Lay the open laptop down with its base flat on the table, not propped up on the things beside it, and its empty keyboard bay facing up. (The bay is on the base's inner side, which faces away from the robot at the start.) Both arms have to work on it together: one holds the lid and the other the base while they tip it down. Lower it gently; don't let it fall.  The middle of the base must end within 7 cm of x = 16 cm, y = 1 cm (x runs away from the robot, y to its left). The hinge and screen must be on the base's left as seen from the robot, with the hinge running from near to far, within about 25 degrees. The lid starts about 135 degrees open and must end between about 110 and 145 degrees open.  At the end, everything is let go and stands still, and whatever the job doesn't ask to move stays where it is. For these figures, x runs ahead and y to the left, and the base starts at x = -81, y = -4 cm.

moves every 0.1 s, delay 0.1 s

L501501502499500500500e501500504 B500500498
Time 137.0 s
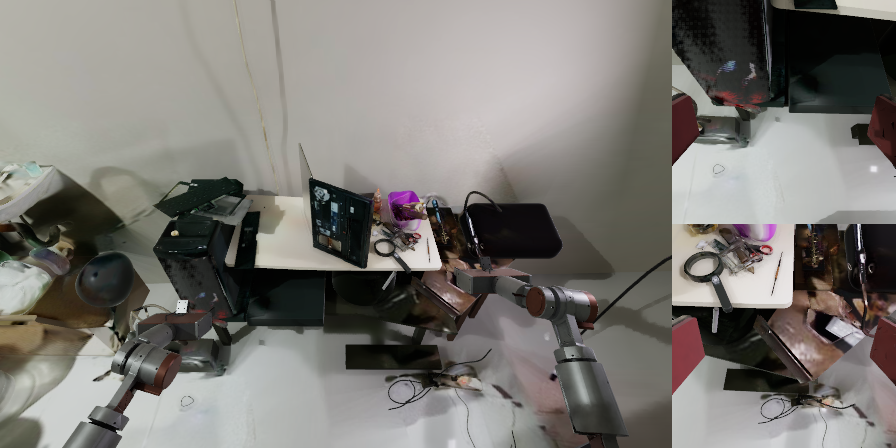C544 R600692396497566575600501504084e609656258 L399711374502569573600496500084e392659236 E500545

R502502499 L502501509497498499500e502500514
R502502499 L506502517494496496500e505499527
R502501499 L510501524492495495500e508498540
L514498529490495494500e511495551
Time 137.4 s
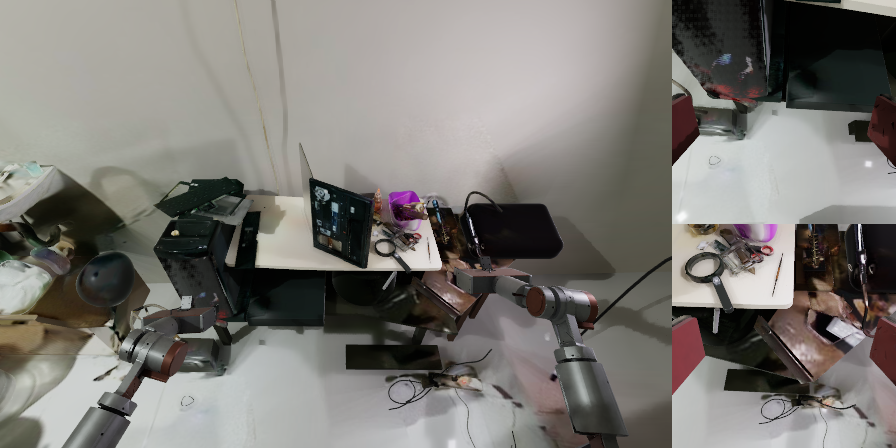C544 R599692396497565575600501504084e609656258 L401712377502574568600493504084e394658245 E500545

L520493532487494494500e513490561
L525485534485493493500e515484569
L529475533484494493500e516477572
L531465530483495494500e517469573
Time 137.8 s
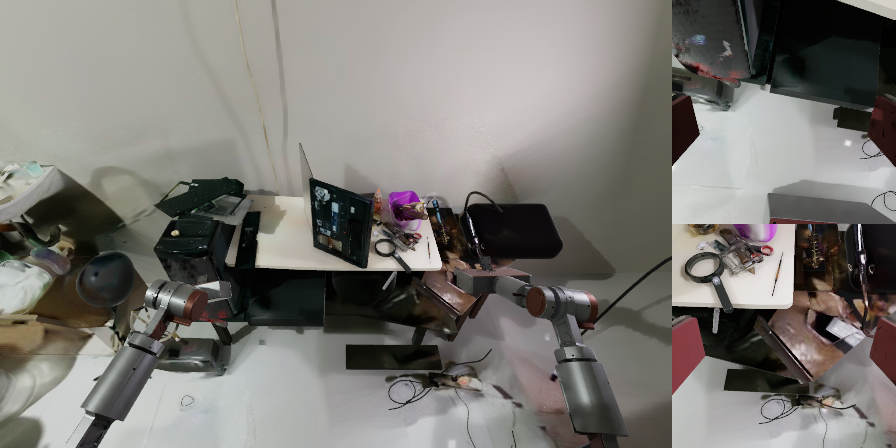C544 R600692396497566575600501504084e609656258 L411710389504586551598486516084e400653269 E500545

L532456526483496496500e518462573
L531447520483496497500e518456569
L529440514483497498500e517450564
L526434508484498500500e517447558
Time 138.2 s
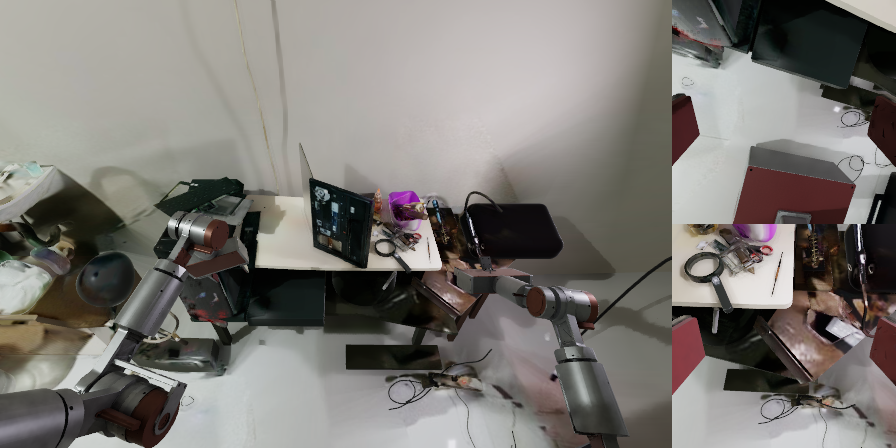C544 R600692396497566575600501503084e609656258 L424693396507596526595486527084e407638297 E500545

L522432502485498501500e516446549
L517434498487498502500e514448541
L513438495489499503500e512452533
L509447494491500503500e509459525
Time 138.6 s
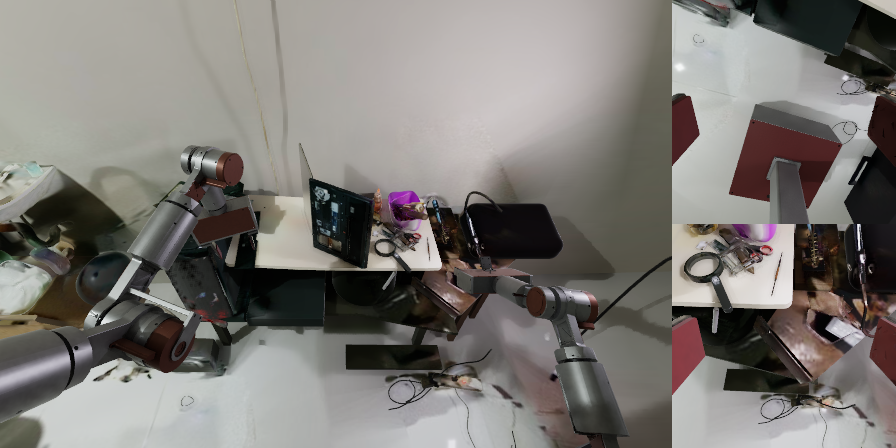C544 R600692396497566575600501503084e609656258 L433667395504600504594495533084e413617316 E500545

L505460495493500502500e507469517
L502476498496499501500e504481510
L500490500e501493504
L499496501
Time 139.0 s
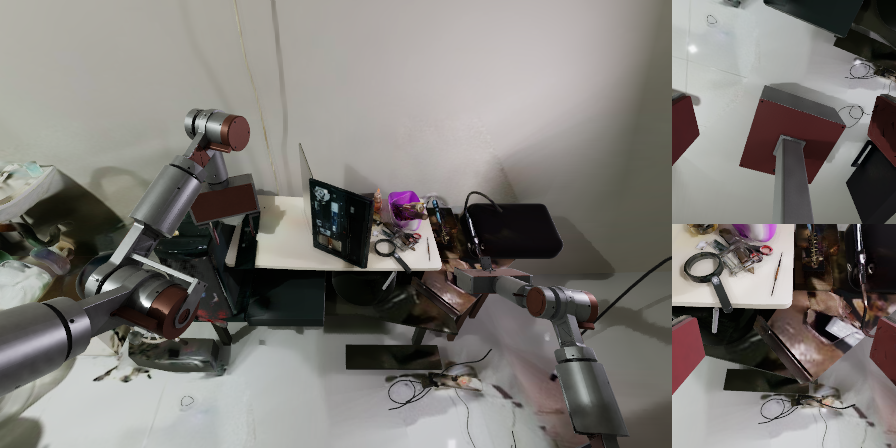C544 R600692396497566575600501503084e609656258 L435653393501600495594500534084e416606323 E500545

L499498501
L499499502
L499499502
L499499502
hold
L499499501
L499499501
L499498502
L499498502
L499499501
hold
L499499501
L499499502
L499499502
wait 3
R481497502500497501500e496500505
R431485506499489504500e485498517
R370467505497478507500e472494533
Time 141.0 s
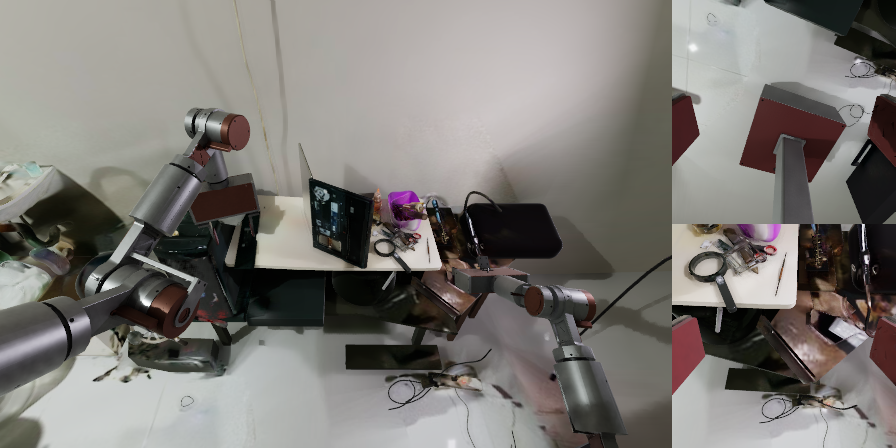C544 R593690397493566575600502507084e607656260 L435653393501600495594501534084e416606323 E500545

R326449494497467507500e462488546
R389464492499478504500e475492530
R387458476499476502500e473488531
R345444447499463498500e462479544
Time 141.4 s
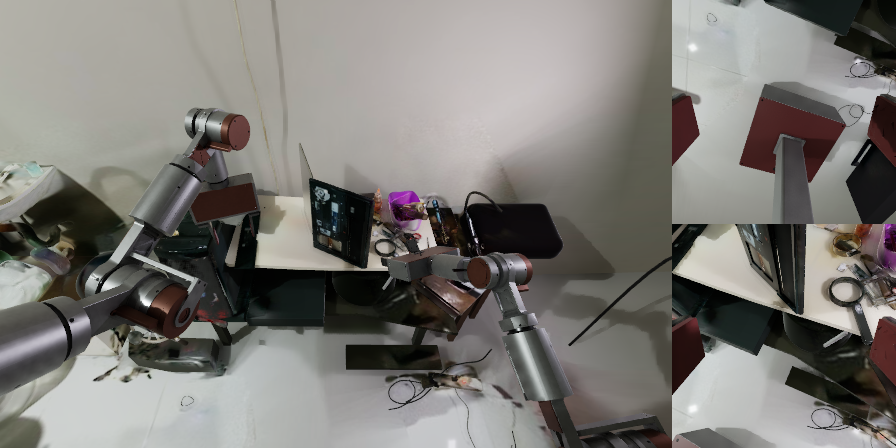C544 R543675395464566566592510539084e597653272 L435653393501600495594501534084e417606323 E500545

R395458462501475499500e473484530
R417466453501476496500e475483527
R405464430501469491500e469476533
R416466428503470491500e470475531
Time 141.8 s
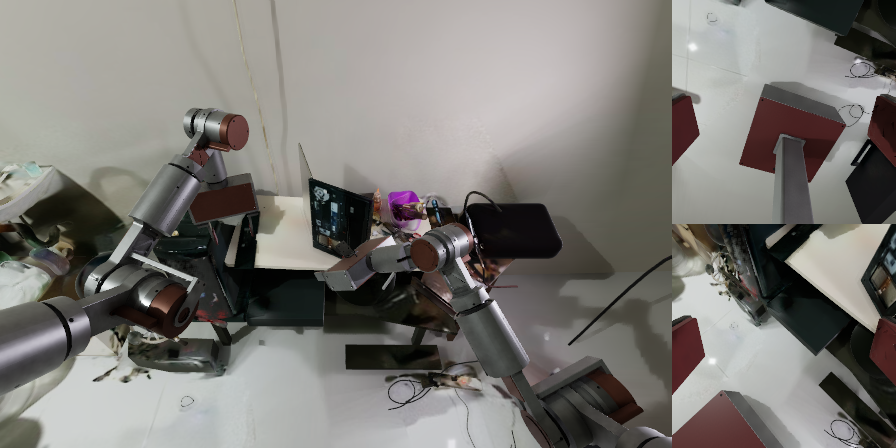C544 R497660376445570545569508572084e585646286 L434653393501600495594501534084e416606323 E500545

R456482455502482493500e483484518
R485494483501493497500e493493507
R497498497
hold
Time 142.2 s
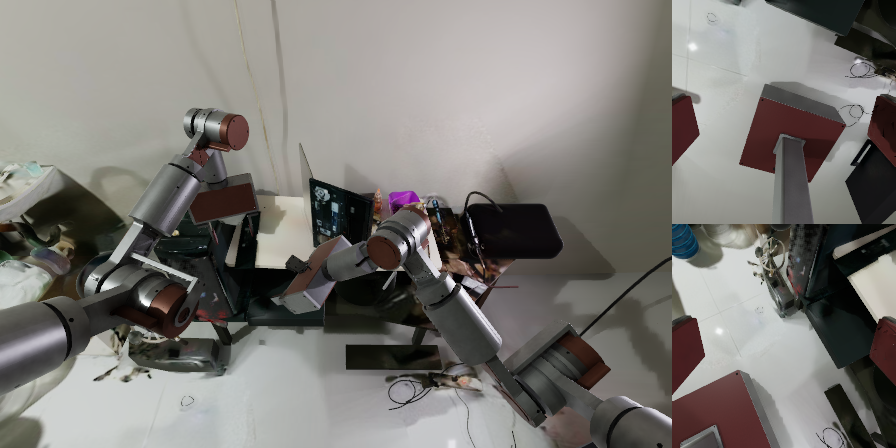C544 R473650355440574531545500589084e576639295 L434653393501600495594501534084e416606323 E500545

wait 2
B505499499
B510497499
B514496499
B518494499
B519493498
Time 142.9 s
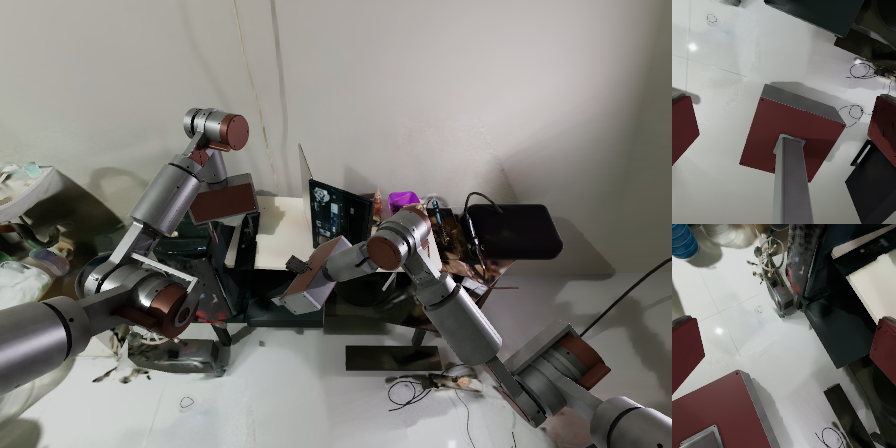C544 R473650355440574530545500589084e577639294 L434653393501600495594501534084e416606323 E500545

B519493498
B519493498
B519493498
B519493498
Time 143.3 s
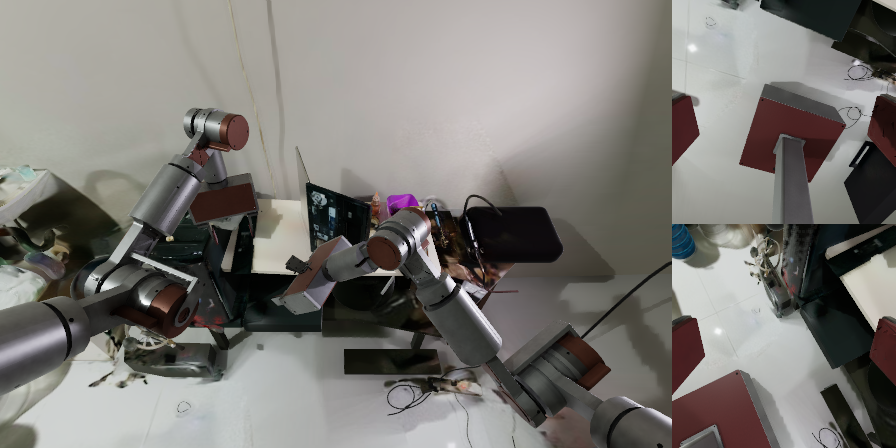C544 R473650355440574530545500589084e576639294 L434653393501600495594501534084e416606323 E500545

B519493498
B519493498
B519493498
B519492499
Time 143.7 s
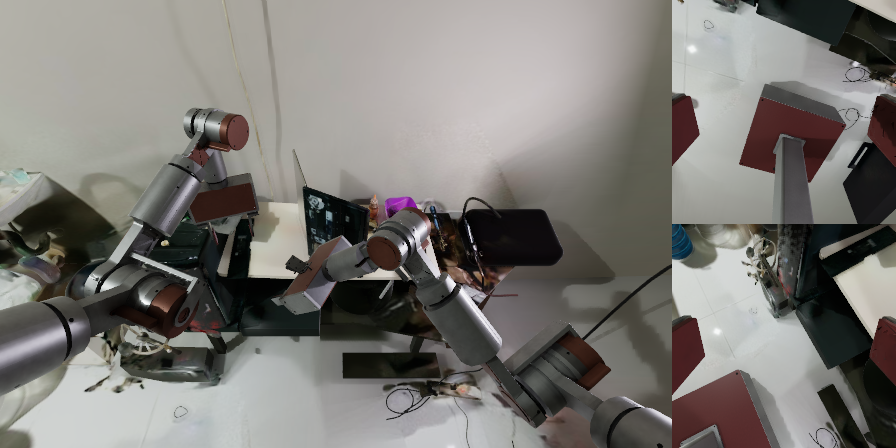C544 R473650355440574530545500589084e576639294 L434653393501600495594501534084e416606323 E500545

B519492499
B519492498
B519493498
B519493498
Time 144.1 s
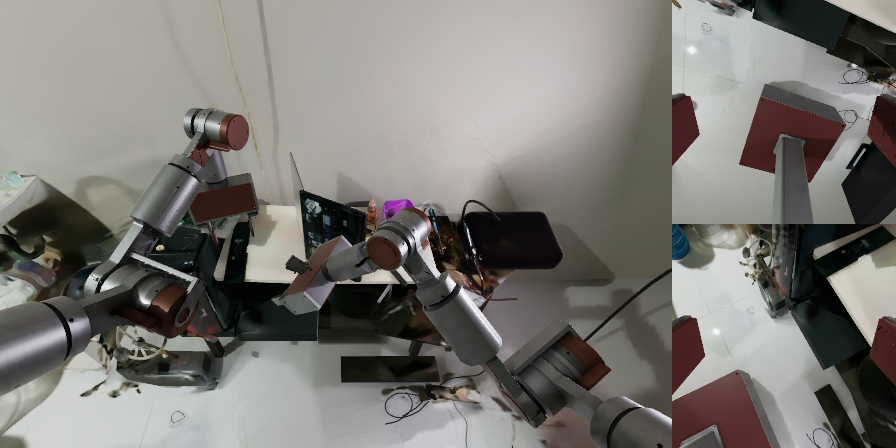C544 R473650355440574530545500589084e576639294 L434653393501600495594501534084e416606323 E500545

B519493498
B519493498
B519493499
B519493498
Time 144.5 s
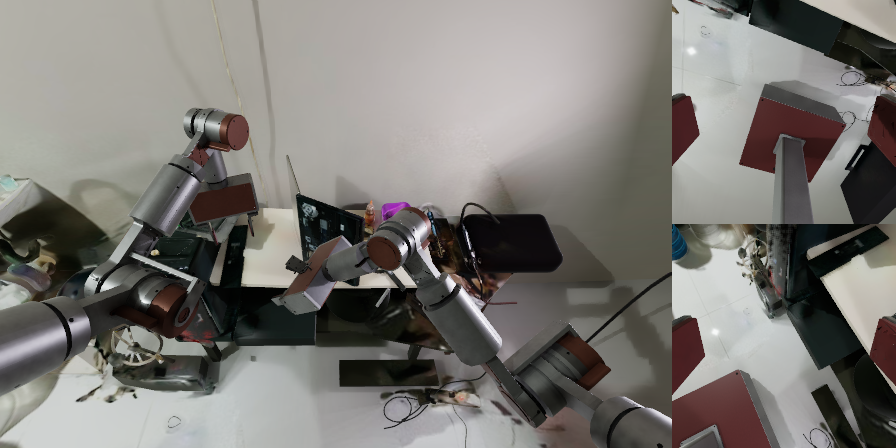C544 R473650355440574530545500589084e576639294 L434653393501600495594501534084e416606323 E500545

B519493498
B519493498
B519493498
B519493498
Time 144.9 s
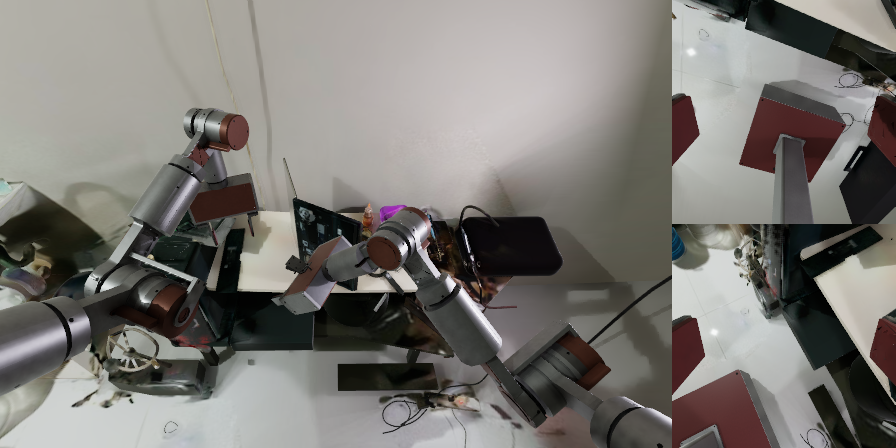C544 R473650355440574530545500589084e576639294 L434653393501600495594501534084e416606323 E500545

B519493499
B519493499
B519493498
B519492498
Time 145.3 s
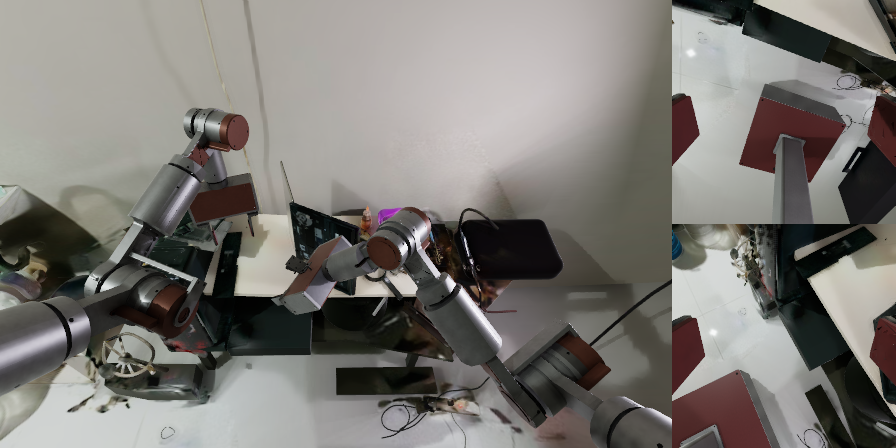C544 R473650355440574530545500589084e577639294 L434653393501600495594501534084e416606323 E500545

B519492498
B519492498
B519493498
B519493498
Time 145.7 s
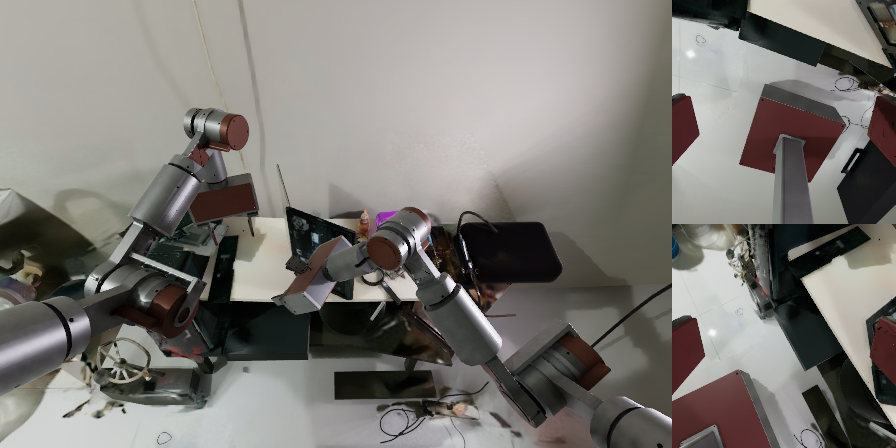C544 R473650355440574530545500589084e576639294 L434653393501600495594501534084e416606323 E500545

B519493499
B519493499
B519493499
B519493498
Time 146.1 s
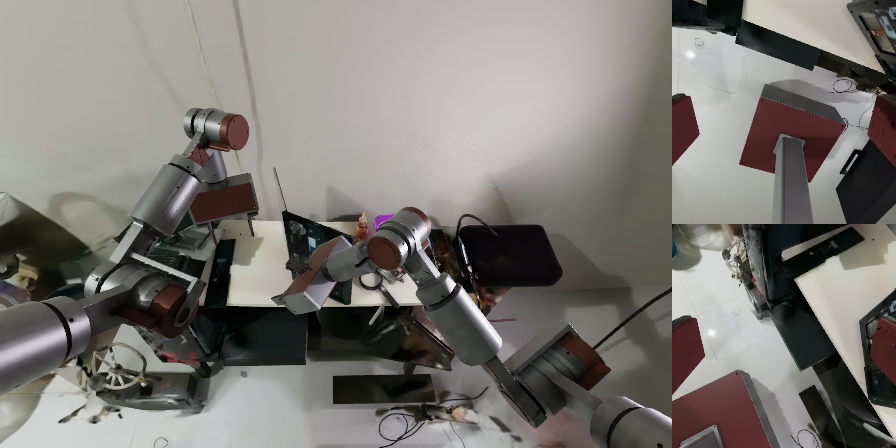C544 R473650355440574530545500589084e576639294 L434653393501600495594501534084e416606323 E500545

B519493498
B519493498
B519493498
B519493498
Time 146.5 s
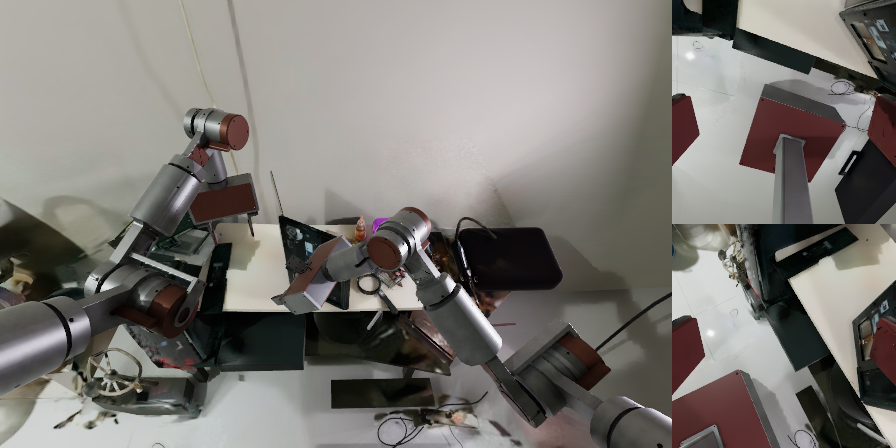C544 R473650355440574530545500589084e576639294 L434653393501600495594501534084e416606323 E500545

B519493498
B519493498
B519493498
B519493498
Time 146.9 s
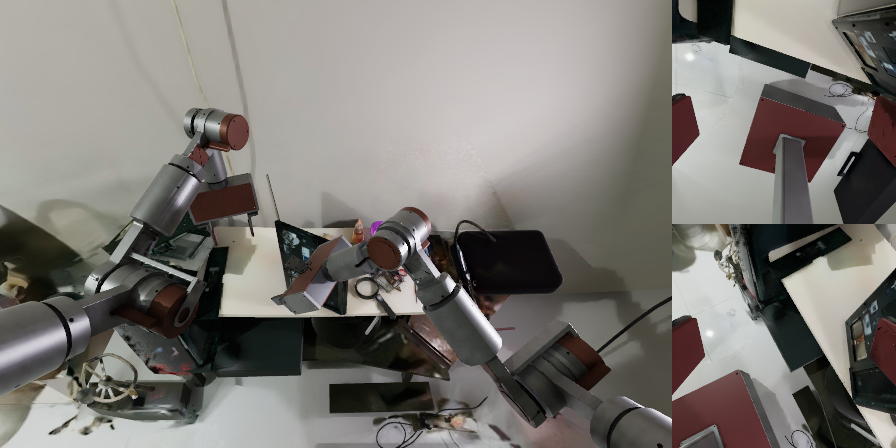C544 R473650355440574530545500589084e576639294 L434653393501600495594501534084e416606323 E500545

B519493499
B519492499
B519492498
B519492498
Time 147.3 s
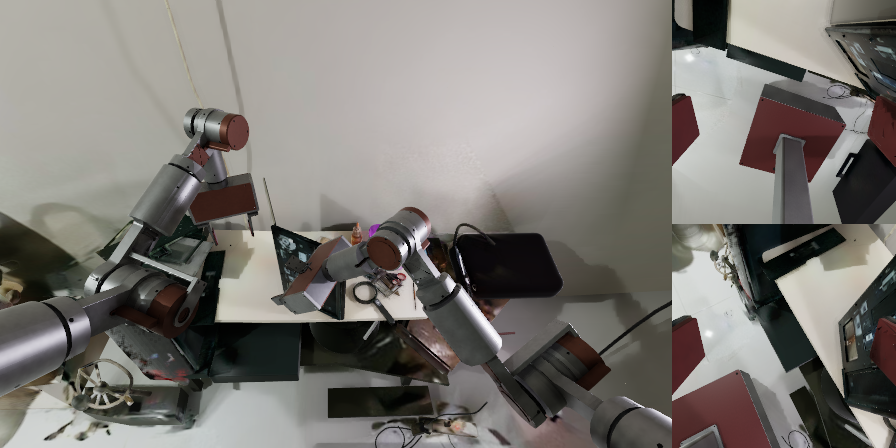C544 R473650355440574530545500589084e576639294 L434653393501600495594501534084e416606323 E500545

B519493498
B519493498
B519493498
B519493498
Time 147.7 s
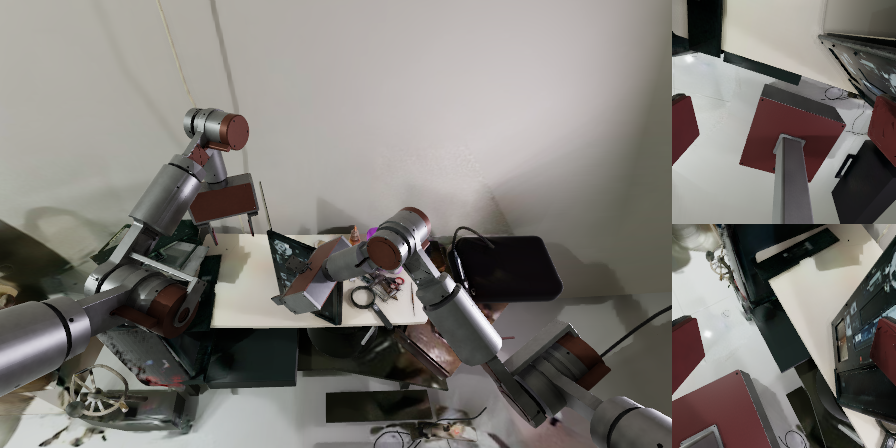C544 R473650355440574530545500589084e576639294 L434653393501600495594501534084e416606323 E500545

B519493498
B519493499
B519493499
B519493498
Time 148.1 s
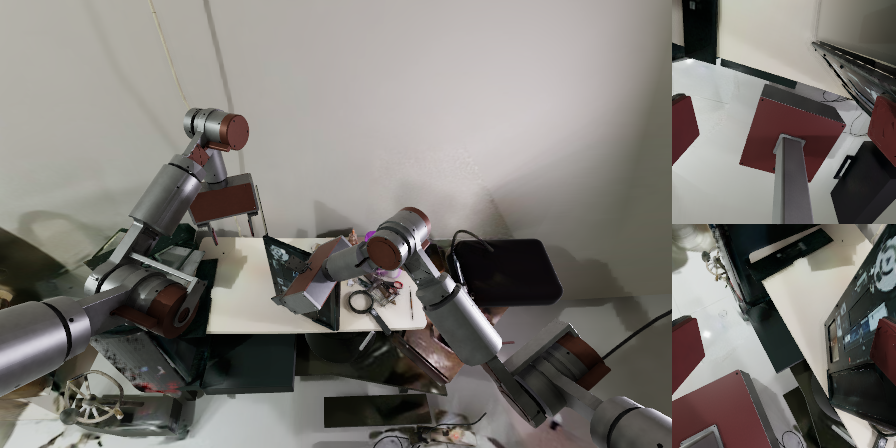C544 R473650355440574530545500589084e576639294 L434653393501600495594501534084e416606323 E500545

B519493498
B519493498
B519493498
B519493498
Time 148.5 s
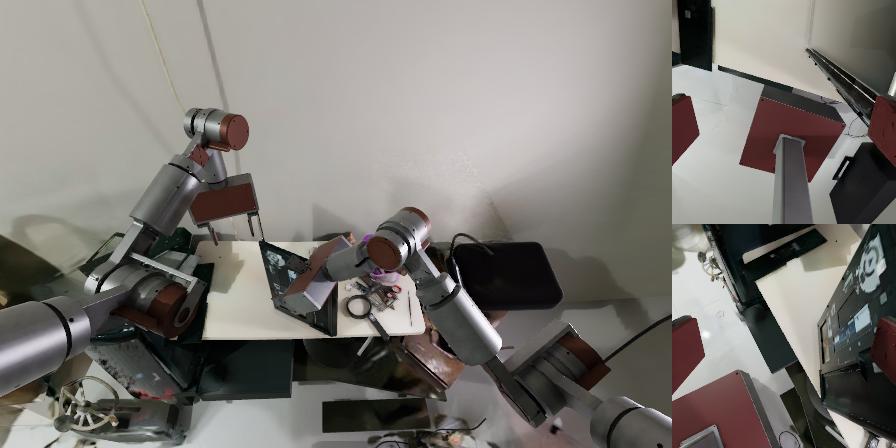C544 R473650355440574530545500589084e576639294 L434653393501600495594501534084e416606323 E500545

B519493498
B519493498
B519493498
B519492499
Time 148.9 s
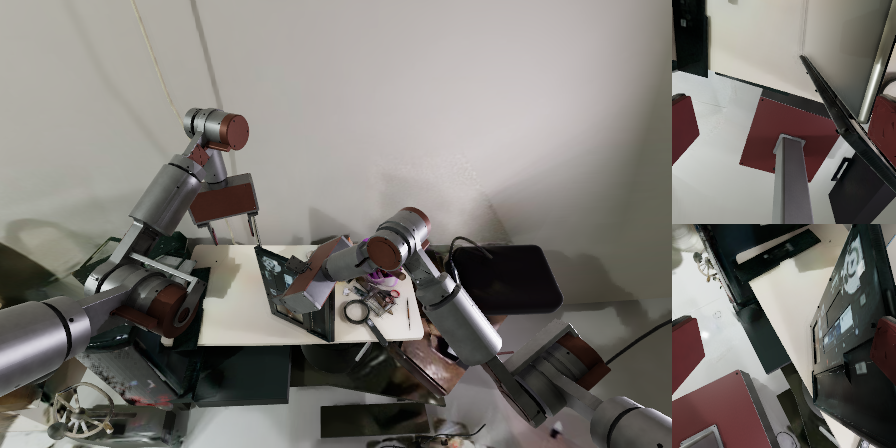C544 R473650355440574530545500589084e576639294 L434653393501600495594501534084e416606323 E500545

B519492499
B519492498
B519493498
B519493498
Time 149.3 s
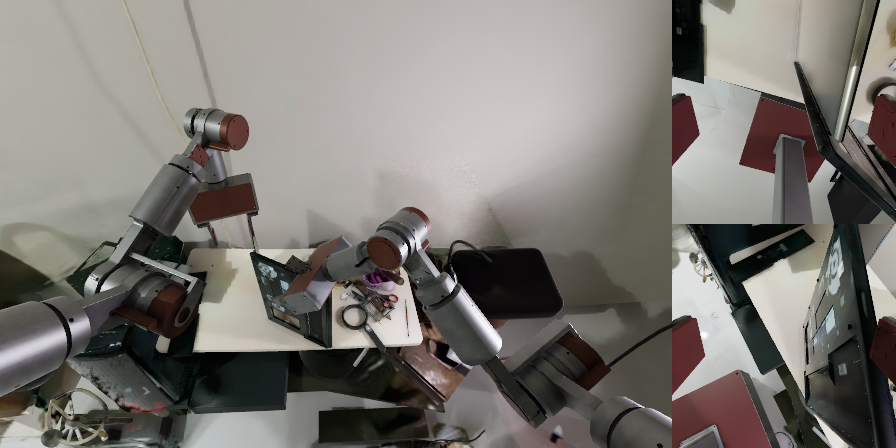C544 R473650355440574530545500589084e576639294 L434653393501600495594501534084e416606323 E500545

B519493498
B519493498
B519493498
B519493498
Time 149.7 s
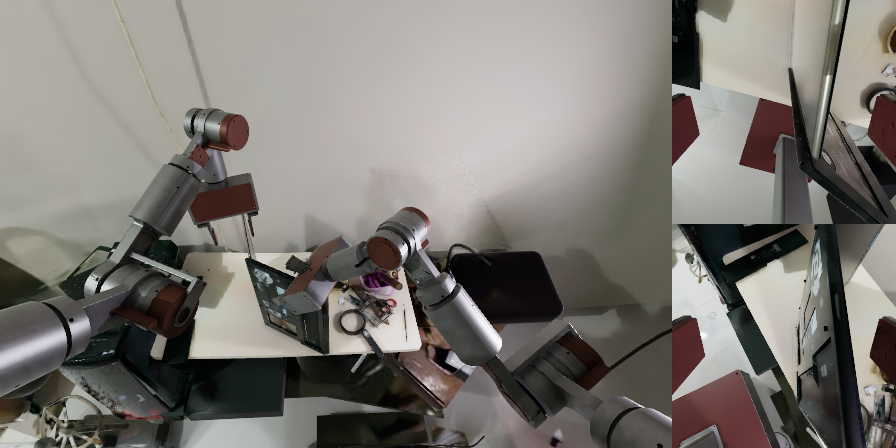C544 R473650355440574530545500589084e576639294 L434653393501600495594501534084e416606323 E500545

B519493498
B519493499
B519493499
B515494499
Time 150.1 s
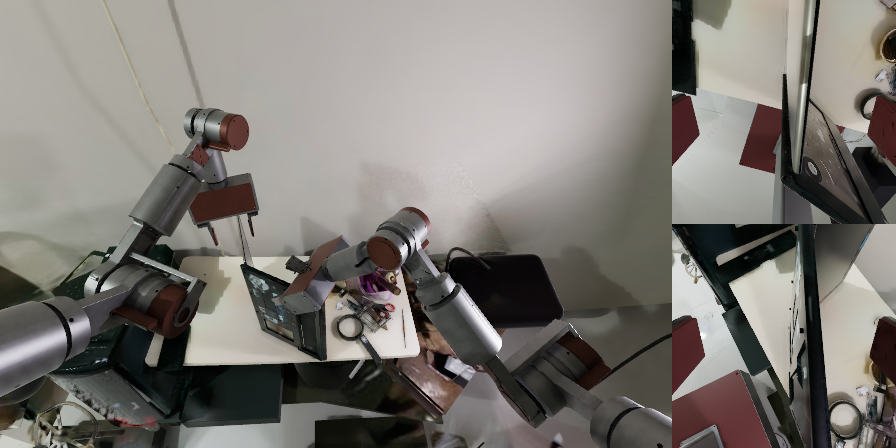C544 R473650355440574530545500589084e576639294 L434653393501600495594501534084e416606323 E500545

B510496499
B506497499
hold
hold
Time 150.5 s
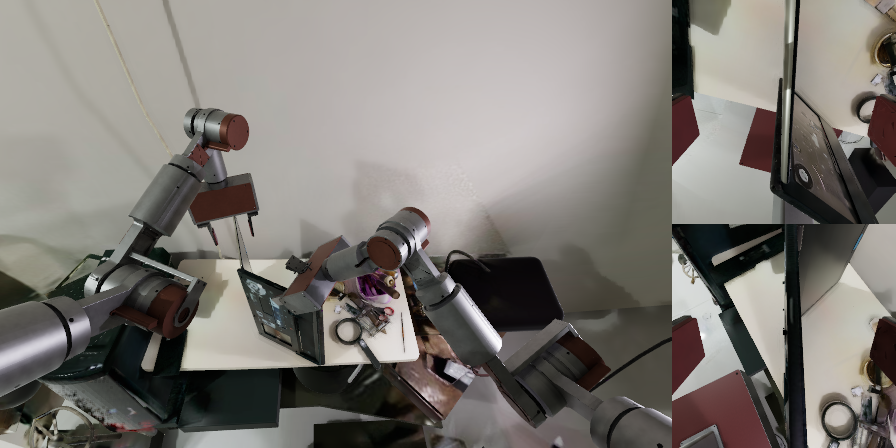C544 R473650355440574530545500589084e576639294 L434653393501600495594501534084e416606323 E500545

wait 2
R500506502 L500505502500501500500
R499511504 L500511504501502500500
R499510503 L500511503501502500500
R499509502 L500510502e489501502
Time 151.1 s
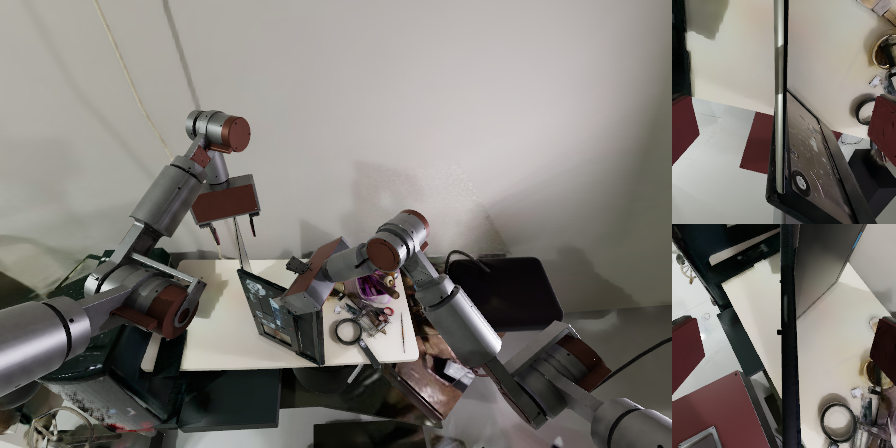C544 R473653356440573531545500589084e577639294 L435655394502600496595500532084e416606323 E500545

R500510502e508500503 L500510502500501500500e487500503
R500510501e509500504 L498511501
R500509501 L500510501
R500508501 L500508501500501500500
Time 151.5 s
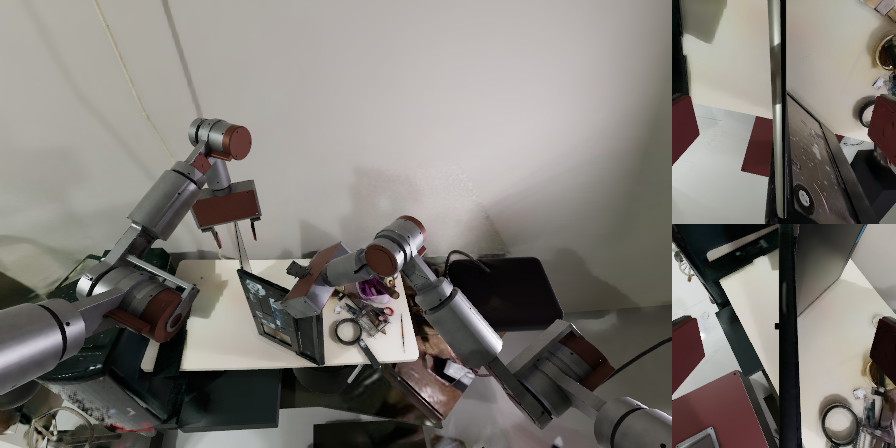C544 R472657356440574531545500589084e579640294 L435659395501600496595500531084e412607323 E500545

R500505501 L500505501e491498502
R500505500500500500460 L500505500500500500460e490498503
R500506500500500500460 L499506500500500501460
R500506500500500500476e506499503 L500506500500500501476
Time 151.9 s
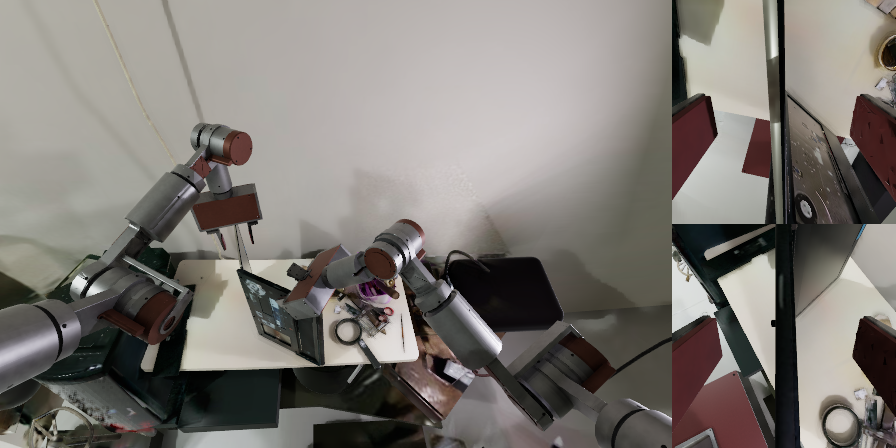C544 R472659357439573531545500589055e580640294 L435662395501600496595500530055e410607324 E500545

R500505500e506499504 L500506501
R501505501 L500505501e492498502
R500504500 L500504500e491498502
R500504500 L498504500
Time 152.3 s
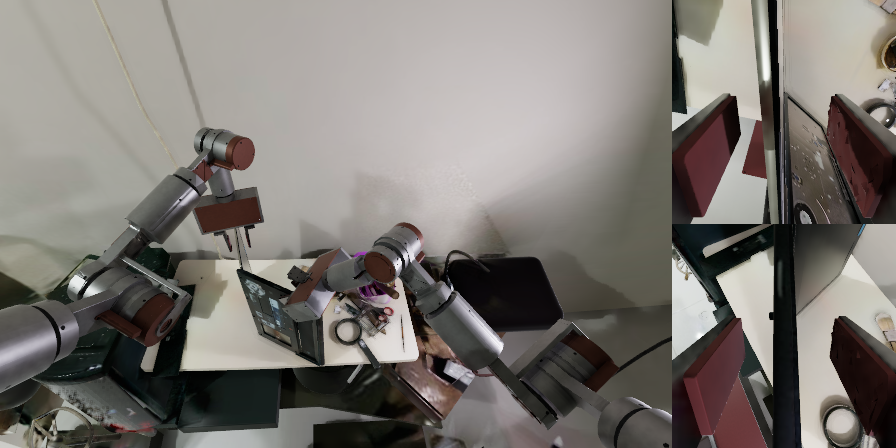C544 R472661357439573531545500589042e581640294 L435664395501600496595501530042e409607324 E500545

R500503500 L499504500
R500503500 L500503500
R500503500 L500503500
R500503500 L500503500
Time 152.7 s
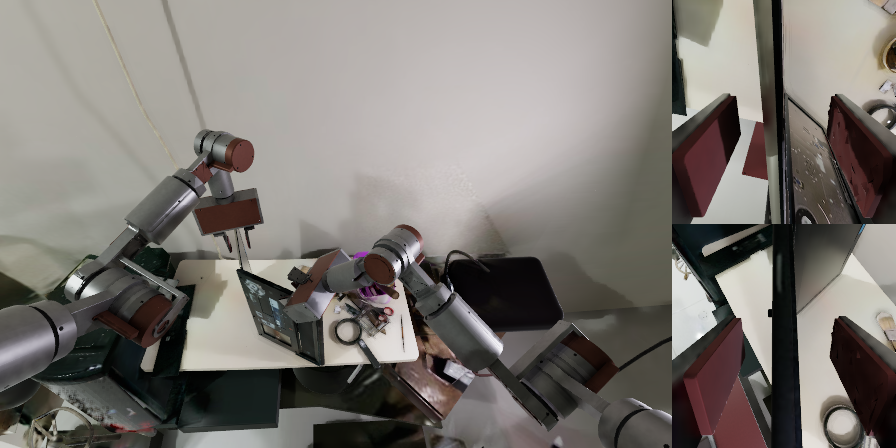C544 R472663357439573531545500589042e582641294 L435665395501600496595501530042e407607324 E500545

R500502500e505498505 L500503500e492497502
R500502500e505497505 L500502500e491497503
R500502501 L499502500
R500503500 L500502500
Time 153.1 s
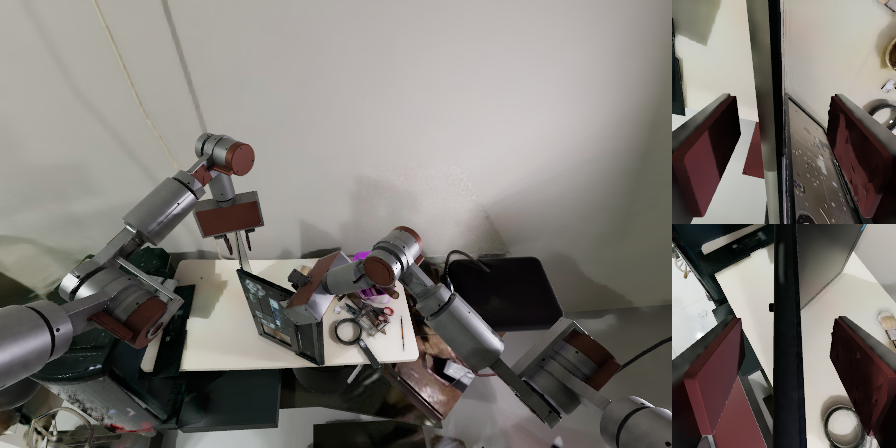C544 R472664356439574530545500589042e583640294 L435667395501600495595501530042e406607324 E500545

R500503500 L500503500
R500502500 L500502500
R500502500 L500502500
R500502500 L500503500e494497502
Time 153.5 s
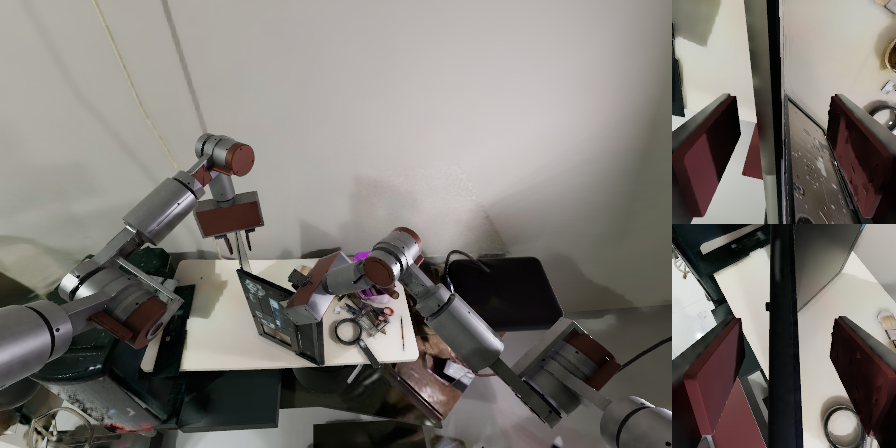C544 R472664357439573531545500589042e583640294 L435667395501600496595501530042e405607324 E500545

R500502500 L500502501e493496502
L499501501
hold
hold
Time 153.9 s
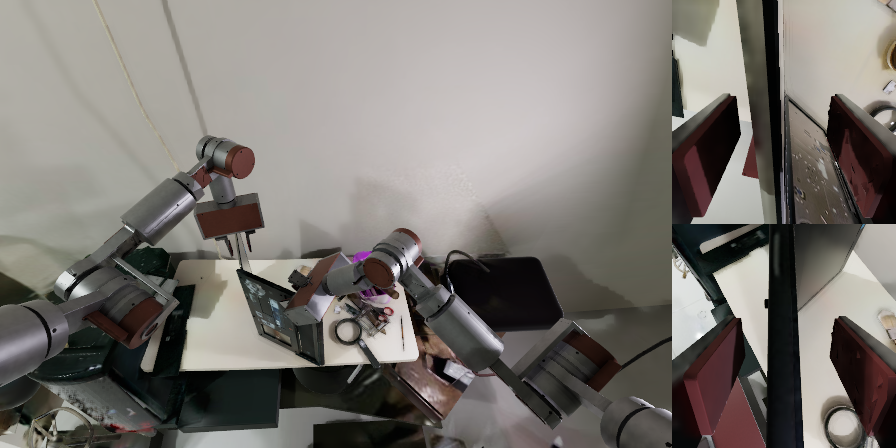C544 R472665357439573531545500589042e583641294 L435669395501600496595501530042e404606324 E500545

hold
R500500500500500500460 L500500500500501500460
R500500499500500500460 L500500500500501500460
R500500500500500500476 L500500500500500500477
R500500500500500500486 L500500500500500500495
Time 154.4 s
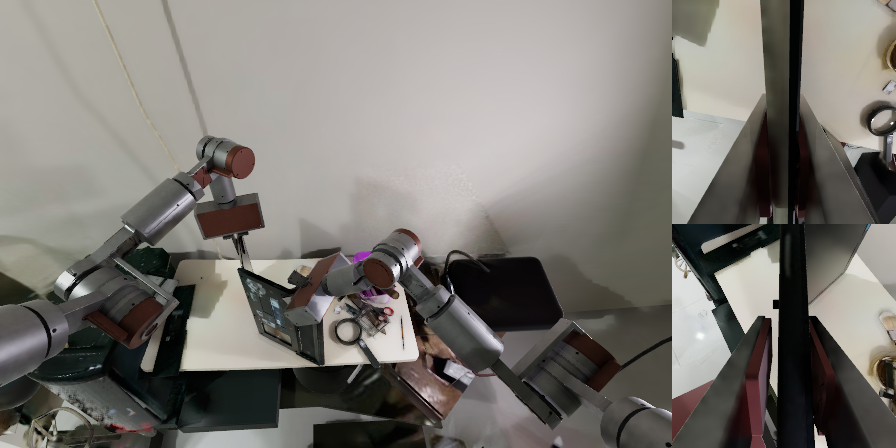C544 R472665357439573530545500589014e583641294 L435669395501600496595501530006e404606324 E500545

R500500500500500500486 L500500500500500499495
R500500500500500500486 L500500500500501500495
R500493500 L499493500
R500486501 L500486500
R500491500 L500491499
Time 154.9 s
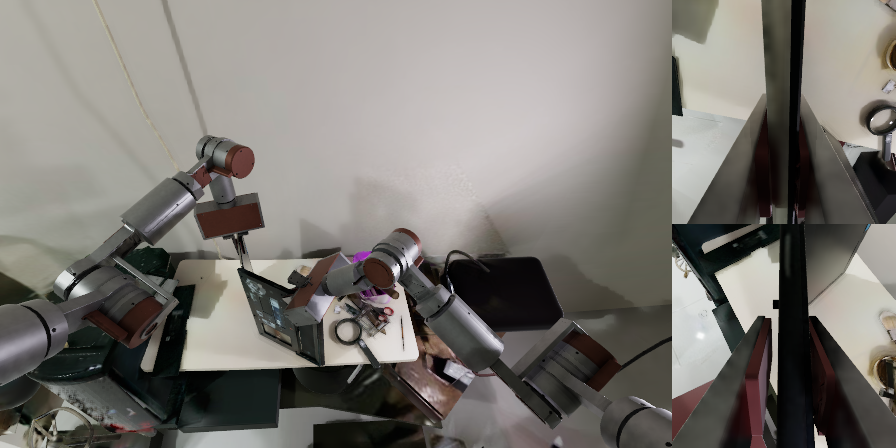C544 R472664356439573530545500589014e583640294 L435668395501600495595501531006e404606325 E500545

R500497500 L500496500
hold
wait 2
R496500501501498499490 L494499499501499499495
R493500502503497499490 L489498497503497498495
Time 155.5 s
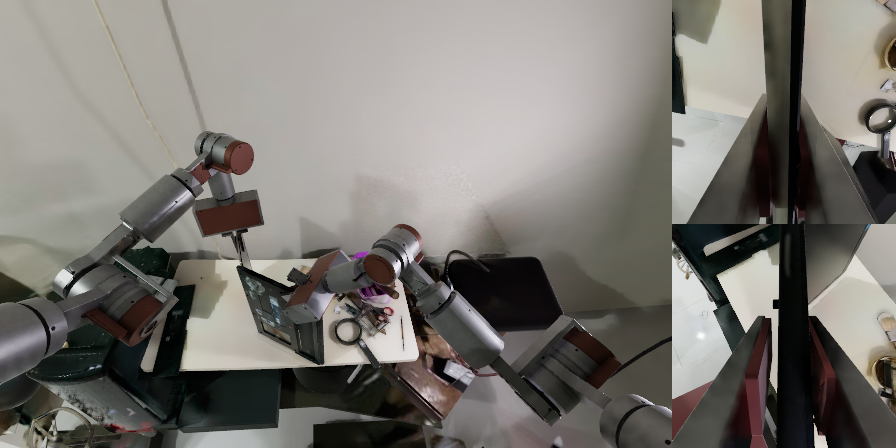C544 R472662356439574530544500590014e582640295 L435666395501600495595500531006e403606324 E500545

R492500502504496499490 L486498496504496498495
R492500501504496498490 L486498495504496498495
R494499501503498498490 L490499497503498499495
R495500501503498499490 L490500496503498499495
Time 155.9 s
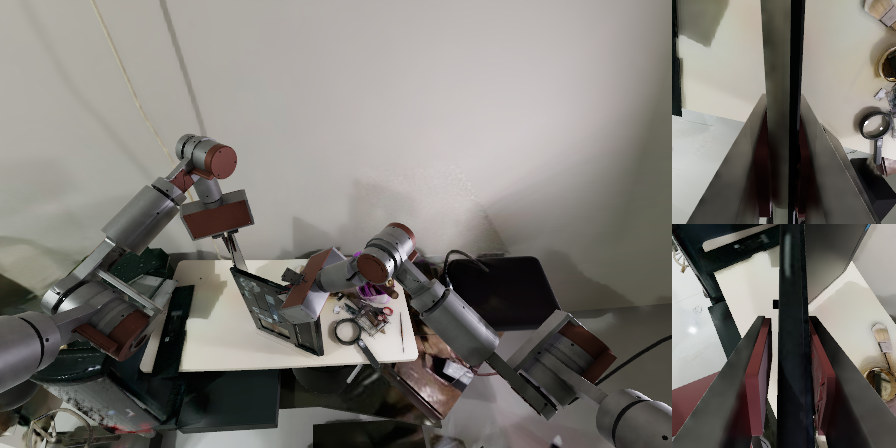C544 R469662357439573531539494592015e581638297 L430665393504600501593496536006e397613321 E500545

R493501501504496499490e502495507 L488498495504496498495
R492501501504496499490e501494508 L486499495504496498494
R493500501504496498490 L487499495504496499494
R494501501504496498490 L488499494505496499494
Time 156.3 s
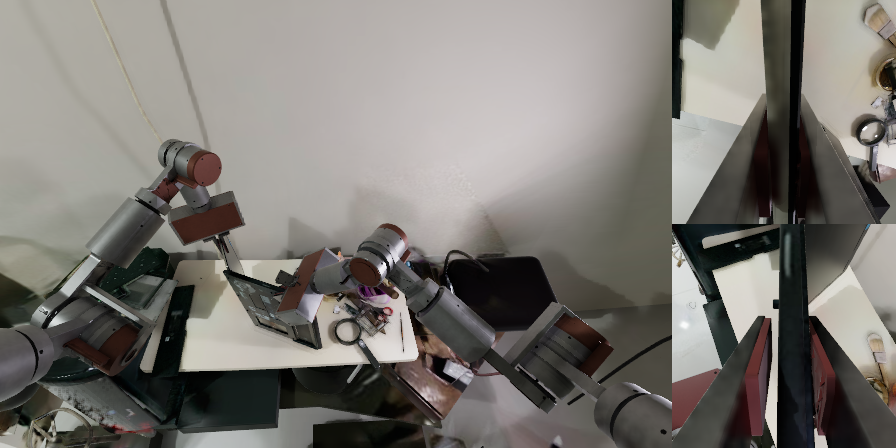C544 R466663357439573532534487593015e581637299 L425664392506600507591492540006e392618316 E500545

R493502501505496499490 L488499493505496498495
R493502501505496499490 L487500493505496498495
R495502500503497499490 L490500495504497499494
R495502500504496499490 L491501494504496499494
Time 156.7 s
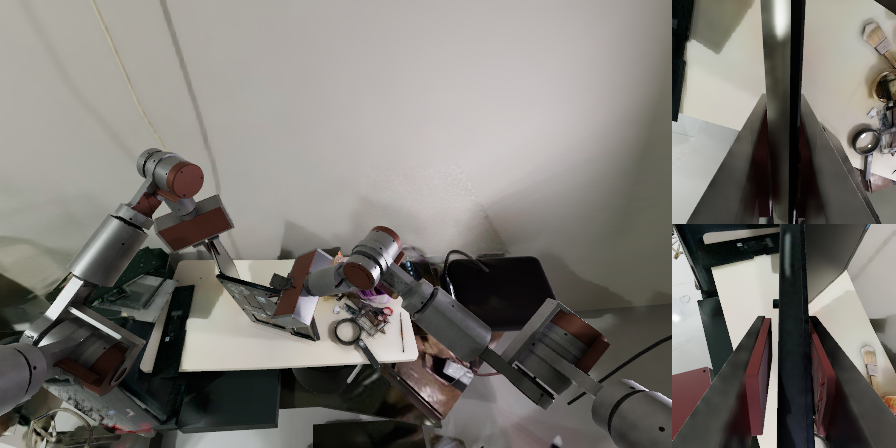C544 R463664357439572533528480594015e580636300 L420664389507599514588487545006e387625311 E500545

R495503500506495499490 L490500493506496499494
R494503500506495498490 L489500491506495499494
R495504501506496498490 L490501490506495499494
R495504501507495499490 L490502490507495499494
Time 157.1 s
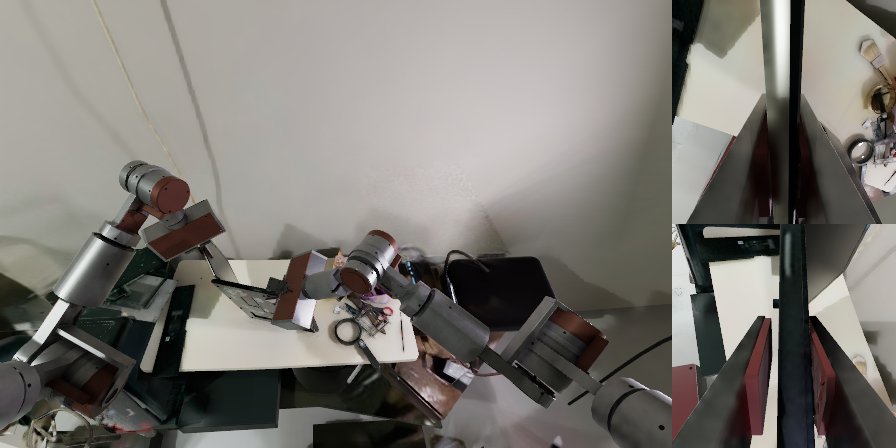C544 R461665357438571535521472594015e581636300 L416663386508597522585482550006e384631304 E500545

R497505500506496499490 L491502491506496499495
R497506499506496499490 L492503491506496499495
R497507500507495499490 L492504489507496499495
R498505500506496500490 L495503491506497499495
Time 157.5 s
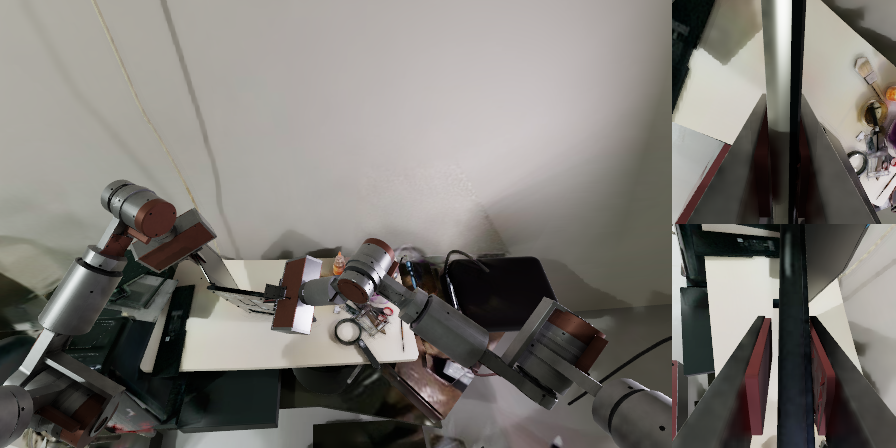C544 R460668357437568537514463592015e581637299 L412664382507594532581476554006e381637295 E500545

R499506500506497500490e501508490 L495504491506497499495
R499508500507496499490e501510487 L495505490507496499494
R499507499505497500490 L496504492505497500494
R499507498505498500490 L497504492506497500494
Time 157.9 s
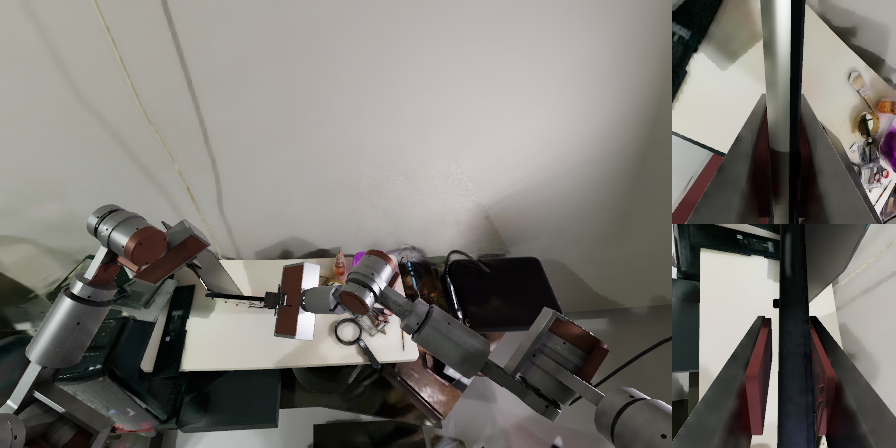C544 R459671356435565539508454589014e583639296 L410665378506591541577469555006e379644286 E500545

R500509499507497500490 L497506490508496499494
R500508499505498500490 L498505492506498499494
R500509499505498500490e500510485 L498506492505498500494
R500510499508498500490e500513481 L498507490507497500494e505514469
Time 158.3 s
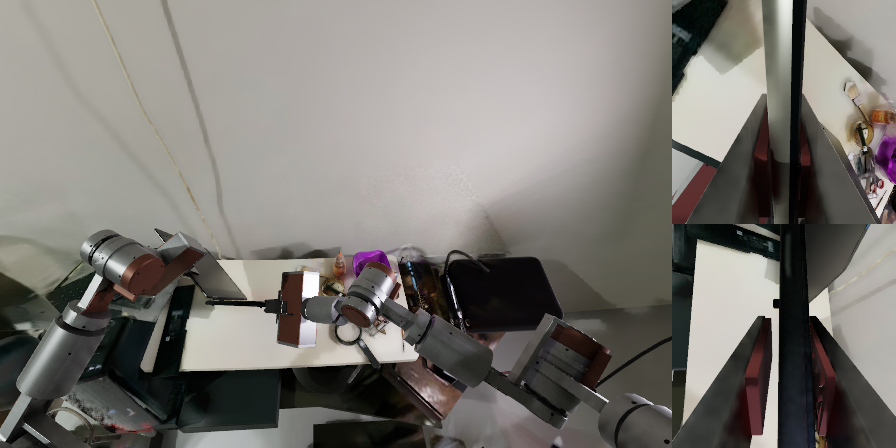C544 R459674356434562542504446584014e584641294 L409667375505586550575463556006e379648276 E500545

R500508498505499500490 L499506492505498500494e506511475
R501509498505499500490 L500507492506499500494
R501510499507498501490 L499508491508498500494
R501509498505498501490e500510484 L499508492505499500494
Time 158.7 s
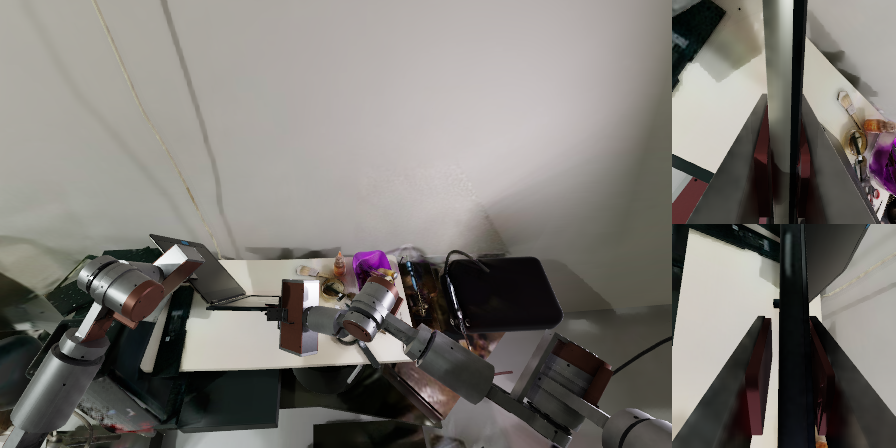C544 R459678355433557546501438579015e585645288 L409669372503581558573458554006e380653266 E500545

R501510499505499500490e497508479 L500508493505499501494
R499512498506500501490 L500509492507499501494
R500510497505500501490 L499508492506499500494
R500509497505500501490 L499508492505500500494
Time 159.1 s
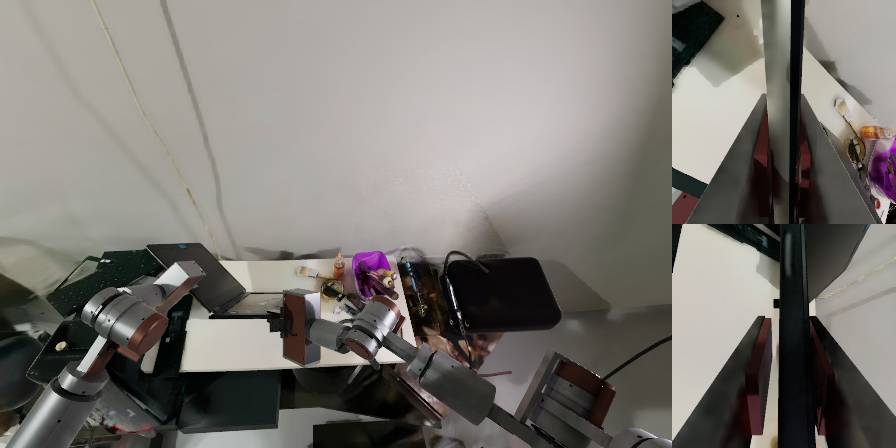C544 R459684354431553550500432573015e585649281 L409674369502576565572454552006e380656253 E500545

R500510497506500501490 L499509492506500500494
R499510496505500500490e495508479 L500509493506500500494
R499511497505501500490e493509477 L500510493505500500494
R499512496506501501490 L500510493506500501494
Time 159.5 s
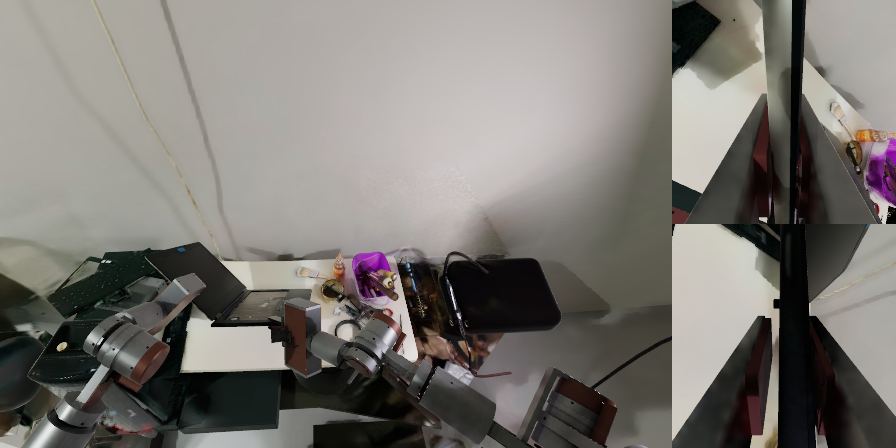C544 R459689353431549554499425567015e585652275 L409678367502569572572449547006e380657241 E500545

R499512496506501501490 L499511492506500501494
R500512496505501501490 L500511492505501500494e496499475
R500511496505500501490 L500511492505501500494e497499476
R500512497505500501490 L500511492506500500494
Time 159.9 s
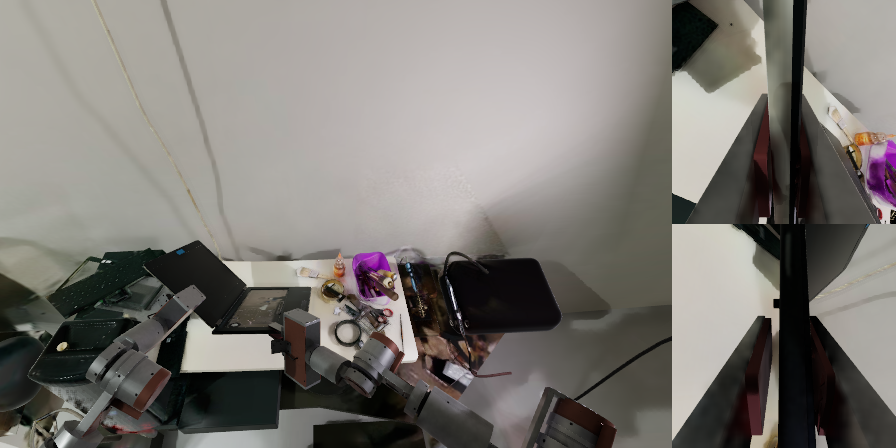C544 R459695351431543559500420560015e583654268 L408682364502563578572445543006e381657231 E500545

R500509498504500501490 L500509494504500501494
R499508497503501501490 L500509494503500501494
R500510497504501501490e492504484 L500510494505501500494
R500512496505500501490 L499512493505501500494e502498480
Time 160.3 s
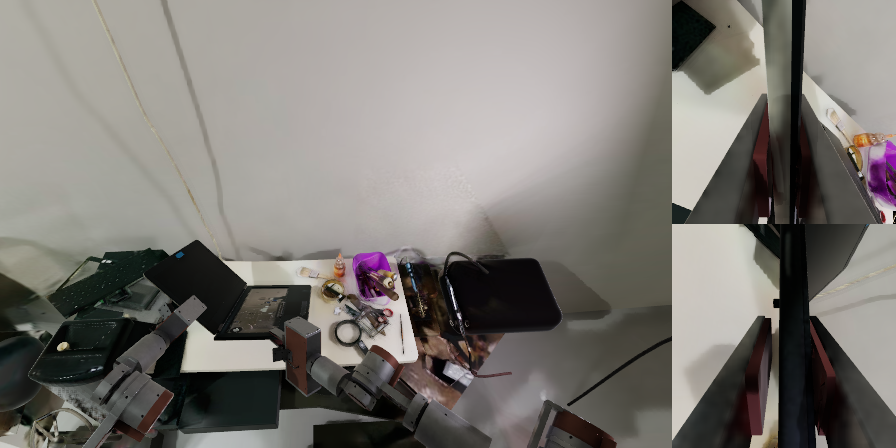C544 R459700350432539561501416554015e581655263 L409686362502557582572443538007e382657223 E500545

R499510497504500501490 L500511494504500500494
R499509497504501501490 L500511494504500500494
R500511497504501501490 L499511493504500501494
R499512496504500501490 L499512492504500501494
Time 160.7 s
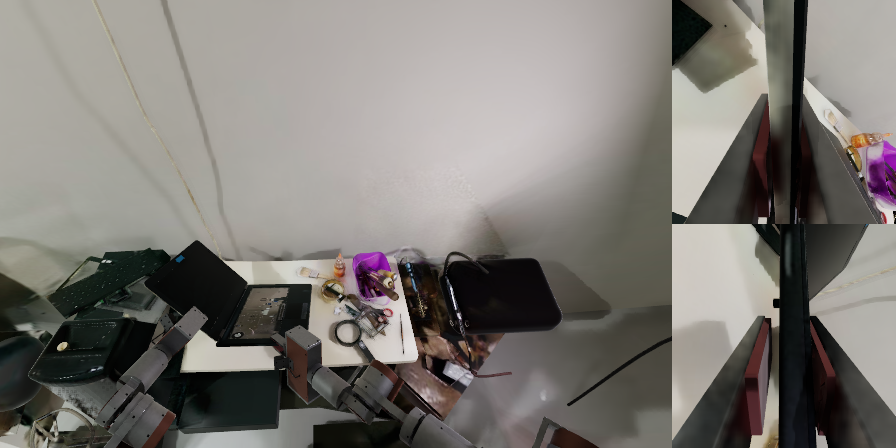C544 R459705349432535564501412548015e578656257 L409691359503552586572440534007e386656215 E500545

R499511496504500501490 L500512493505500500494
R499511496504501501490 L500511493505500500494
R499511496504501501490 L500511493504500501494e517498486
R499511497504500501490 L500512493504500500494e519498487
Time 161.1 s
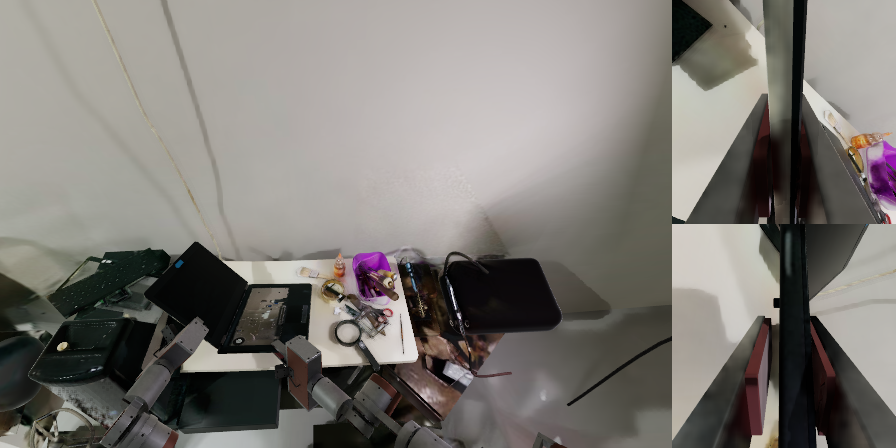C544 R459711347432530567501409542015e573655253 L409696357502546589572438530006e393655208 E500545

R499511497504500501490 L500512493505501500494
R499505498 L500506495
R499505498502501501490 L500506495503500500494
R500509497504501501490 L500510494504500500494
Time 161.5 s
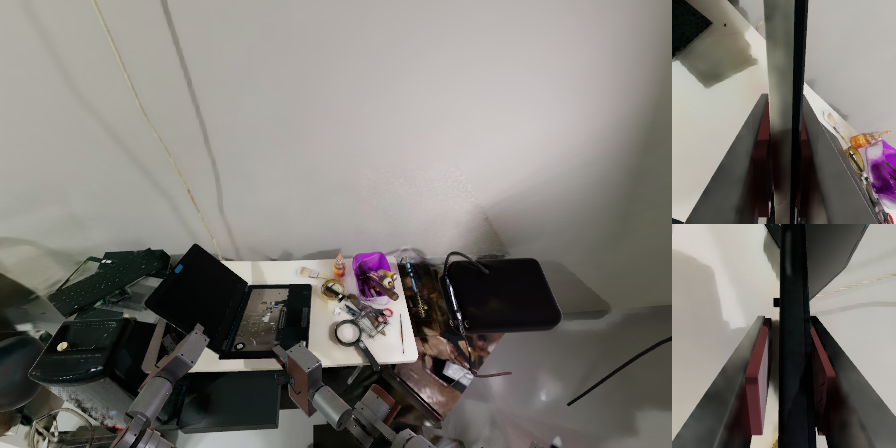C544 R459716346432527568501407537014e568654251 L409700354503540591572436526007e402654204 E500545

R500511496504500501490 L499512493504500501494
R499511497504500501490 L500512493504500500494
R499506499 L500507495
R499504500503501502490 L500506496503499500494
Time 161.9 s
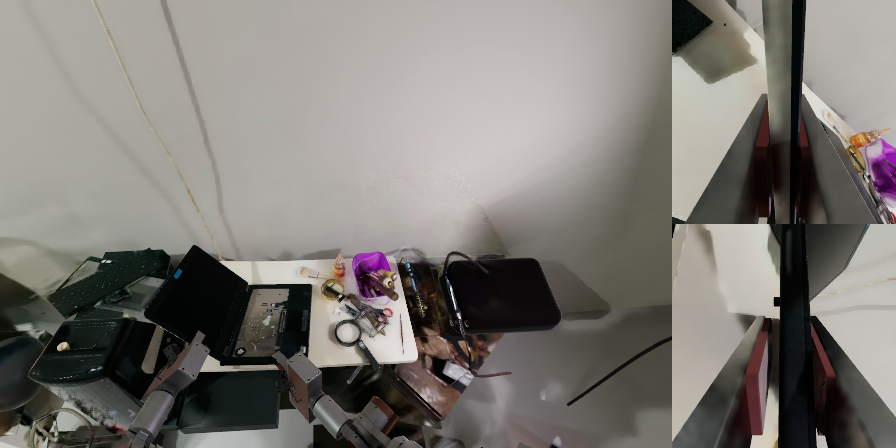C544 R459721344432522570500405531014e561651253 L409704352503535593572435522006e417652203 E500545

R500509498504501501490 L500510494505500500494
R499511498504500501490e464474536 L499512494505500500494
R498508499504500502490 L500511495504500500494
R498508501504501501490 L500512494504500500494
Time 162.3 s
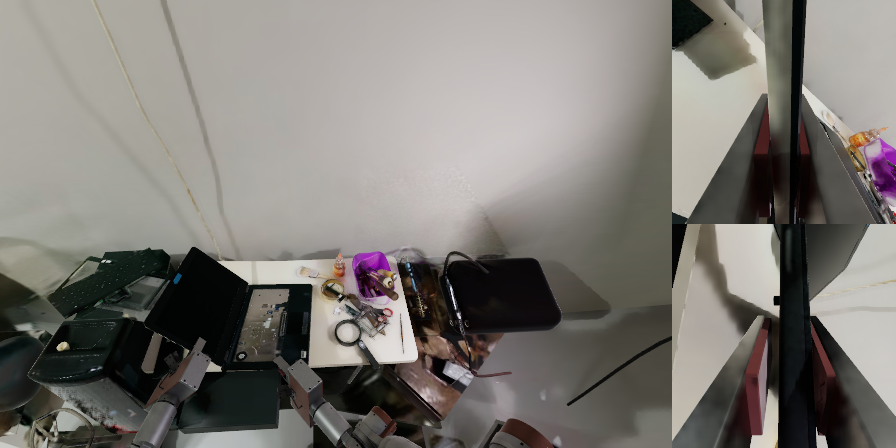C544 R459724343432518571501403525015e553646261 L409708349503530595572433518006e427650205 E500545

R499513498504501501490 L500514494505500500494
R500514498505500501490 L500514494505500501494e497522493
R500512498504500501490 L500513495505500501494e492521491
R500512499504501501490 L499513494504501500494
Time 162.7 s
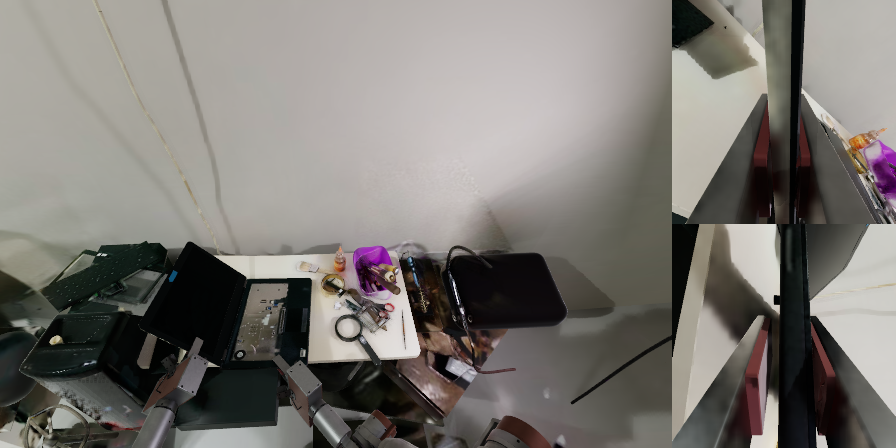C544 R459721342432513572501402518015e551645262 L409704348503523597573433514006e430649204 E500545

R500513499504501501490 L500512495504501500494
R500512499504500501490 L500513496504500500494
R500510499503500501490 L500512496504500500494
R500508500502500501490 L500509497503500500494e493515495
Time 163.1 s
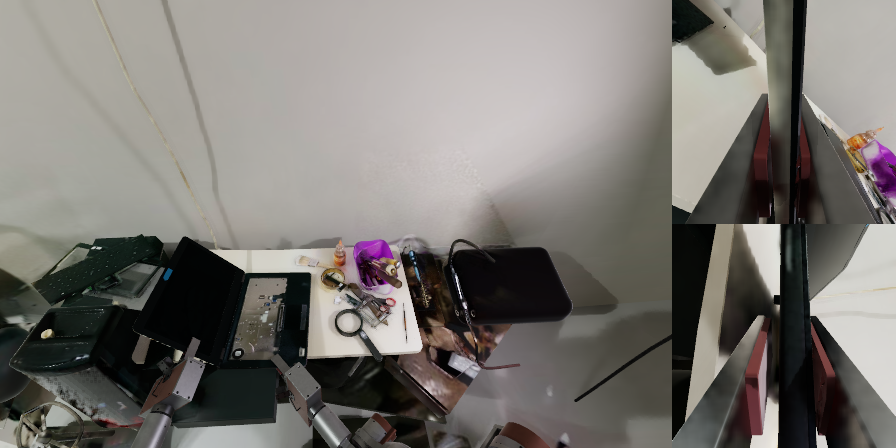C544 R459718341432508573501401512015e552645260 L409700346503517599572432509006e428648202 E500545

R500508500502500501490 L500508497503500500494e490515494
R500508500502501501490 L500509497503500500494
R500507500502501501490 L500508498
R500506500 L500507498502500500494
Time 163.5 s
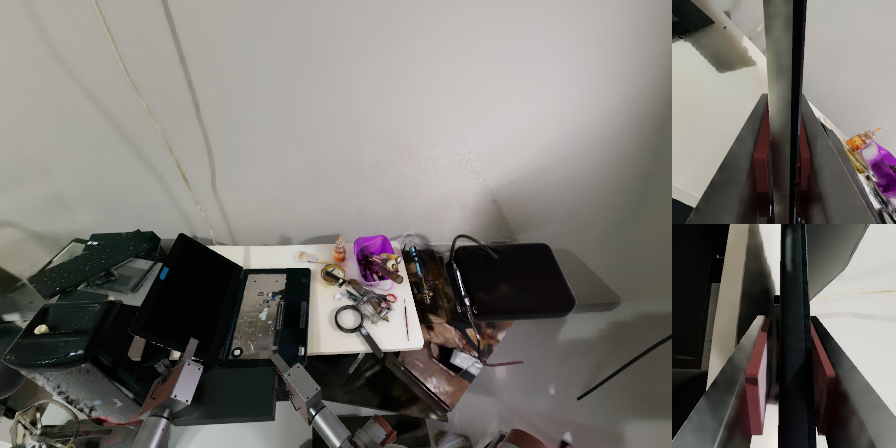C544 R459715341432505573501400508015e553646259 L408697345503512599572431506006e427648200 E500545

R500506500502500501490 L500507498502501500494e490511496
R499503502e497506503 L500505498502500501494e487510495
R500505501e498508500 L500507497502500501495
R500502501501500501490 L500504499
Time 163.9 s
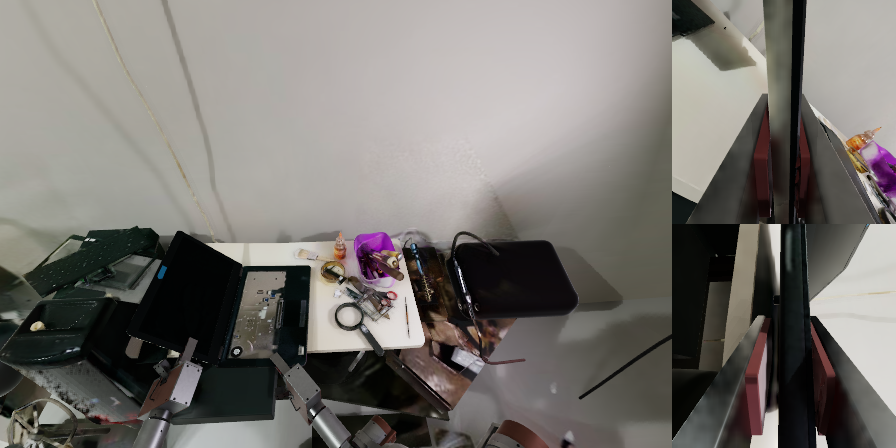C544 R459714341432503574501400505015e551645260 L408696344503510599572431505006e424649199 E500545

R500503500 L500503499
R500502501501501502490e500509498 L500503499501500500494e493508496
R500503501 L500504499e491507497
R501503501501500501490 L500504499501500500494
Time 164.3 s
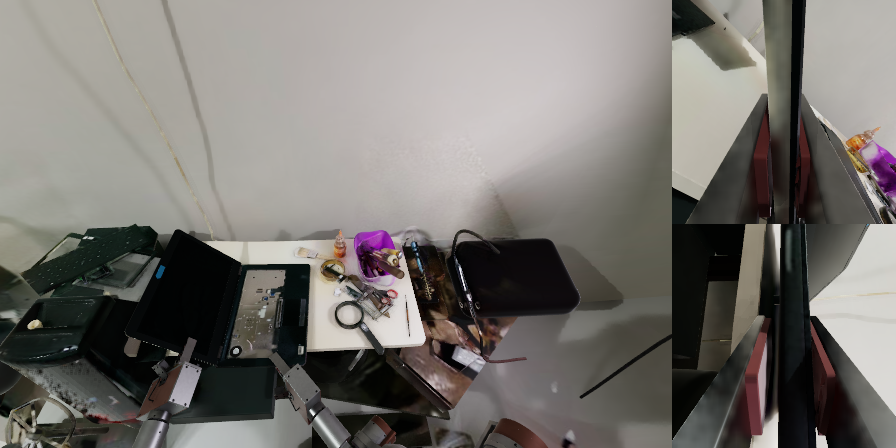C544 R459713341432502574501400504015e551645260 L408695344503508600573431503006e423649198 E500545

R500502501 L500503499
R500503501 L500504499501500500494
R500502501 L500503499e490505498
R500502501501501501490 L500503499501501500495e488507496
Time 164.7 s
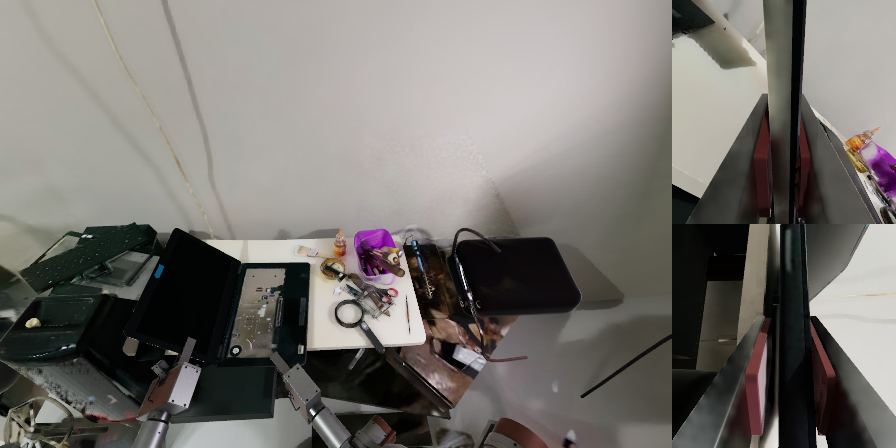C544 R459712341432501574501400502015e551645260 L408694344503507600572431502006e422649198 E500545

R501502501 L500503499
R501503501 L501504499501500501495
R500502501 L500503499
R500502501501500501490 L500502499e490507497
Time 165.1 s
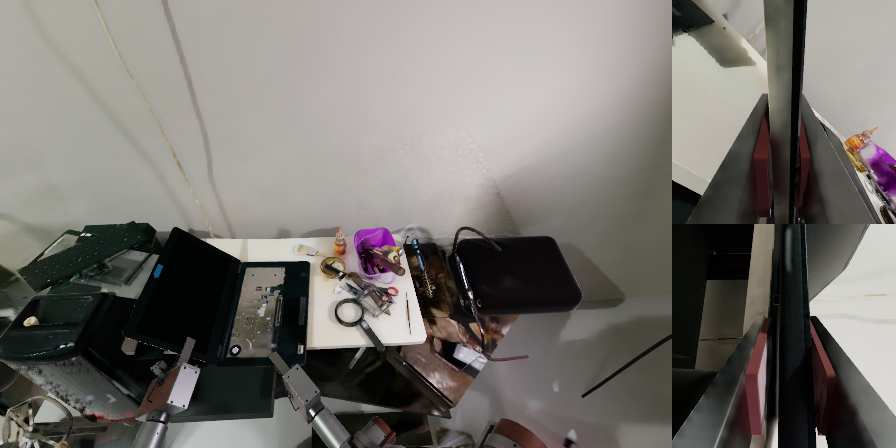C544 R459712341433500574501400501015e551645260 L408694343503505600572431501006e419649197 E500545

R500502500 L501504499501500500494e488506497
R500502500 L500504499
R500502501 L499502499
L500502499
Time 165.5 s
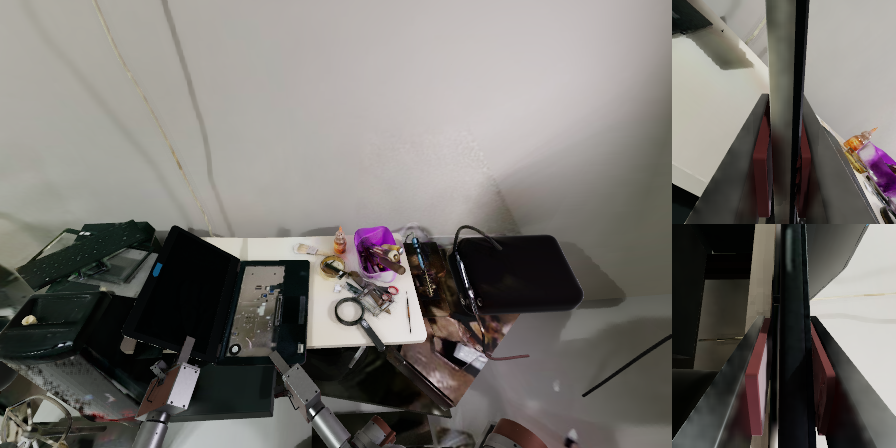C544 R459711341433499574502400500015e551645260 L408692343503503600573431500007e417649196 E500545

hold
hold
hold
R501500501501500500519 L500501500501500500528
R500500500501500500519 L500501500501500500528
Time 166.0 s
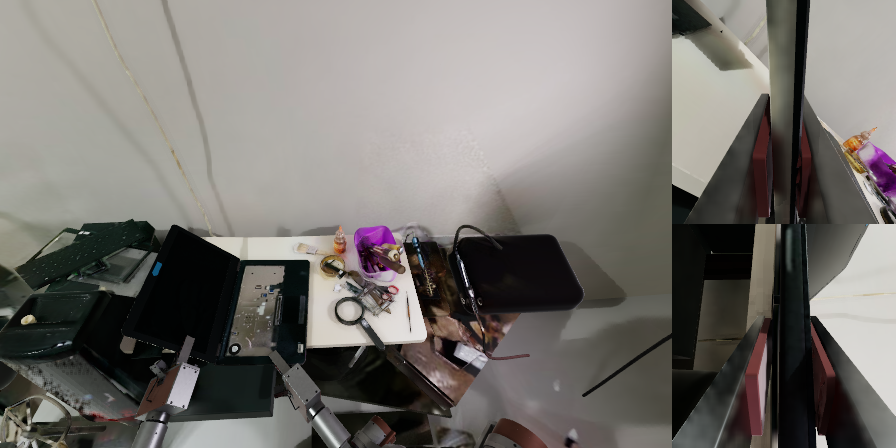C544 R459710341433498574502400500017e551645260 L408692343503503600573432500011e417649196 E500545

R500500500500500501514 L499501500500500500518
hold
hold
hold
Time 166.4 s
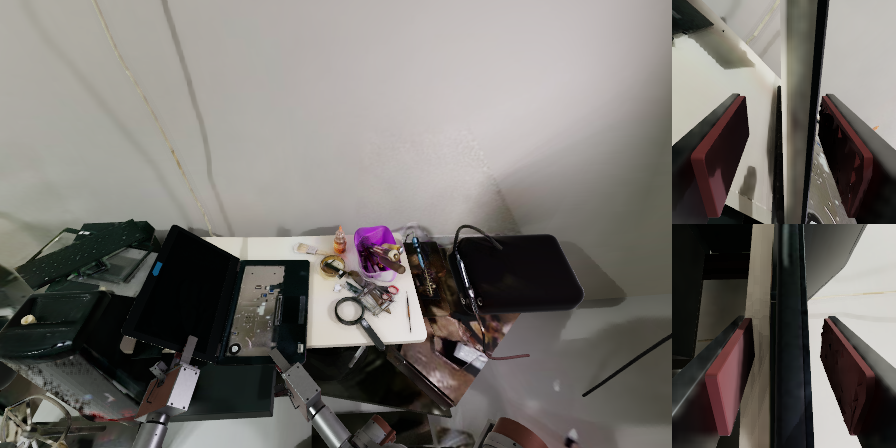C544 R459710341433498574503400500033e551645260 L408693343503503600573432500034e417649196 E500545

R503500495501501500534 L500500494500500499533
R505500490501501500534 L501500489500500499533
R506502487499500500516e524519471 L501501487500500500516
R508503486e522516474 L500501487e492496488
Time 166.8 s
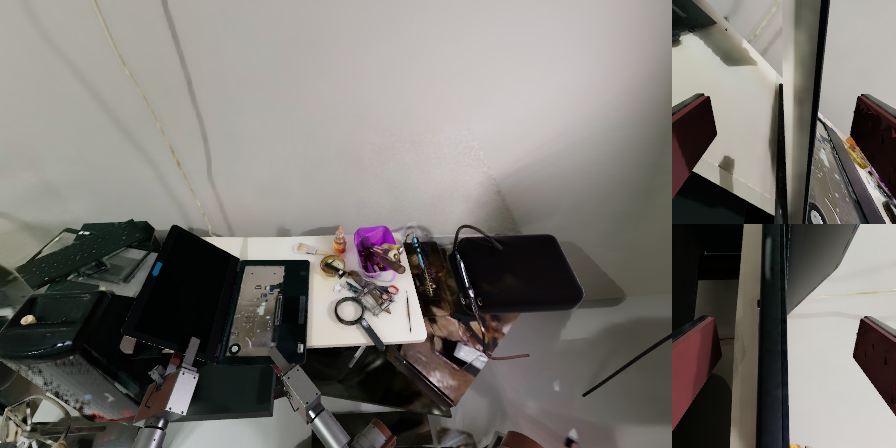C544 R459708339433496574504400499067e555648255 L408693340503504600573432500067e416648194 E500545

R508503485 L500501487e489496488
R508503486 L499501486
R512492477 L500490477
R517481468 L500480468
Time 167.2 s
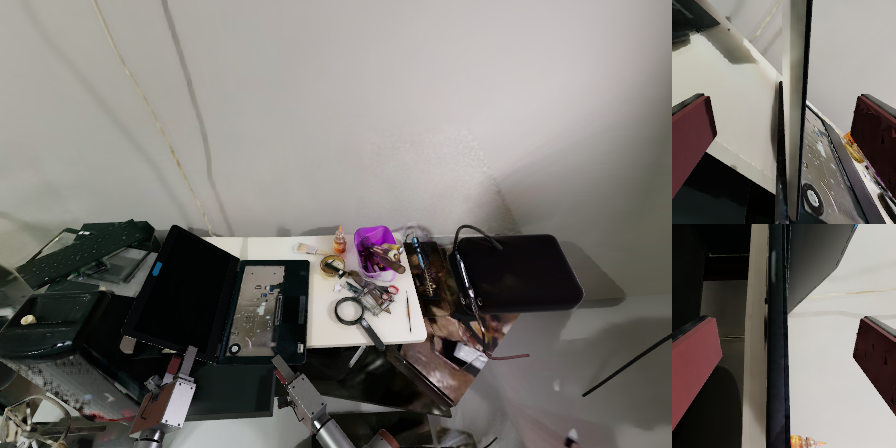C544 R463707333433497574505400500067e564653244 L408692334503503600573432500067e414645188 E500545

R520477462 L500475463
R520474462 L501472463e493473461
R512486477 L501485478e493483477
R505498492 L500498492
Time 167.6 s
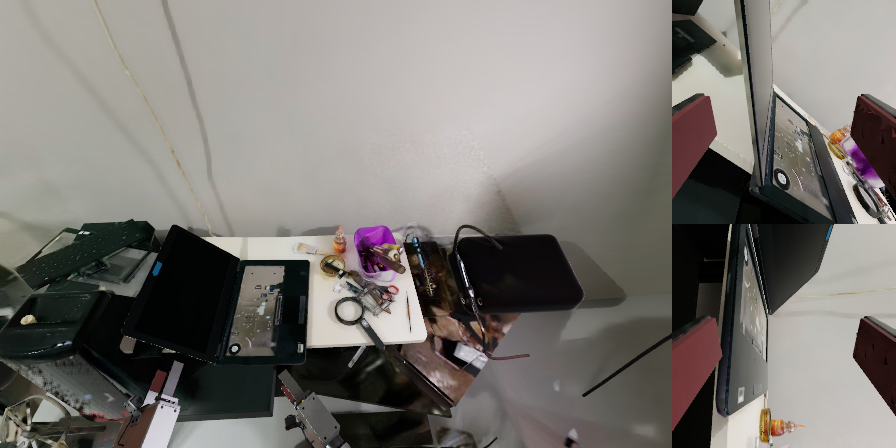C544 R470697320433497574504400500067e578657224 L408681321503503600574432499067e413637175 E500545

hold
hold
hold
hold
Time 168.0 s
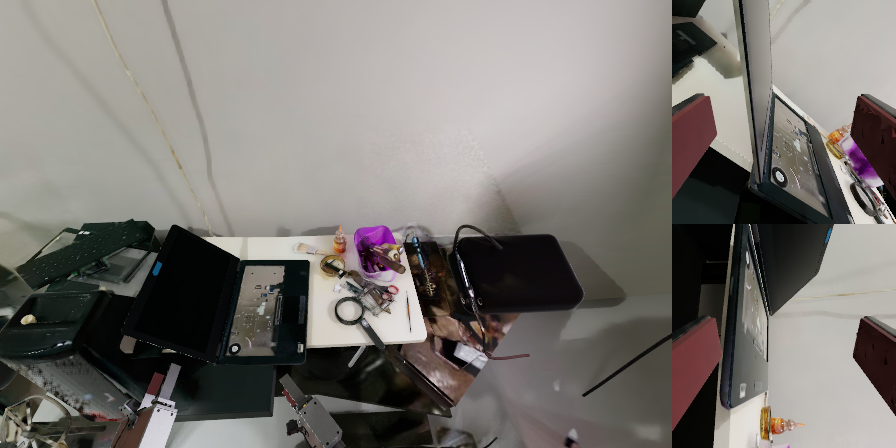C544 R470697319433497574504400500067e580657222 L408680320503503600574432500067e413636174 E500545

hold
hold
hold
hold
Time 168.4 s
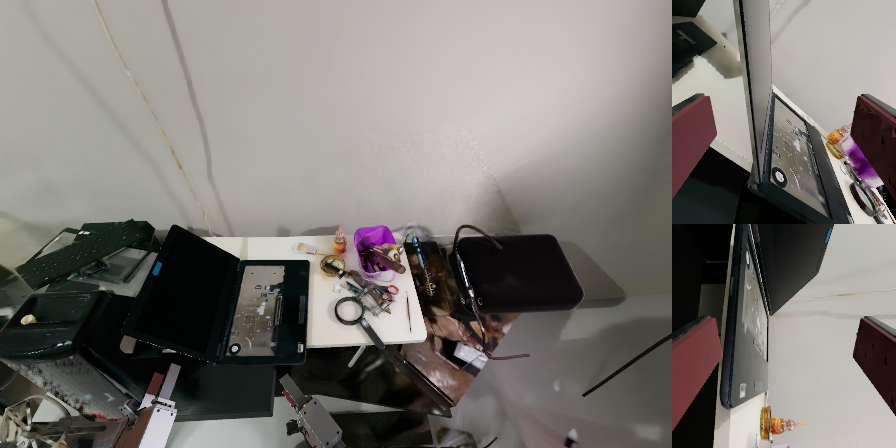C544 R470697319433497574504400500067e580657222 L408680320503503600573432500067e413636174 E500545

hold
hold
hold
hold
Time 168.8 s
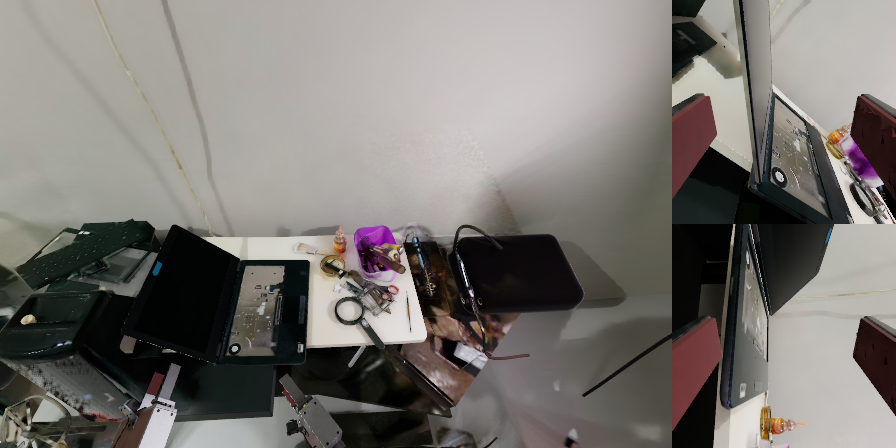C544 R470697319433497574504400500067e580657222 L408680320503503600573432500067e413636174 E500545

hold
hold
hold
hold
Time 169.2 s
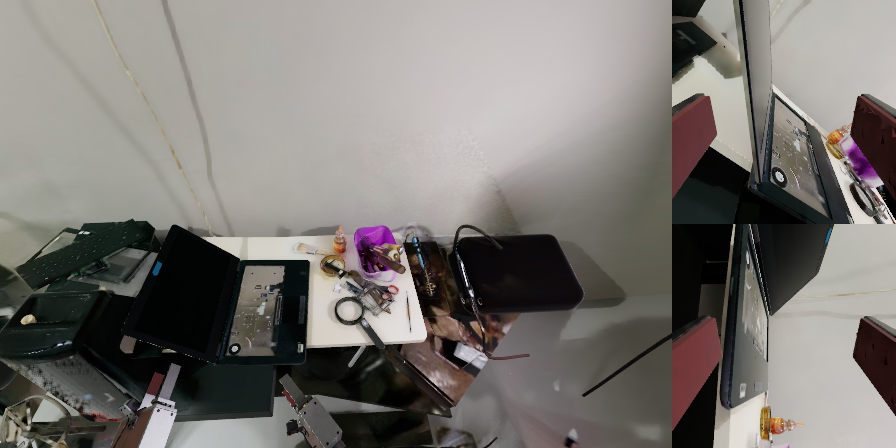C544 R470697319433497574504400500067e580657222 L408680320503503600573432500067e413636174 E500545

done
